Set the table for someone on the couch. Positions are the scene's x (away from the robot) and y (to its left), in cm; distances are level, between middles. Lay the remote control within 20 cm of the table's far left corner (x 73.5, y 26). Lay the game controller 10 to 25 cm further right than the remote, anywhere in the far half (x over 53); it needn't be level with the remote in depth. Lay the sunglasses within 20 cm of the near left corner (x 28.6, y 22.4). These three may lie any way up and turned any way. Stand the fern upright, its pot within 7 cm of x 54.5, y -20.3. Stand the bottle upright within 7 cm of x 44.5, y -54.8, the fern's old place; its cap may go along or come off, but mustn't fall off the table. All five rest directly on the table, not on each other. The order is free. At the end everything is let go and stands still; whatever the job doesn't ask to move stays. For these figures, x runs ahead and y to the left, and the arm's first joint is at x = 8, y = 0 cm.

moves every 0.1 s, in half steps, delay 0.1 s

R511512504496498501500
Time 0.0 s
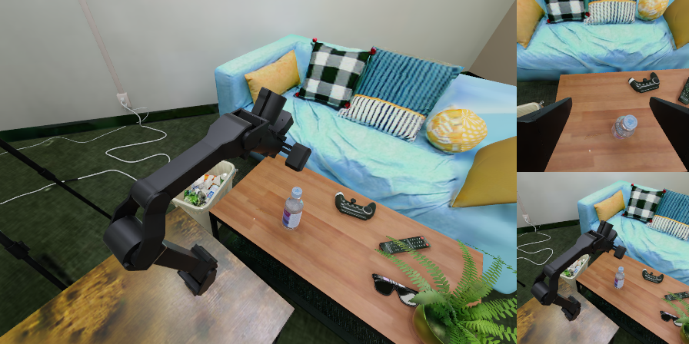C546 R523605376549565559577500436086

R523524508489498502500
R545548516477494504500
R562560523471492504500
R583584528468488507500
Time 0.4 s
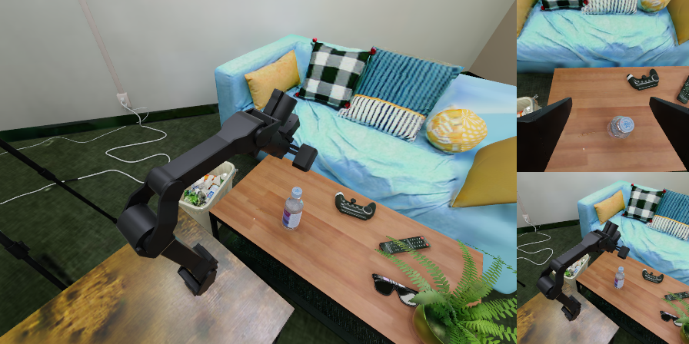C546 R531614379545573551579494439086

R590592533467484509500
R596596535469480508495
R595594537473476505495
R597594537480476503488
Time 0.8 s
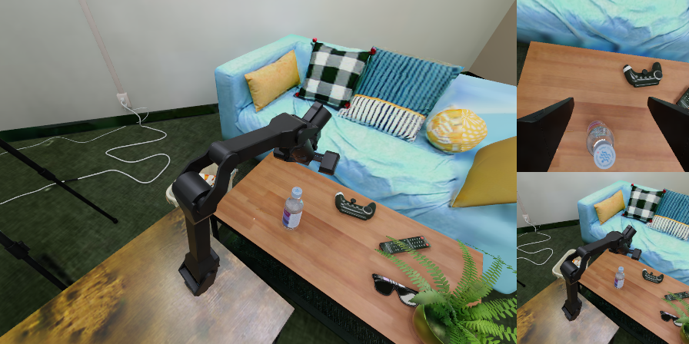C546 R550633385534585540587487452079

R595596537483476500490
R595596537488474498485
R596594539491472495493
R593590538495472492491
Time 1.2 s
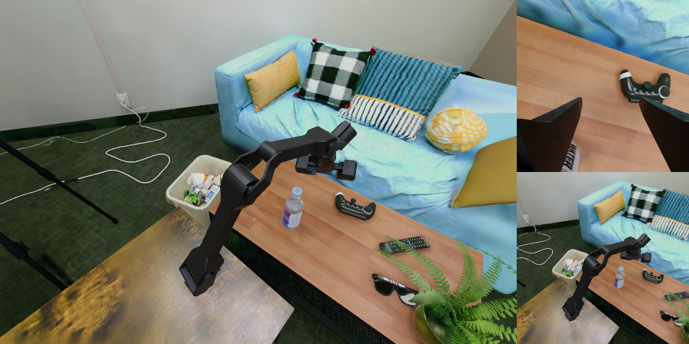C546 R568653393527589538594483470052

R590584535496474488500
R569574527500480489500
R550566520501486492500
R530548511499492496500
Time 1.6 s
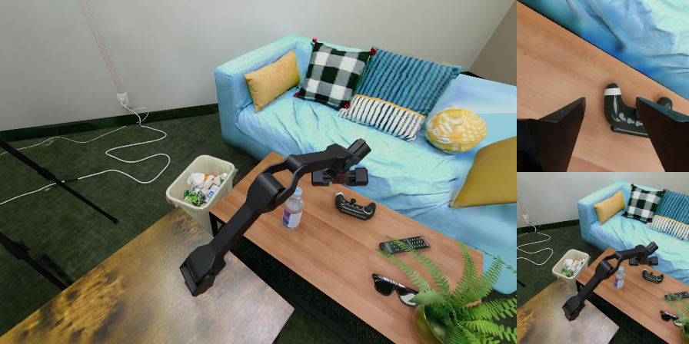C546 R583669398527587541596477484054

R516530508
R505510504
R502504501
hold
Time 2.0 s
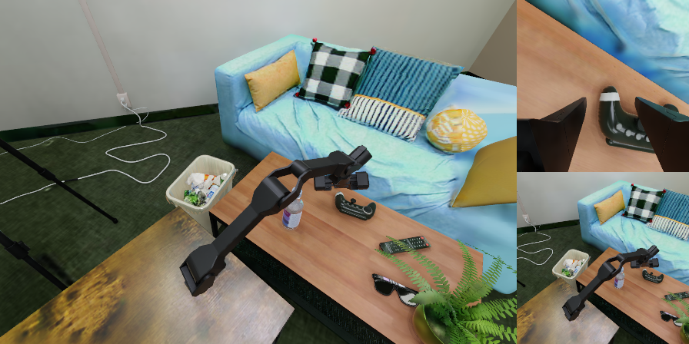C546 R584673399527587541596476486054

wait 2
R506510502
R507526505500496500500
R513548505
R519560505
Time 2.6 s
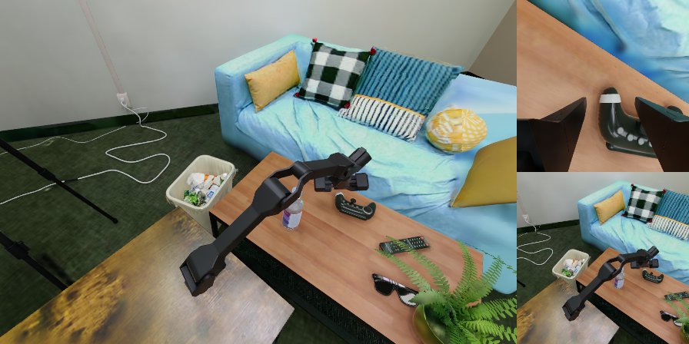C546 R586678400527587542596476488054

R517554506
R514540503
R507526505
R506518502
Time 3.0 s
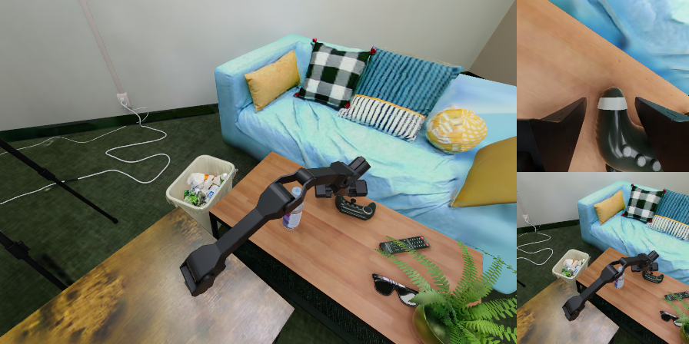C546 R588687401527587542596476488054

R502510501500500500460
R503506499500500500460
R502500501501500498460
R500504500500500500470
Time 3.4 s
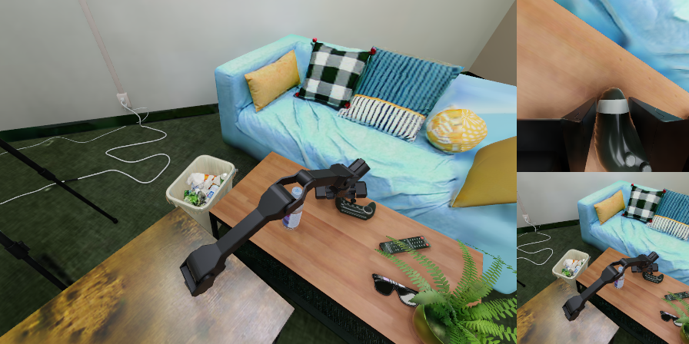C546 R588688401527587542596476488031

R498504499500500500470
R500502500500500500470
R489488507
R481474512
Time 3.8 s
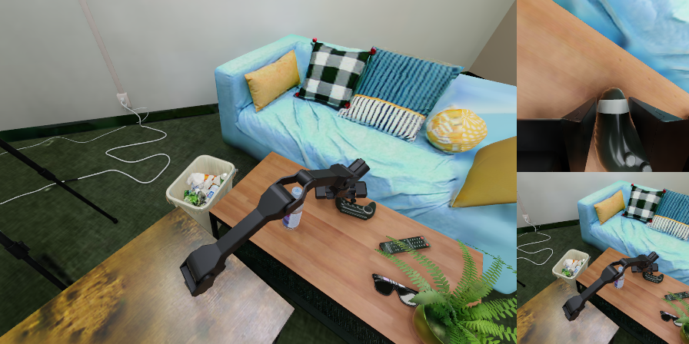C546 R588688401527587542596476488031

R446466531
R421460548504500499490
R387474559504496499490
R368486558504494499490
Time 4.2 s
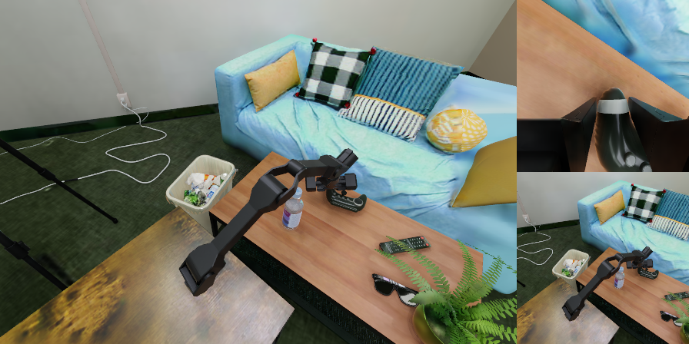C546 R573682409525586544597477489031

R365494561503488497490
R365500568501484498490
R384506562500484500490
R397514556497486501490
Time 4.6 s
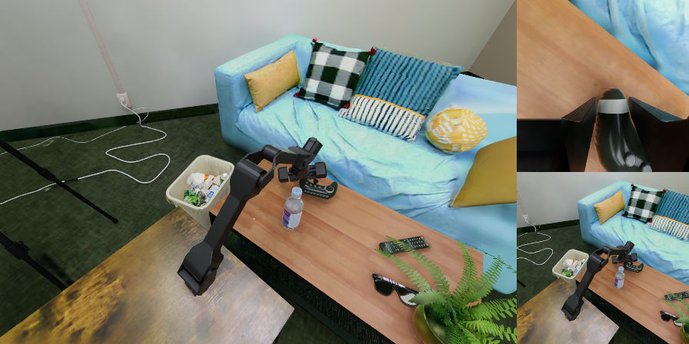C546 R546682422522586546597476499031

R431524539497490501490
R454528528497494501490
R478528513
R486522508
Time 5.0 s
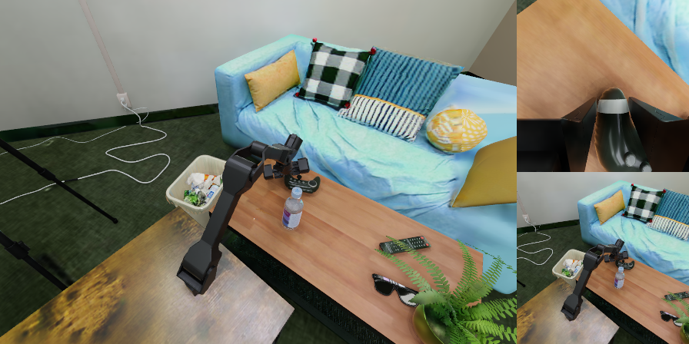C546 R535687428518587545597477504031

R497508503
hold
hold
hold
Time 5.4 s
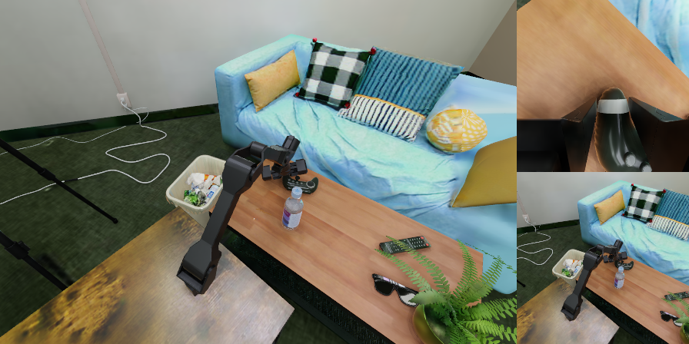C546 R535688428519587546597476504031

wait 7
R500500500500500500522
R500502500500500500522
R499498502500500500521
hold
R499482496
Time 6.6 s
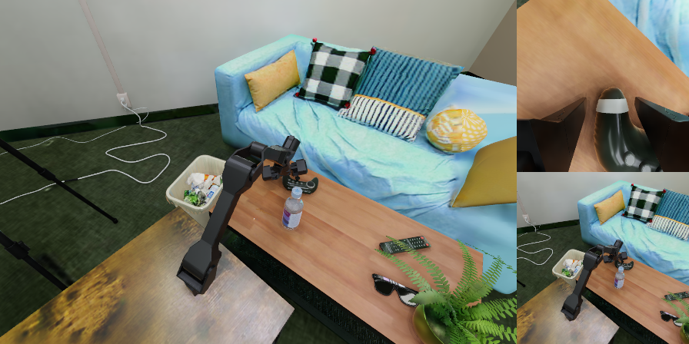C546 R535688428519587545597477504051

R495468492501502498500
R498434476504510499500
R502410460508516503500
R507390439509526503500
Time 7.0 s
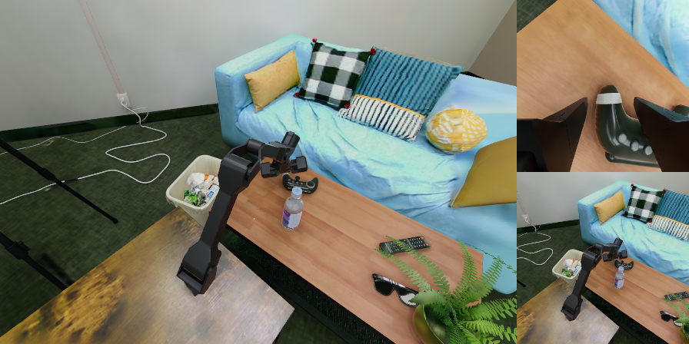C546 R534676424521586547597477498051

R514384422511534504500
R522390404514542507500
R526400393516546510500
R536418383519554513500
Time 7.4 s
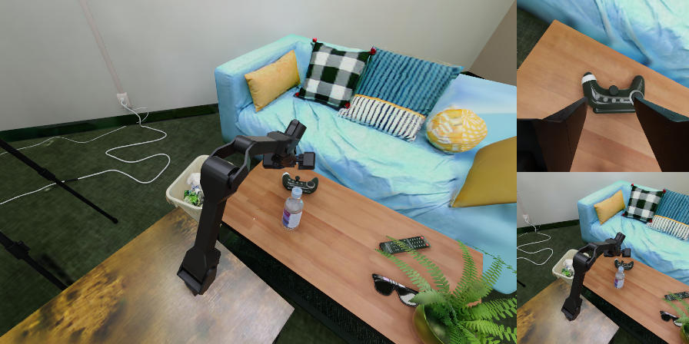C546 R539653407531582547594483469051

R542428379521558514500
R557450374523564519496
R567460373524568522500
R574478374528572523493
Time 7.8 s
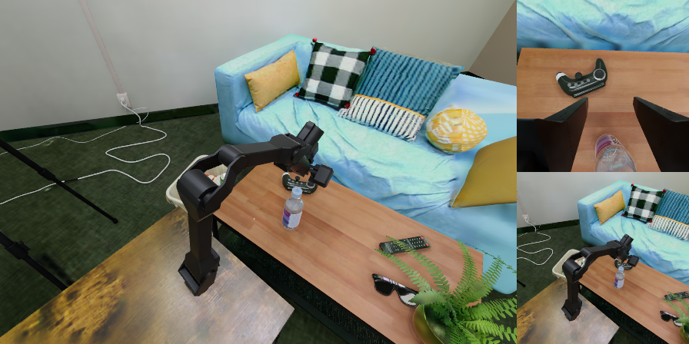C546 R550642382542580543572500430044

R576484372530574524500
R575492370533576527493
R575496370537578528500
R564498372545580529491
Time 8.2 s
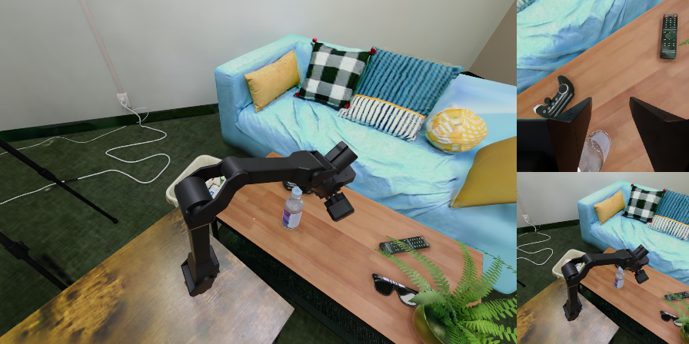C546 R565639357549580536524527407035

R555500373550584531500
R547494383557586531490
R542490396561586531500
R554484394564584523493
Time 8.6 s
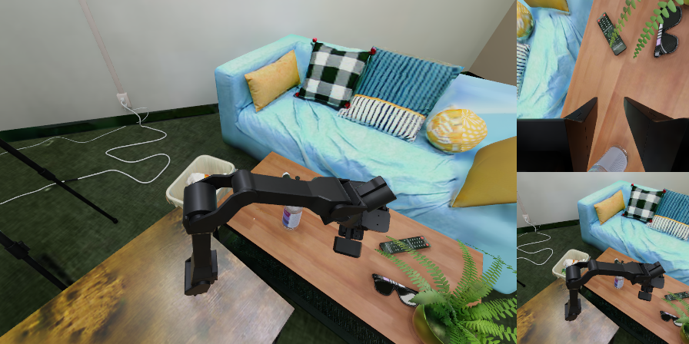C546 R576638333553578534462558428021

R564484383560582516500
R570488372554576509500
R569488370548568503500
R562494371540560500500
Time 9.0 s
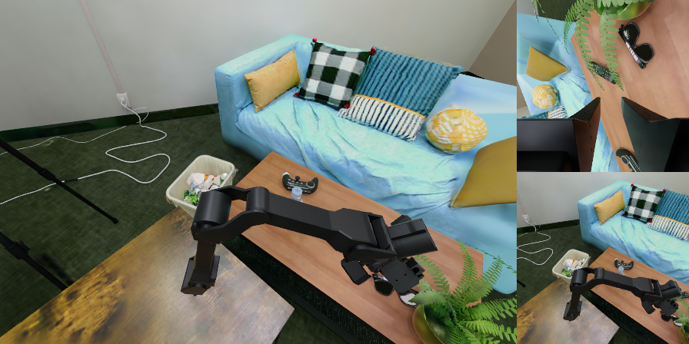C546 R589636309564570530431570483020

R556498369537556498500
R548502396529542498500
R543506416522534497500
R534510453511520498500
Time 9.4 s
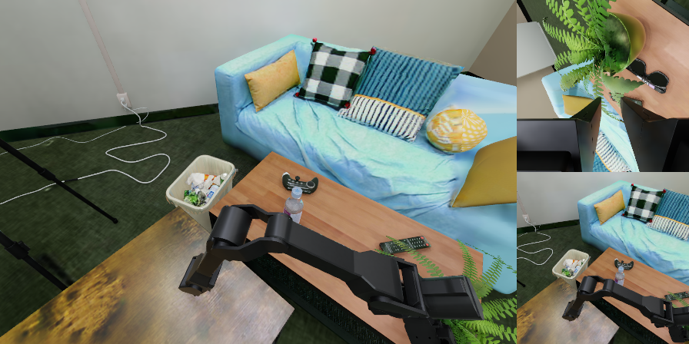C546 R600637287574564521432571520020

R526508475505510498500
R513504494
R504502495
hold
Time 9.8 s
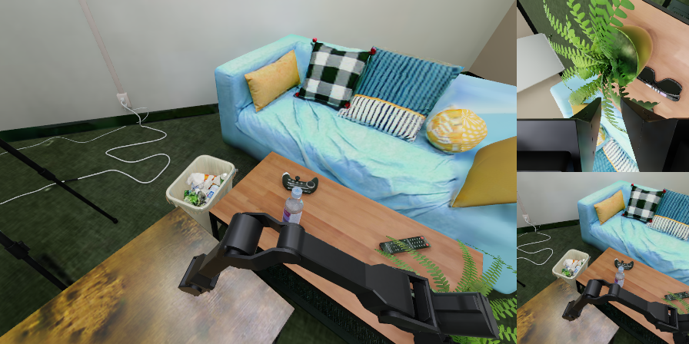C546 R603638285575563519434571525020

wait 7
R516506502
R532512501
R544520503
R549526505
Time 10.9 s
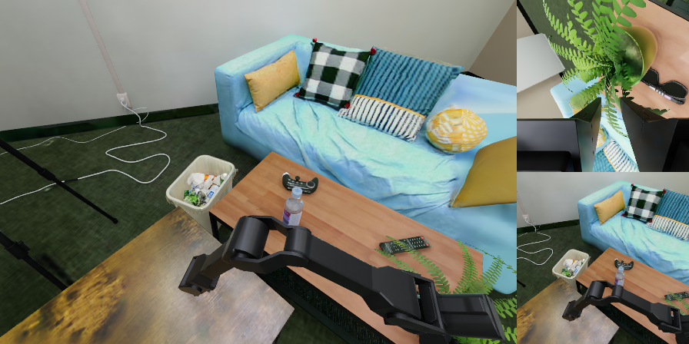C546 R608641285575563519434571525020

R547526506
R541524504
R530518505
R521512506
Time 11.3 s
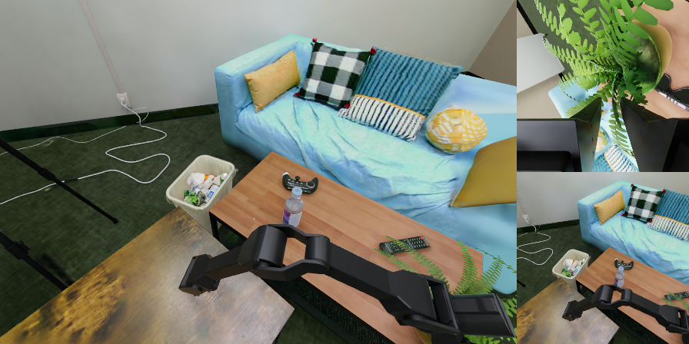C546 R616646286575563519434571525020

R512504502503500499479
R504504501502500501479
R500500500500500500493
hold
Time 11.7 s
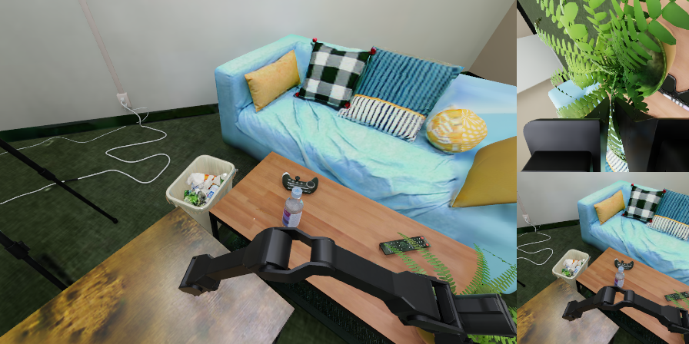C546 R618646286575563519434571525003

hold
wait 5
R506498500
R515492501
R519484501
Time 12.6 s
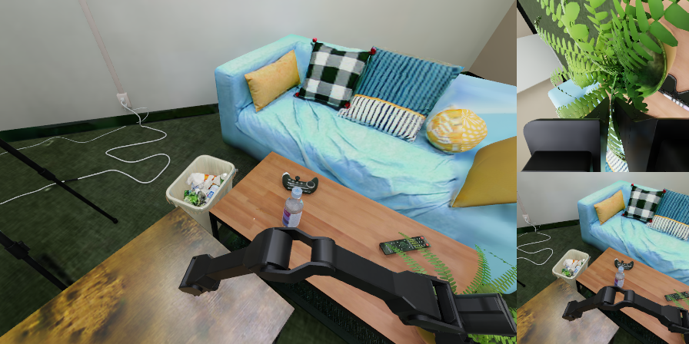C546 R619646286575564520434570525003

R522480497
R519472501
R514460503
R495446526501494498497
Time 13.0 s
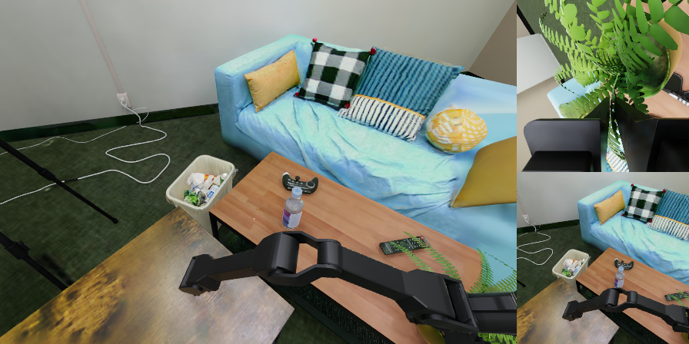C546 R622644287573565520432569526003

R480430544499490496497
R462438576499482496497
R448454596499476497497
R440478606499476497497
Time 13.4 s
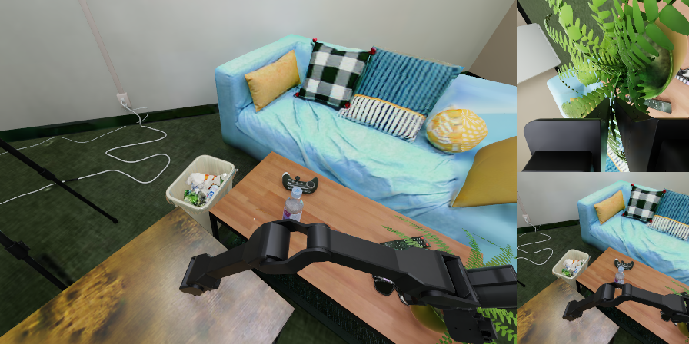C546 R615634300571565528430569519003

R438488607499476497497
R435496604501480498497
R431496601501484498497
R431496601501486496497
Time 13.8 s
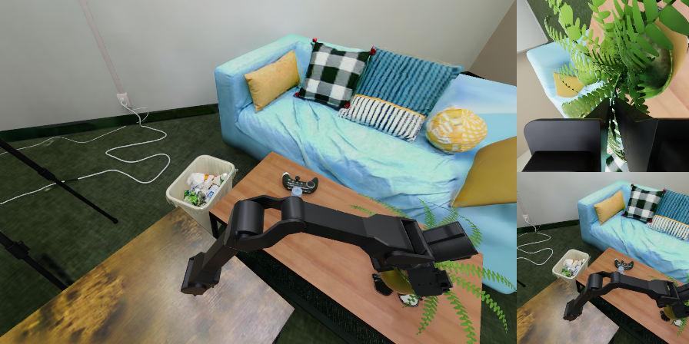C546 R601634321566565538428569508003

R435496604501484496497
R436498606499482496497
R436502605499480497497
R433506601501480498497
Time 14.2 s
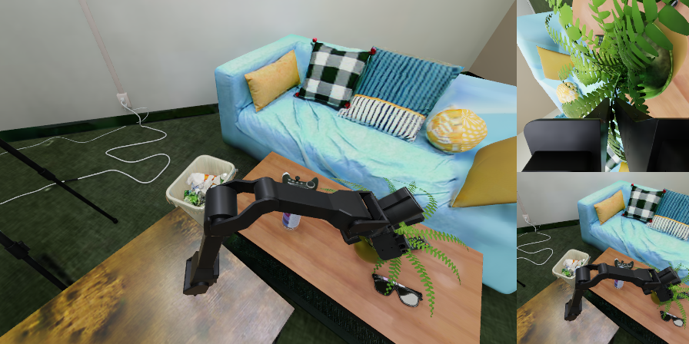C546 R587635342561565545428569499003

R431508601501478496497
R432514592501480496497
R433518584501480498497
R446524566501484498497
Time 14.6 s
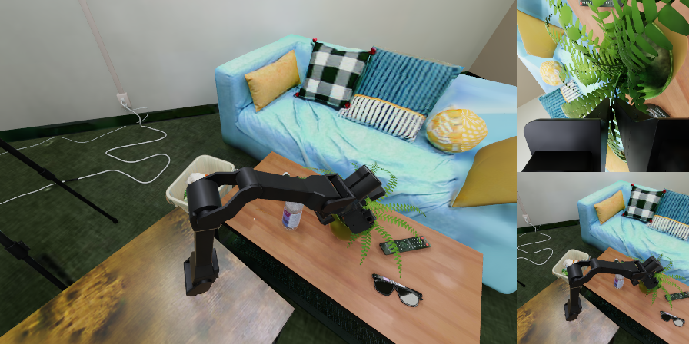C546 R572639361554565554428569489003

R459528547501488496497
R474522520501494496497
R477518504
R481510493
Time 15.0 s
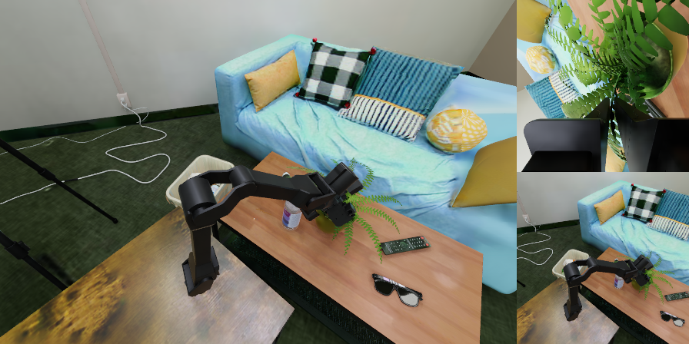C546 R565644366552564557430570485003

R479512488
R481512487
R483510488
R492506493
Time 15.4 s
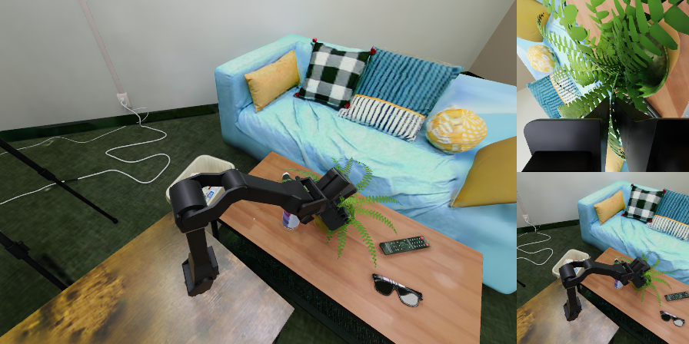C546 R561646364552563558431571486003

R499502497
hold
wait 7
R498502499500500500517
R499500497500500500517
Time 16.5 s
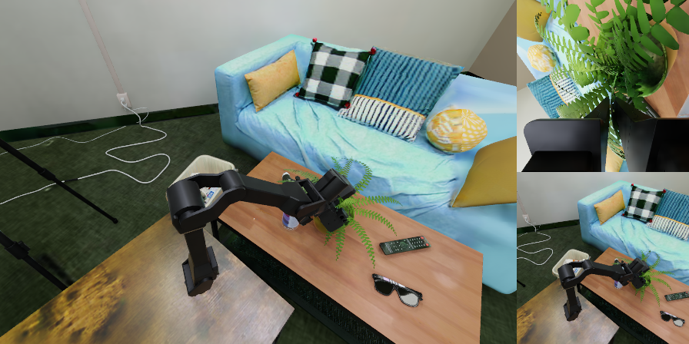C546 R561646364552563558431571486004

R501500498500500500515
R499498502
R490490492
R480484484
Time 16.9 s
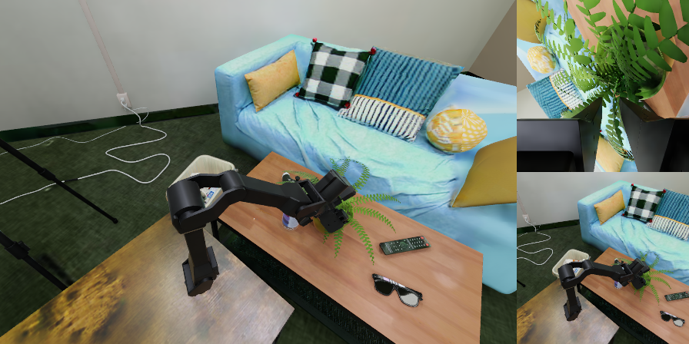C546 R560646363553563557431571486018

R473480475499498497500
R467478473498496495500
R460478477491490484514
R452480480486484474514
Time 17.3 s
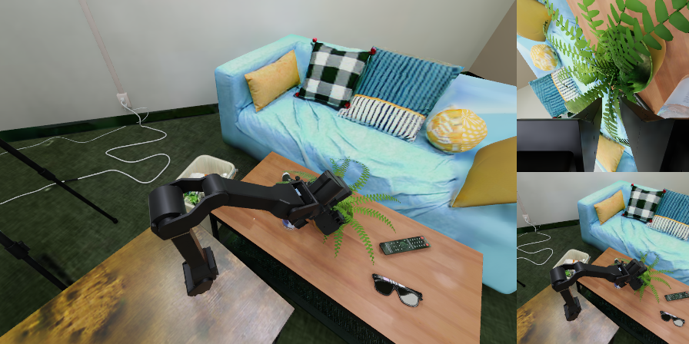C546 R554641358554561558434573483027

R438486490474472448530
R427488497467462426523
R420498505459456413534
R417504506454458409518
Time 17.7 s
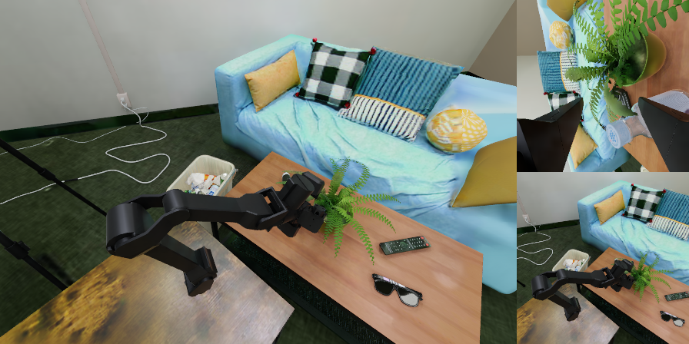C546 R540639357563546562480587455068

R422520510447462411518
R429532508442466415505
R451550512428470429500
R472566513417478440500
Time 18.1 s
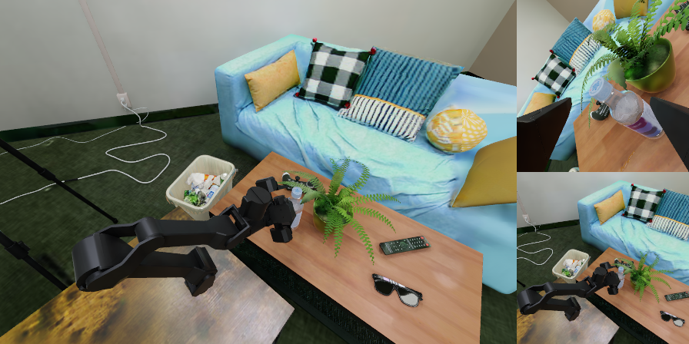C546 R527645359569533565542556428086

R488568509424486457500
R496558505434490470500
R501540503455494484500
R501526503468496488500
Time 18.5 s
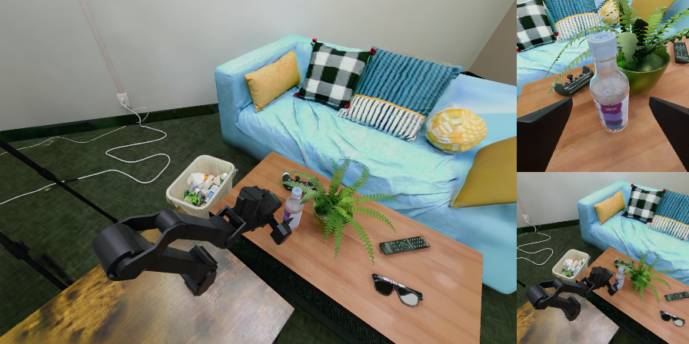C546 R525657360572543554557506418085

R500510500487500495500
R500502500
hold
hold
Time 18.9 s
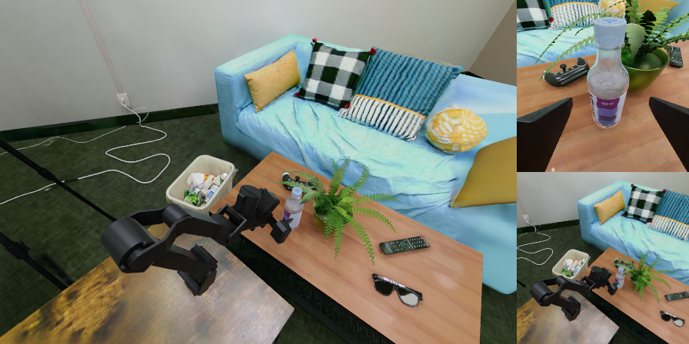C546 R525658360573545552557501418085

hold
R507504505
R513506511
R526510522
R537516528
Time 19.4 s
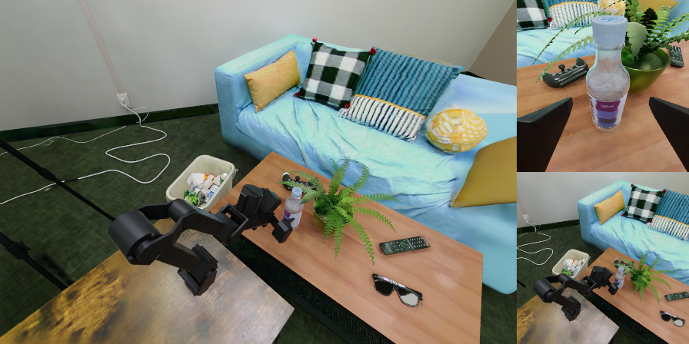C546 R528660362573545551557501418085

R540518530
R538518529
R531514520
R521514514
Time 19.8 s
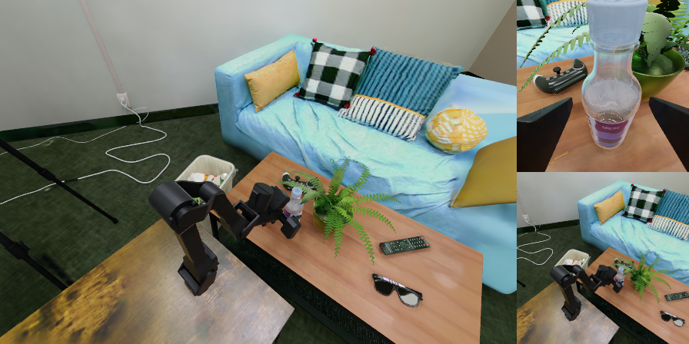C546 R535663368573545551557501418085

R513510511
R512506509
R509504505501498498460
R503502503501498498460
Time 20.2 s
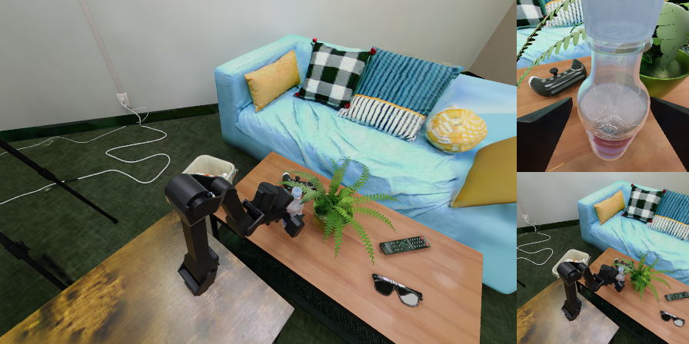C546 R537665369573545552557501418071

R501500503500500500460
R500500500500500500460
R500498500500500500460
R500500500500500500460
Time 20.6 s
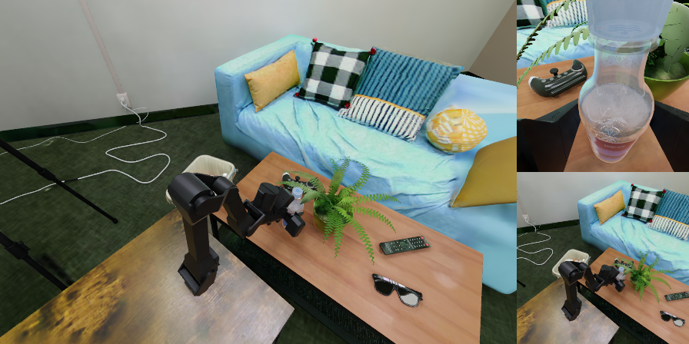C546 R537665370573545552558501418060

hold
hold
hold
hold
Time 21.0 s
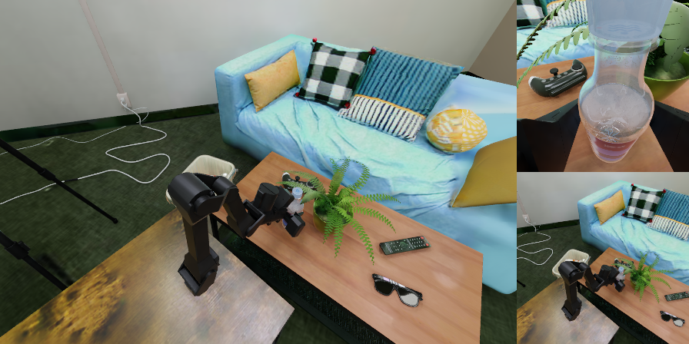C546 R538665370573545552558501418059

R487494502
R471490502
R453486489499502502490
R441484474
R453482447499512502490
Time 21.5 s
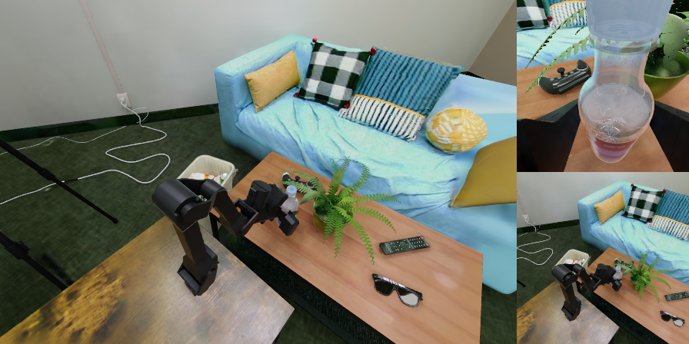C546 R529662368573545551557501418059

R471478428500518500490
R499472404500526500490
R516466393500532500490
R530462377499542502490
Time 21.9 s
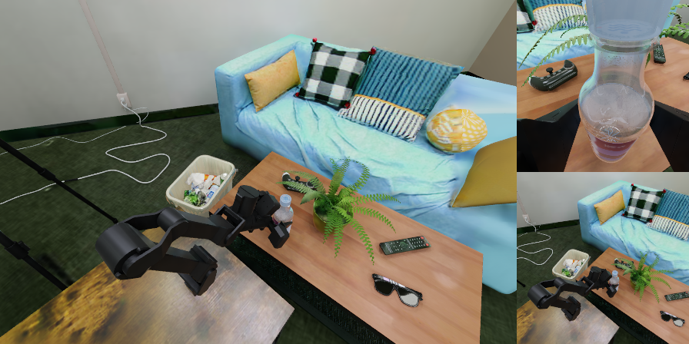C546 R528656350581544538542501409059

R538458367499546502490
R551458361500548500490
R558460364501548498490
R571464370498544499490
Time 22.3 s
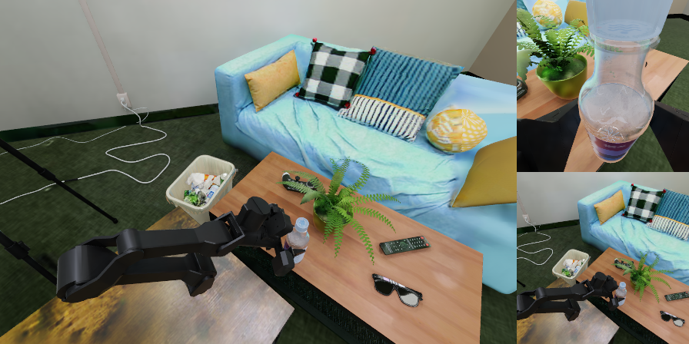C546 R538648323589545510510502401059

R581466376498538499490
R598474393501524498490
R609484410501514498490
R620494429
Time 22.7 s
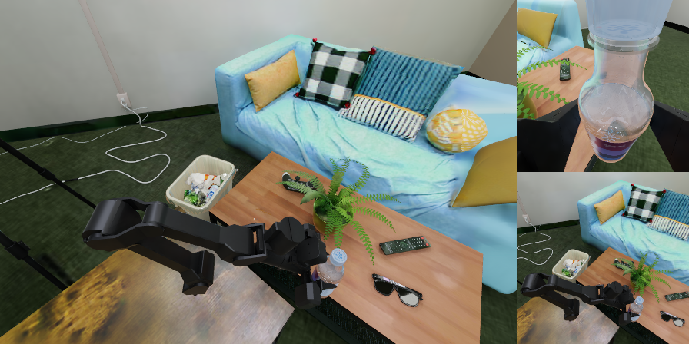C546 R557643301589545492491502400059

R624500441
R633508450498498499490
R639512453
R643518458
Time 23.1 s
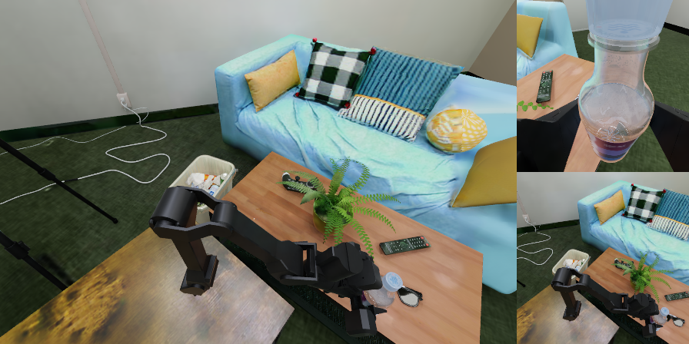C546 R583645290589545491490501401059

R643520463
R641524468
R639532470
R624536475
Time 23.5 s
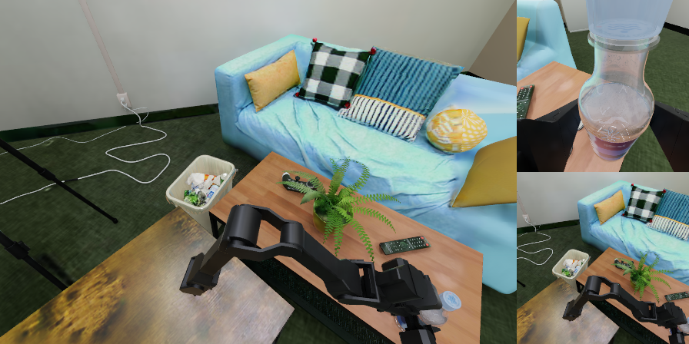C546 R612651284589545491490501401059

R609536480501502498490
R584538486
R566538488
R544532490500502500490
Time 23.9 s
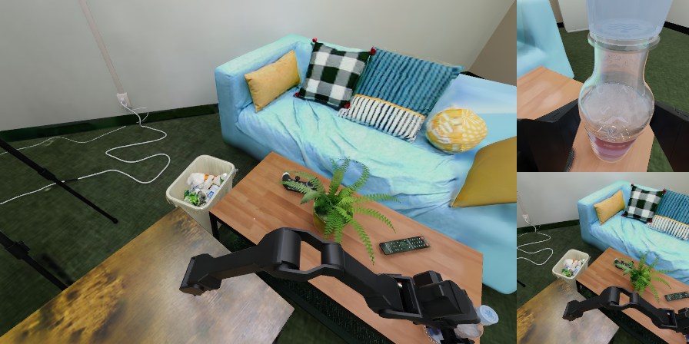C546 R630660280589545491489501401059

R528528493
R517520495
R510516495
R505508498
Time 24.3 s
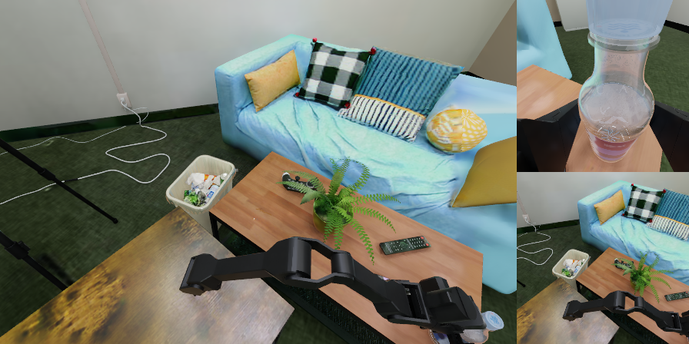C546 R634665280589545490489501401059

R503504499
hold
hold
hold
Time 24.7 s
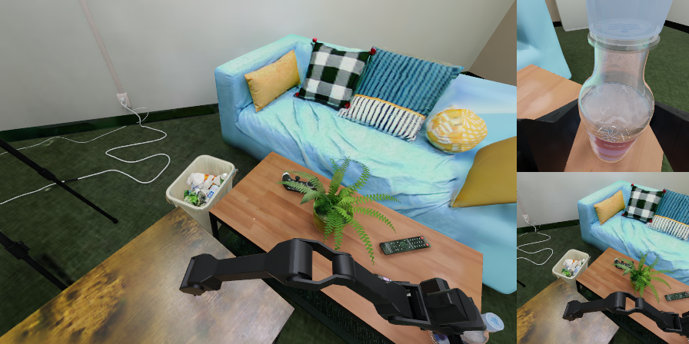C546 R634665279589545490488501401059

hold
R499500502500500500527
R497500501500502500527
R498498499500500500526
R497500501500500500506
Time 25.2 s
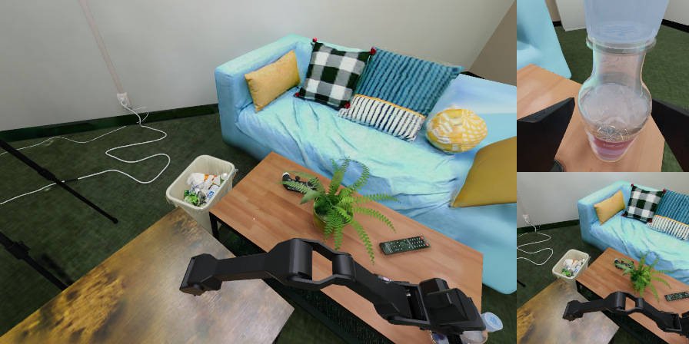C546 R634665279589545490488501401087

R489496500
R482492502
R466486505
R456482510
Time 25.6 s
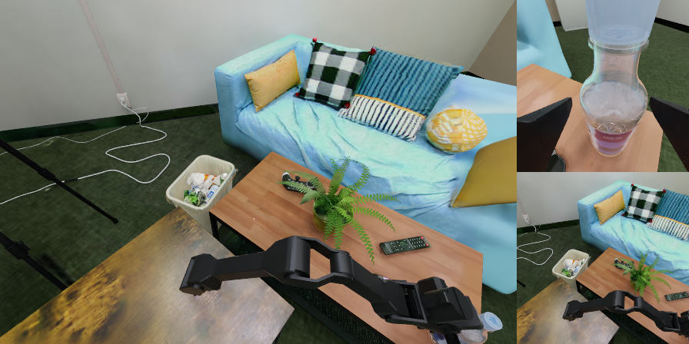C546 R630664280589545490488501401086

R454486515504502508500
R458494523508502514500
R469506531511502521500
R477518539512504526500
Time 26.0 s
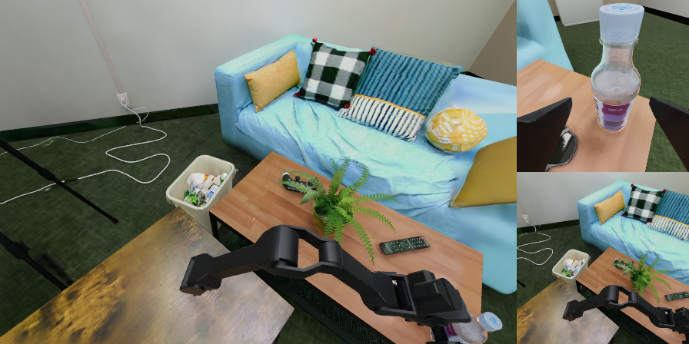C546 R622662284585552491487504401086

R485522546514506533494
R486526550514506537494
R490526550513508539500
R492530550512510538500
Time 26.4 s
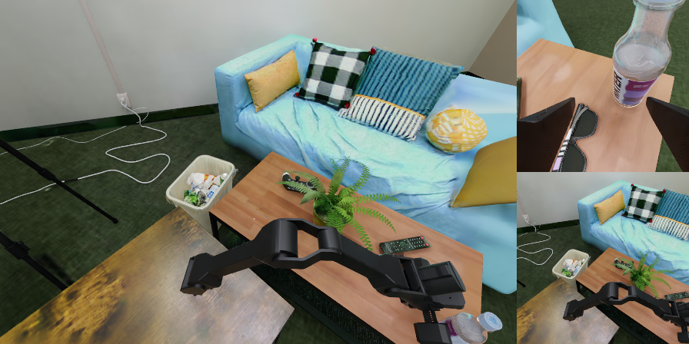C546 R619666293569572493481509402081

R494528545509510535500
R497530544507510532500
R498524533506510525500
R497520526503508520500
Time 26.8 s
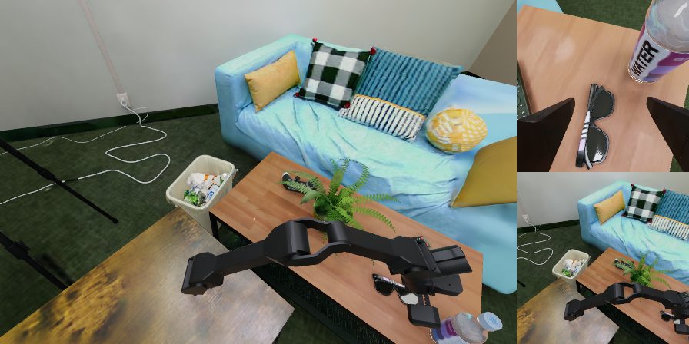C546 R617672302550586492472508404080

R499514519502504511500
R498510512500504506500
R500504506
hold
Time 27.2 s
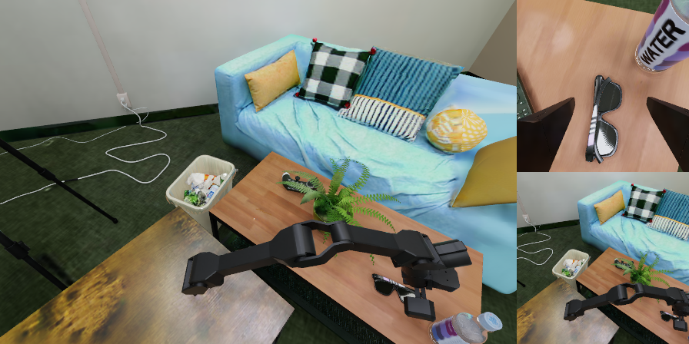C546 R617674304545589491468506405080

hold
hold
hold
R503516499501498503500
R507528498
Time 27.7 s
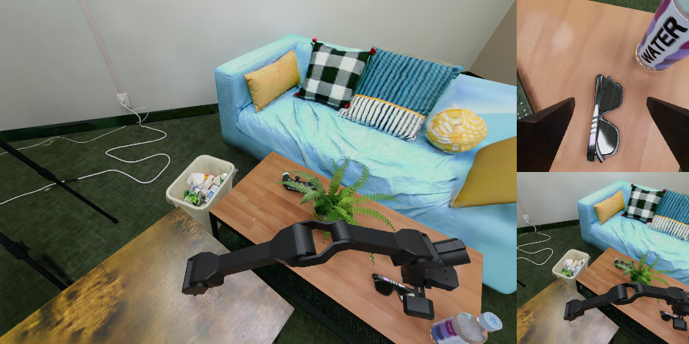C546 R617675304545589491468506405080

R510550497501498503500
R513566500
R511560498
R509542499
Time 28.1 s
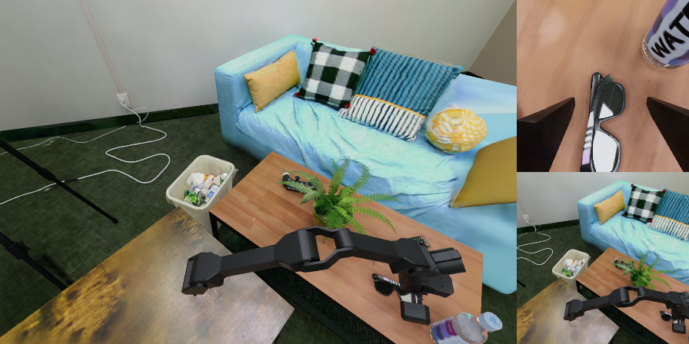C546 R619686304543590492469506405080

R506526500
R506518502
R504510501500498500460
R500508500500498500460
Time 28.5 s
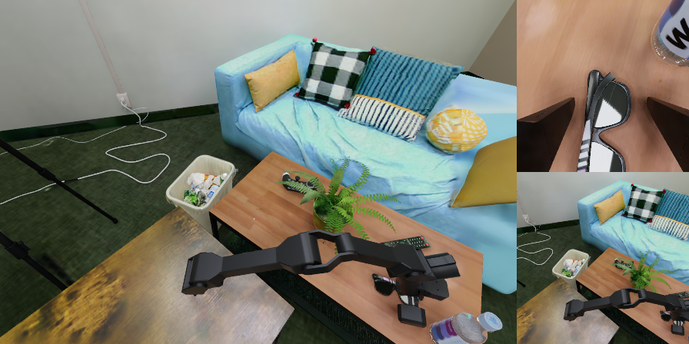C546 R620690304543590492469506405065

R501502503500498500460
R501500503500500500460
R500502500500500500460
R497502501500500500460
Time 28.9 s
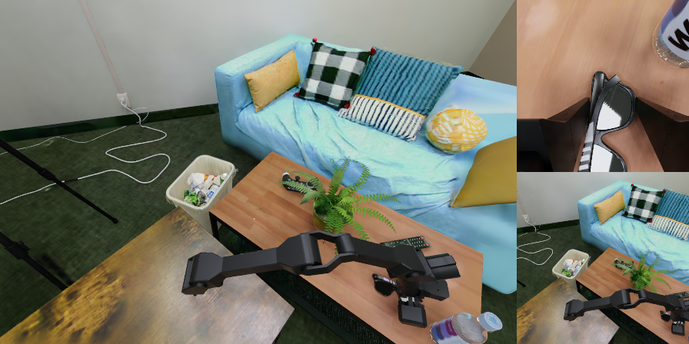C546 R620690304544590492470507405046

R497504501499500502460
hold
hold
hold
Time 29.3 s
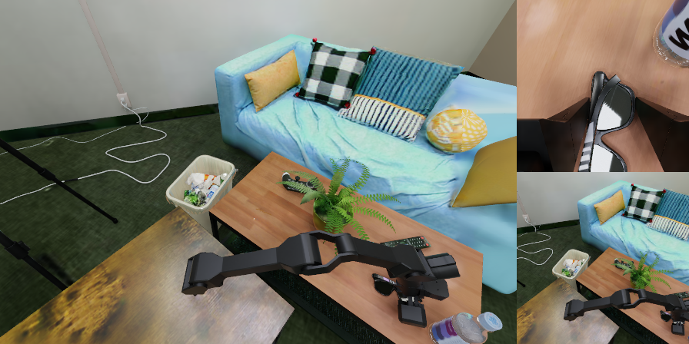C546 R620690304543590492470506405046

hold
R490490492502500501490
R480478484506502502490
R454456468513506505490
R438434454519508505490
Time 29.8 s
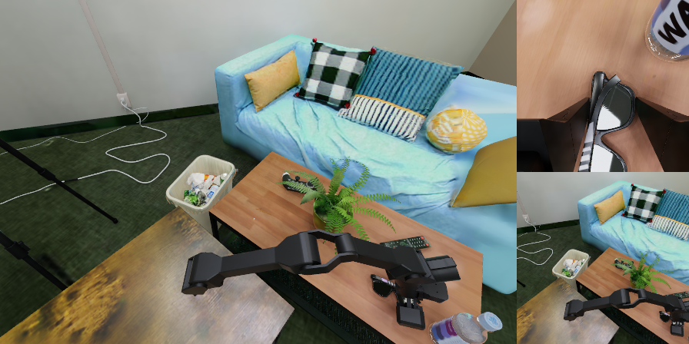C546 R616687301541591495468509406046

R407430451525512507490
R391426454529514508490
R375432469531512509490
R370436483531512509490
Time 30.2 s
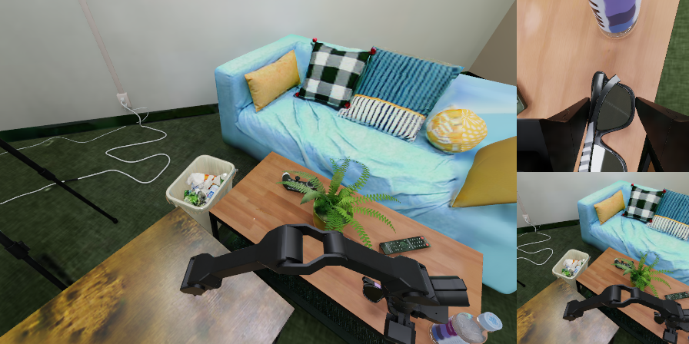C546 R595672292536593509458525413046

R363448501529510508490
R362452518527508508490
R362468539518500509490
R366478553512494509490
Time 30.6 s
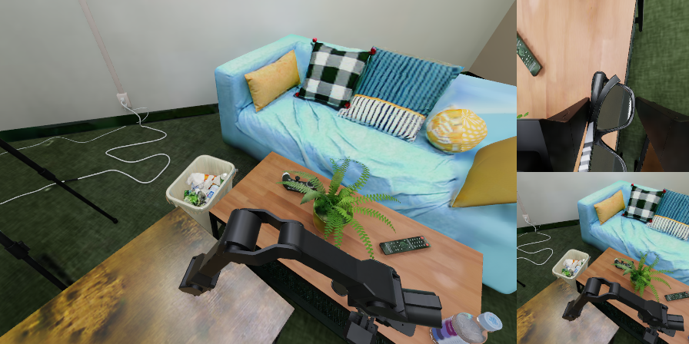C546 R568662295531592523452536420046

R375492576498480510490
R379504586486470510490
R396512594468450507490
R411514591456438505490
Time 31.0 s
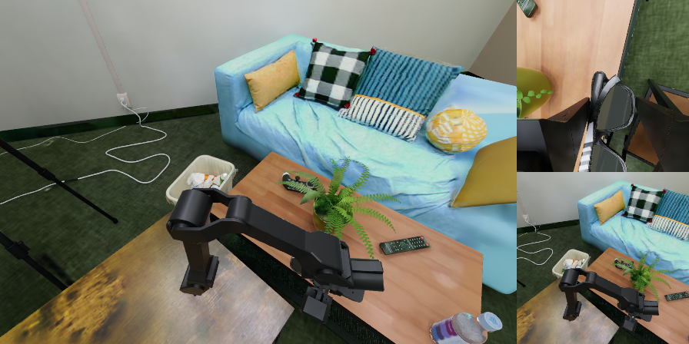C546 R543662311520596521467527409046

R427512590449432505490
R434508587448432502490
R430504592465438509490
R421502599483442517490
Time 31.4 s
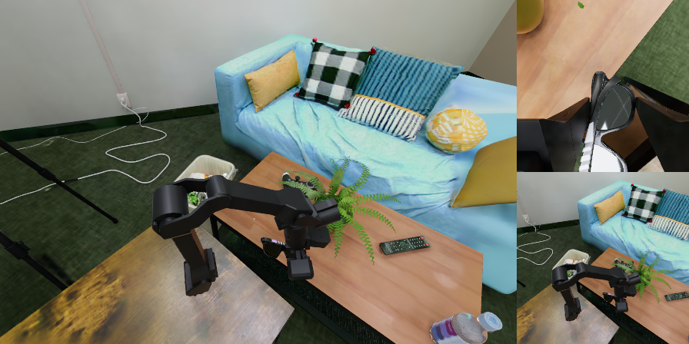C546 R529664328513599496514494401046

R417506612503446520490
R418512621512446519490
R434528629519446507490
R447540634523446496490
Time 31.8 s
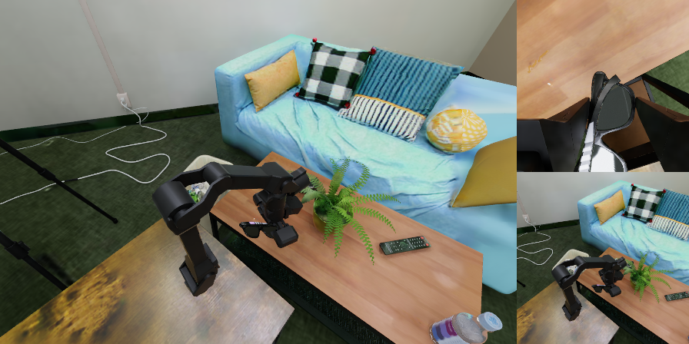C546 R512667351500600504550503413046

R456550637525450484490
R459554636525452477490
R455552628528456476490
R449548618528460476490
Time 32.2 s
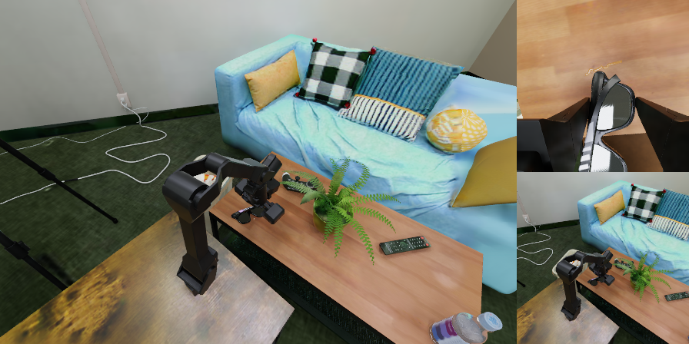C546 R503678378509597523576508436046

R450540597525470479490
R453536577521476482490
R467530550515486488490
R475524533511490493490
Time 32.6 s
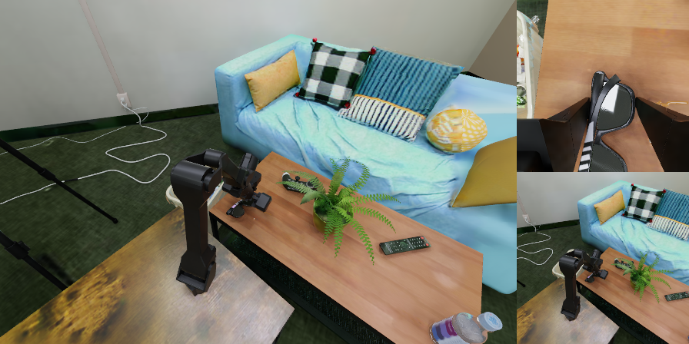C546 R494686393514591539588506453046

R484518520505496498490
R488516510
R495508507
R500500506
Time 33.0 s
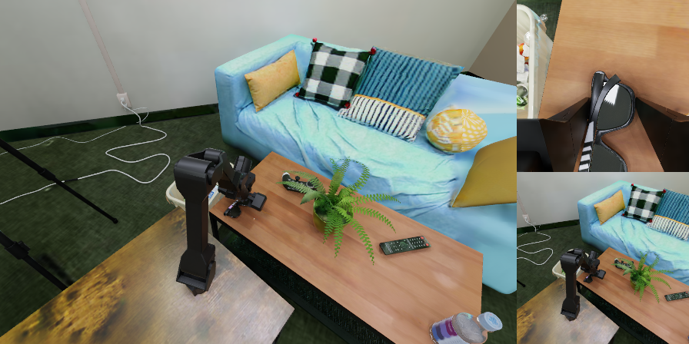C546 R492690395515590541589506454046

R501498504
hold
hold
R502498501503500499528
R500498500502500501528
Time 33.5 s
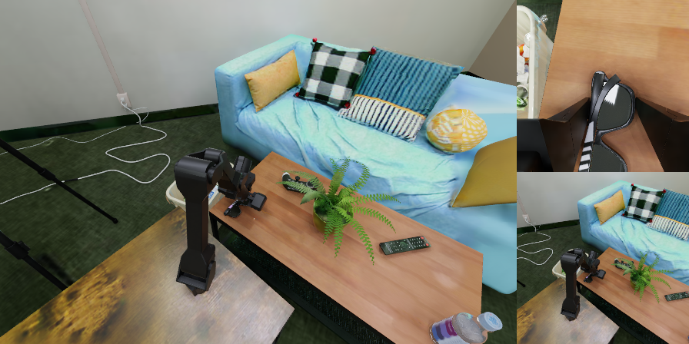C546 R492690396515590541589507454047

R500498500500500500527
R502496501500500500507
R500488494
R502474488498502499500
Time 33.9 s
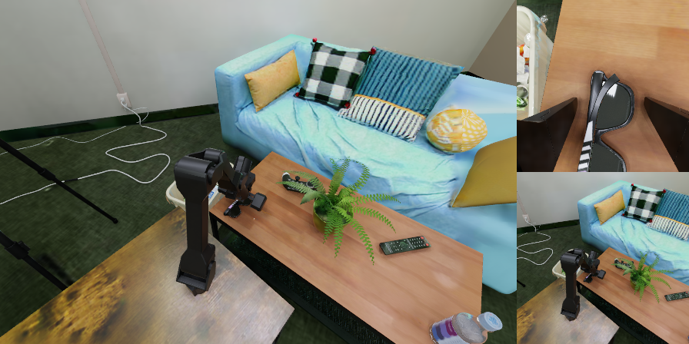C546 R492689395515590542589507454074

R510456474491506501500
R519442464487512502500
R541428453482520502500
R555422441478526503500
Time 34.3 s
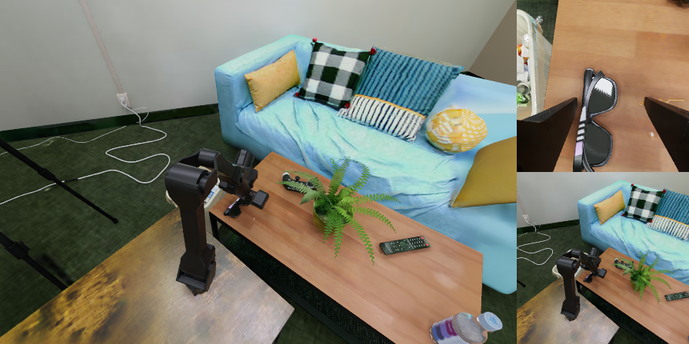C546 R496678389517593533585503447074

R570412430482534504500
R577408424485538505500
R583410417493542508500
R586410416499544508500
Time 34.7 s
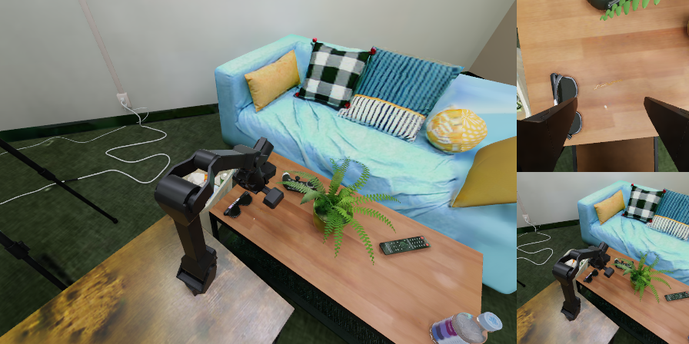C546 R511660374520596517569499427074

R588414415507546505500
R591418414512546502500
R595424413519546501500
R596430412522546499500
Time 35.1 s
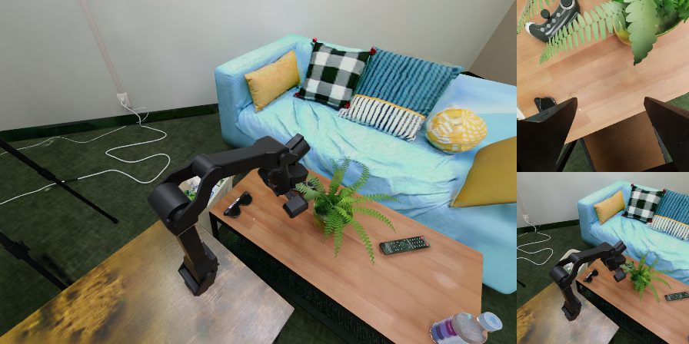C546 R530644358523596518541507409074

R602440414522544497500
R605448415521542495500
R615462418521538495500
R619474420519536494500
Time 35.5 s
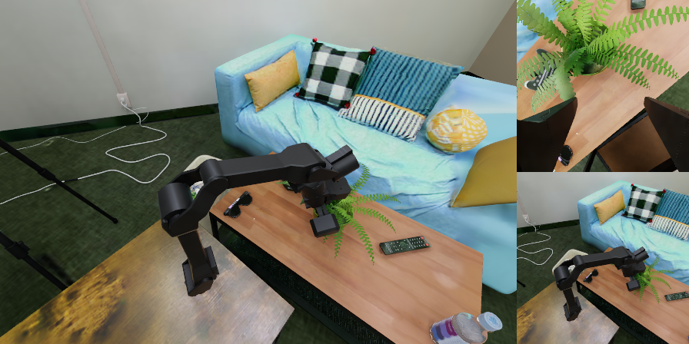C546 R551634341531592523513520403074

R624496424517530494500
R626512429517526495500
R625532433514520497500
R619542435512518496500
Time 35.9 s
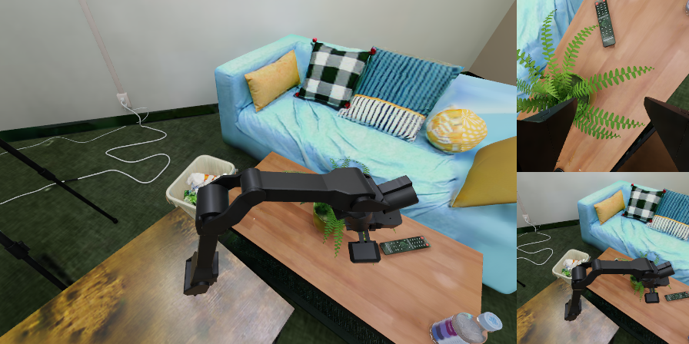C546 R577637326539588527495531405074

R612562439510512495504
R609574442510510495500
R600588447508504495500
R592598453506500496500
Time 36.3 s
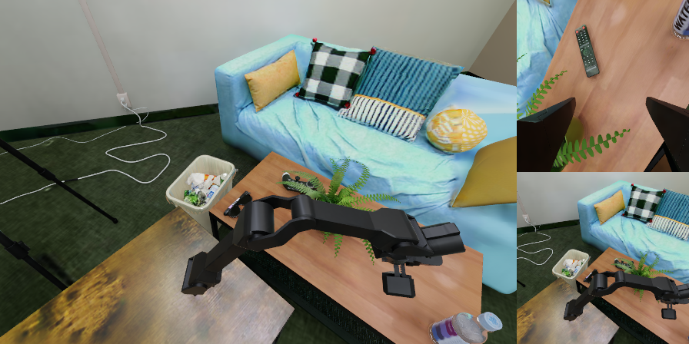C546 R599652315543585530489538408078

R578606467502492494500
R568606476501486492500
R548592503496474488500
R532576522493466485500
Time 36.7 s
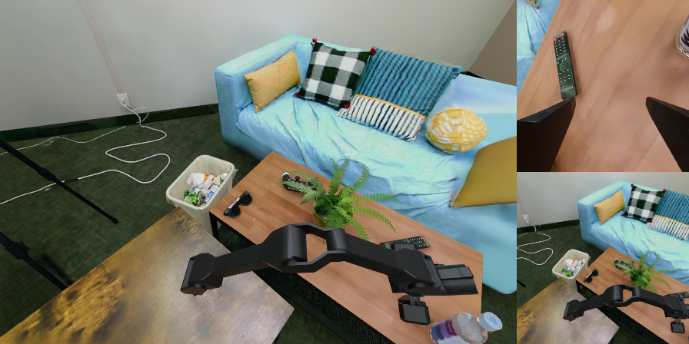C546 R612674310544583534499539408078

R512544553484454479500
R500524577479446475500
R494506587481448476500
R493496585482456479500
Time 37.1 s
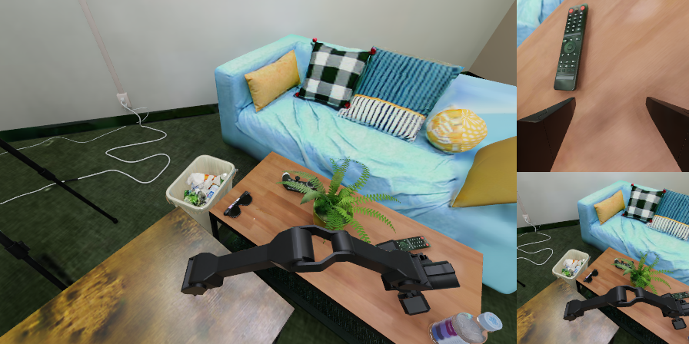C546 R612681324544580541537526411078

R498498559490474488500
R503502537496486494500
R504502512
R503498503
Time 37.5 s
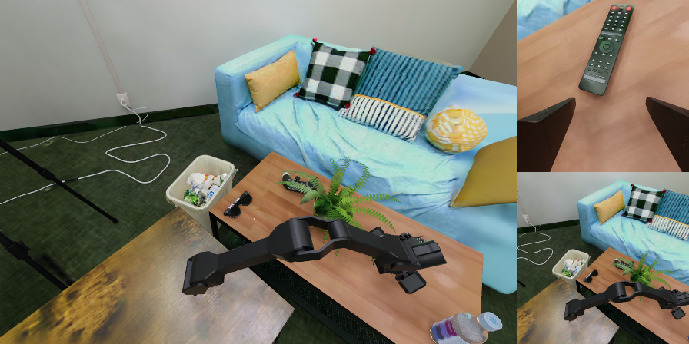C546 R613681332543579543549520415078

hold
hold
hold
R510504514
R518512532
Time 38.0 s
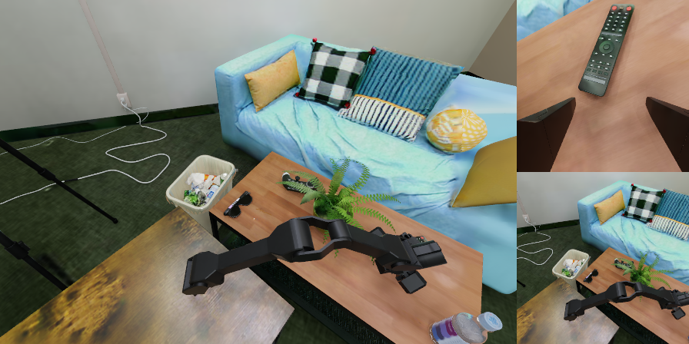C546 R613681333543579543549519415078

R528522546499500497500
R535528551
R528524540
R518516528
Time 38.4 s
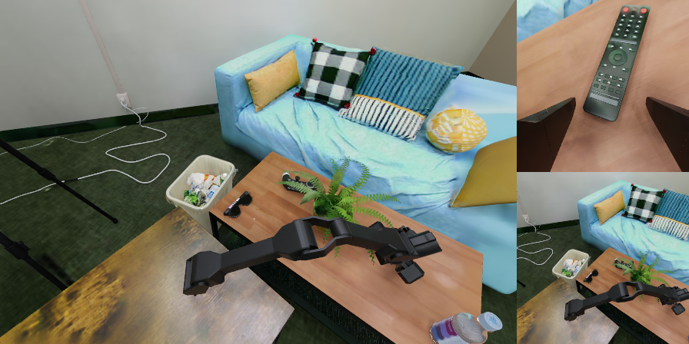C546 R619687343544579543550519415078

R512510513
R511508510
R505504508502500501460
R501500504500500500460
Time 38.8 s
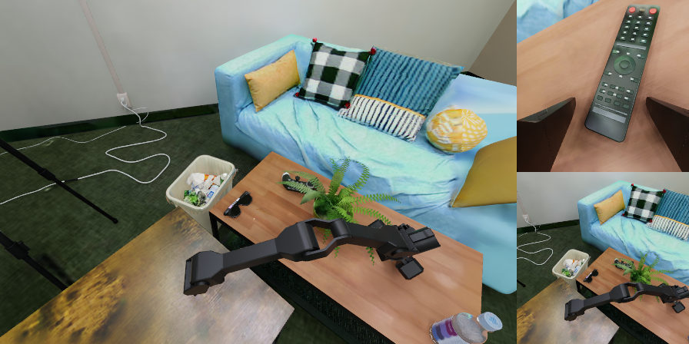C546 R621689345544579543550519415063

R501498498500500500460
R500500500500500500460
R501500498500502500460
R501500498500500500460
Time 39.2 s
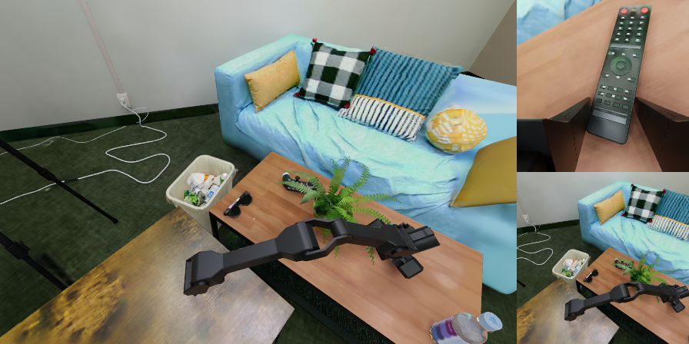C546 R621688345544579543550519415044

R500500500500500500460
hold
hold
R500494483496494494490
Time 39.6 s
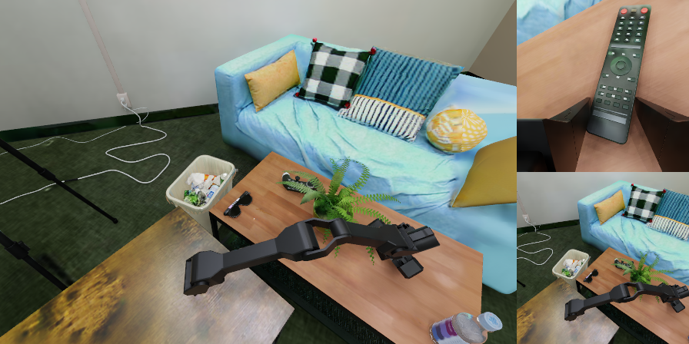C546 R621688345544579543549519415044

R500488470493488491490
R514478445478470473490
R526470429468456459490
R533456421457446448490
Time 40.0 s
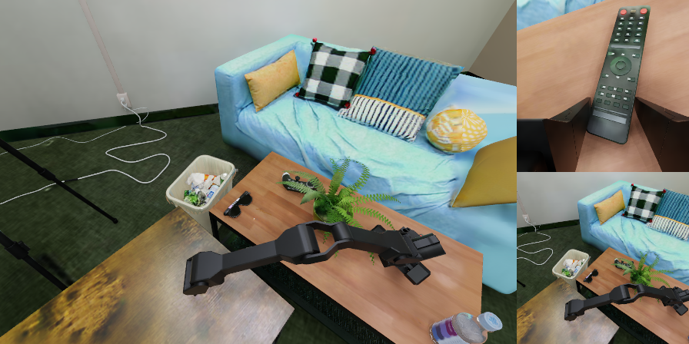C546 R623686335548577542566499425044

R535446415454446445490
R527430431464464457490
R518416449479482471490
R498398489507514498490
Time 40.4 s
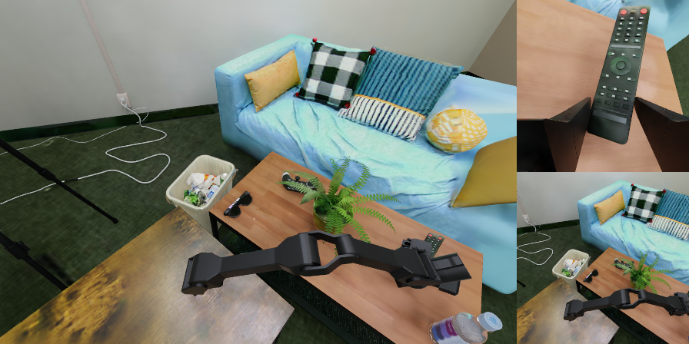C546 R629674321559571540578464448044

R481382510530538517490
R460378539551560536490
R448382556559568543490
R432392569559570547490
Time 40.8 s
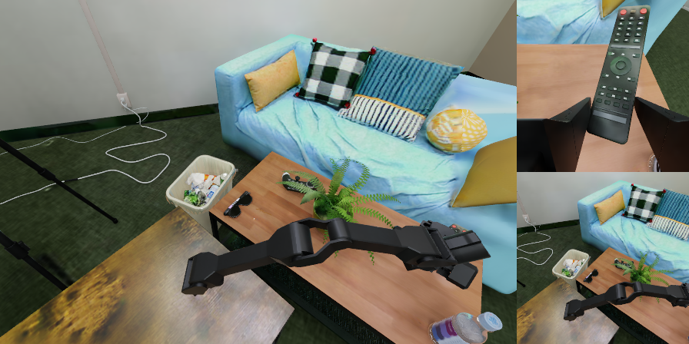C546 R623650327558572537557496418044

R424402574557570548490
R416412578548566543490
R410422584543560541490
R405432591529544532490
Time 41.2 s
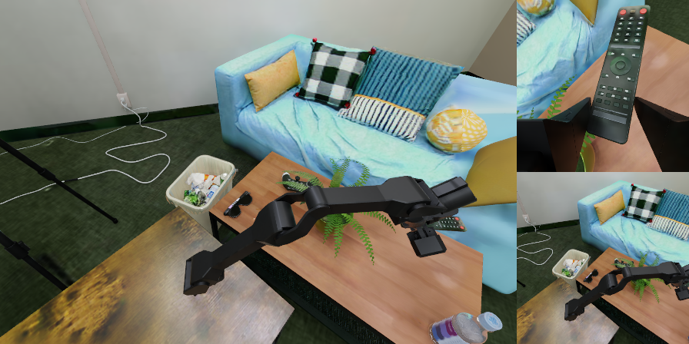C546 R607632343552578535510536407044

R400444593520534526490
R402458599502508511490
R404466606490490503490
R405482610476464491490
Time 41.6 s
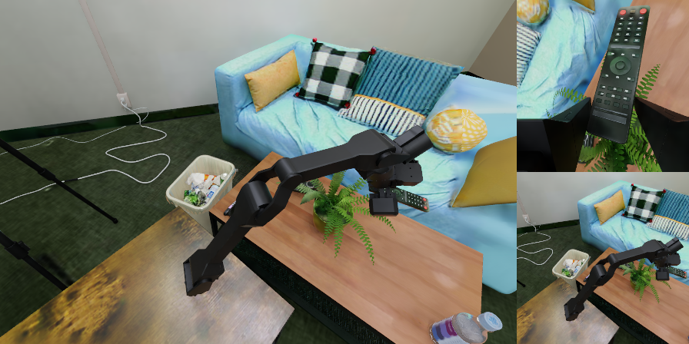C546 R587623363546582533497539408043

R406490613468448482490
R407502611461434473490
R404506612456428469490
R401518602463440472490
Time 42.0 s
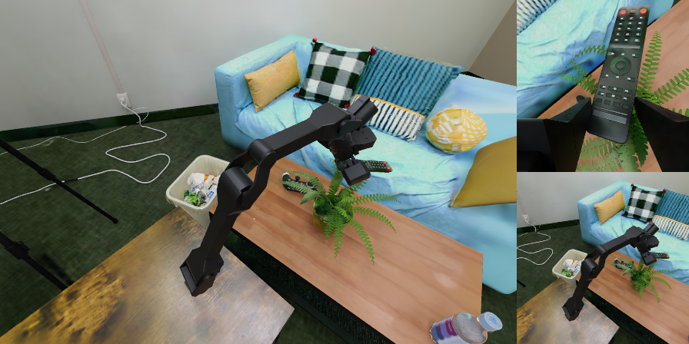C546 R567623385545583532541512410043

R395526596474454478490
R403548592492476486490
R411566591501492492490
R417578589504496495490
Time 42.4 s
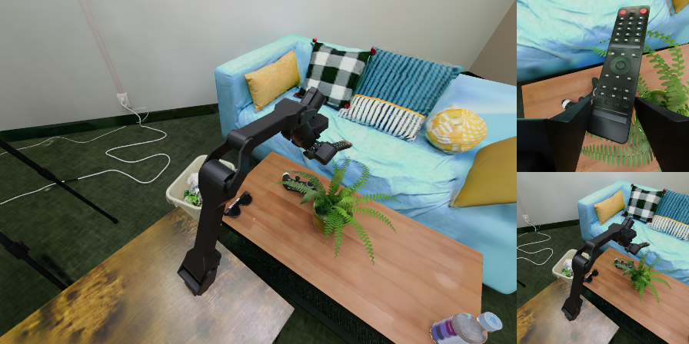C546 R547632403548581533561497421043

R417580589503494492490
R414580586503490492490
R409586580503490492490
R404586570504490495490
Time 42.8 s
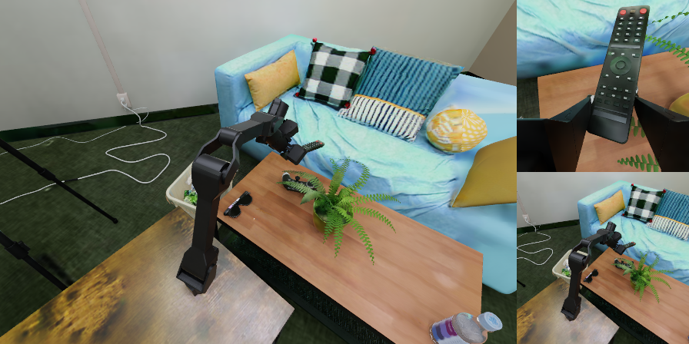C546 R530649420550578537565495424043

R401588566506490496490
R405594555510492502490
R411600551514494509490
R437602539516500521490
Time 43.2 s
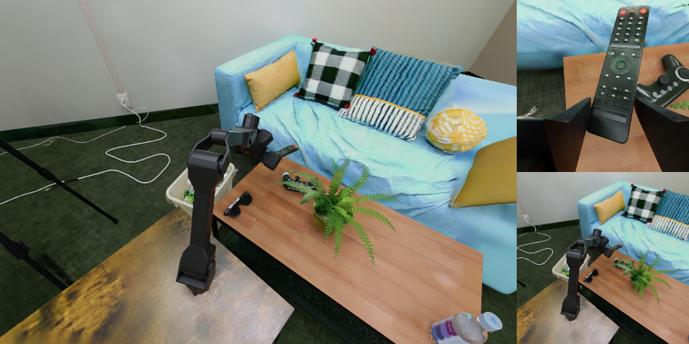C546 R511668430547576544569499428043

R461598531518504528490
R493578519515506524490
R510560514510506519490
R516538508505504508490
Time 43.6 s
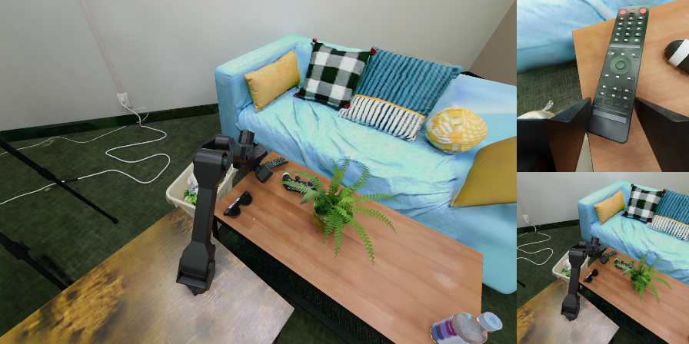C546 R507685434536579549565516426043

R512524507
R505508504
hold
hold
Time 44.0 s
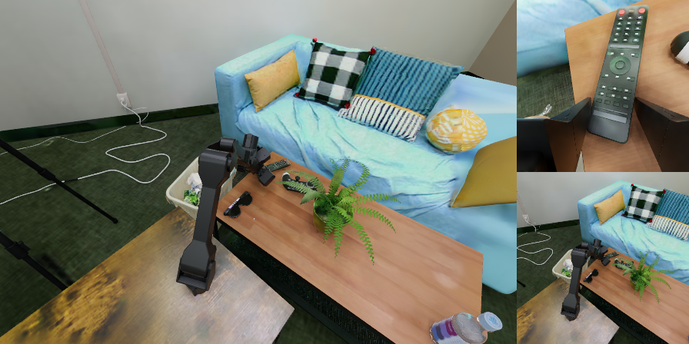C546 R509688435536579550564518425043

hold
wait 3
R501500498501500503529
R500500500501500503529
R501500498500500500528
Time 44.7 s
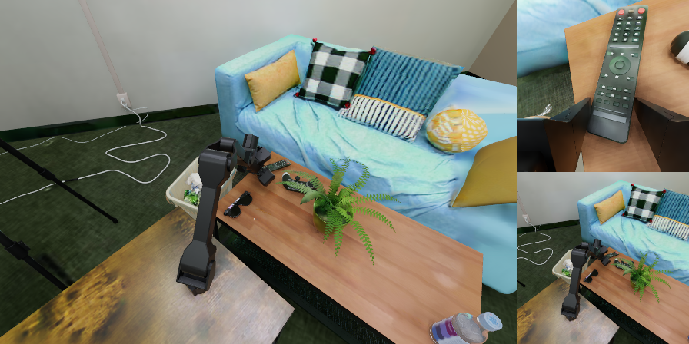C546 R509688435535579550564519426064

R498496499500500500508
R495492490
R491480484
R475458474
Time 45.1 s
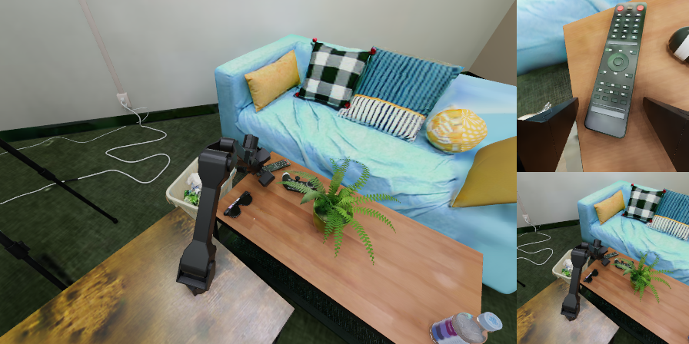C546 R508687433535580549564518425071

R469440463
R470438459
R471444464
R482460474
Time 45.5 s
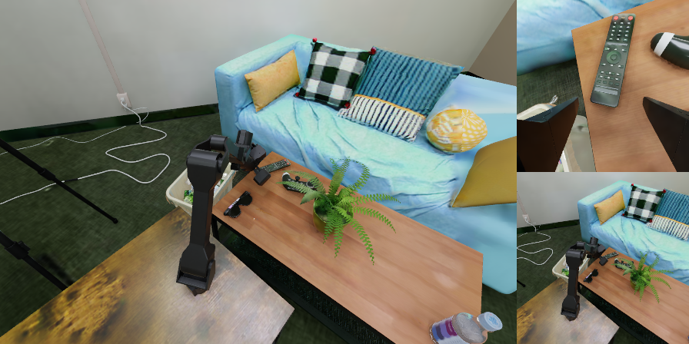C546 R502676426535579550564518425071

R487472484
R494486494
R498492499
R499496502
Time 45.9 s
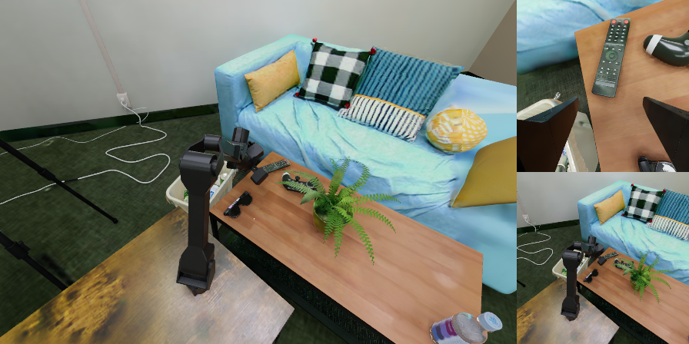C546 R501673423535579550564518425071

R499496504
R499496502
R497496501
R499496502
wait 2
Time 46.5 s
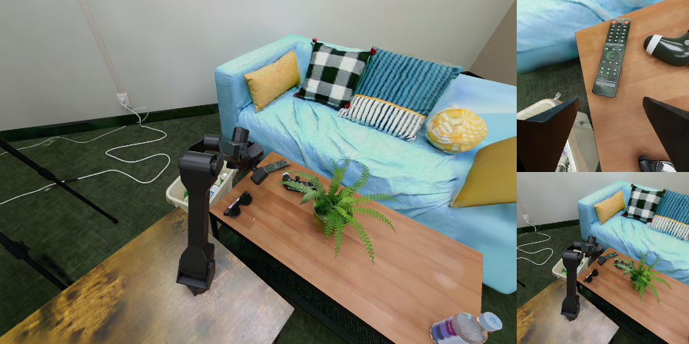C546 R501673423535579550564518425071

hold
hold
hold
hold
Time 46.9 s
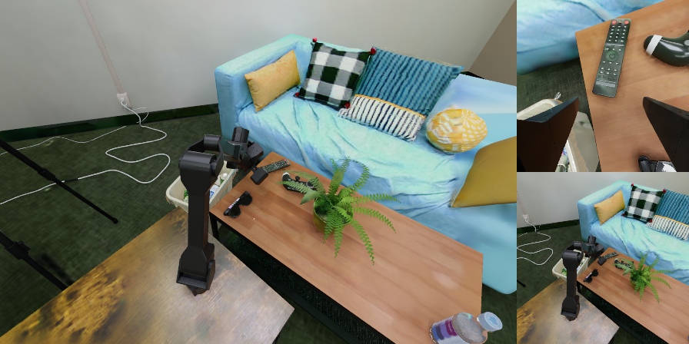C546 R501673423535579550564518425071

hold
hold
hold
hold
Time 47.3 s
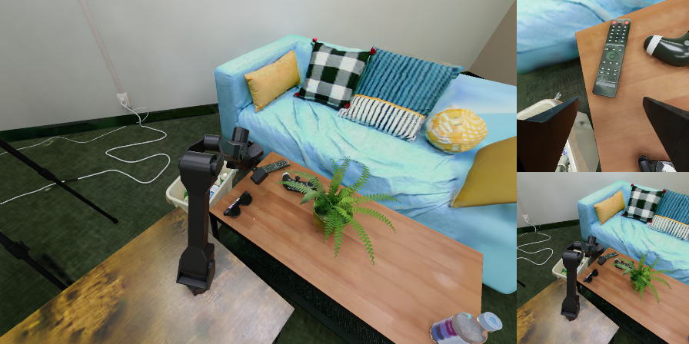C546 R501672424535579550564518425071

hold
hold
hold
hold
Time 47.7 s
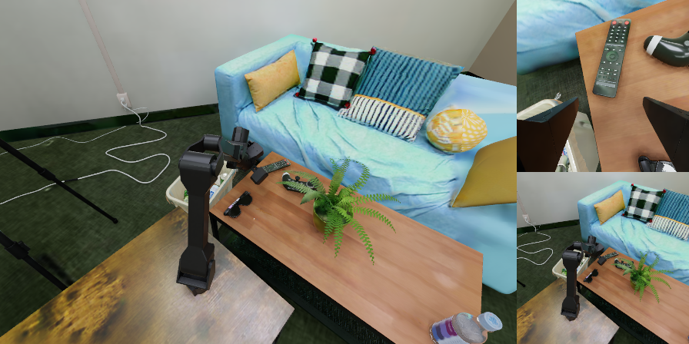C546 R501672424535579550564519425071

done
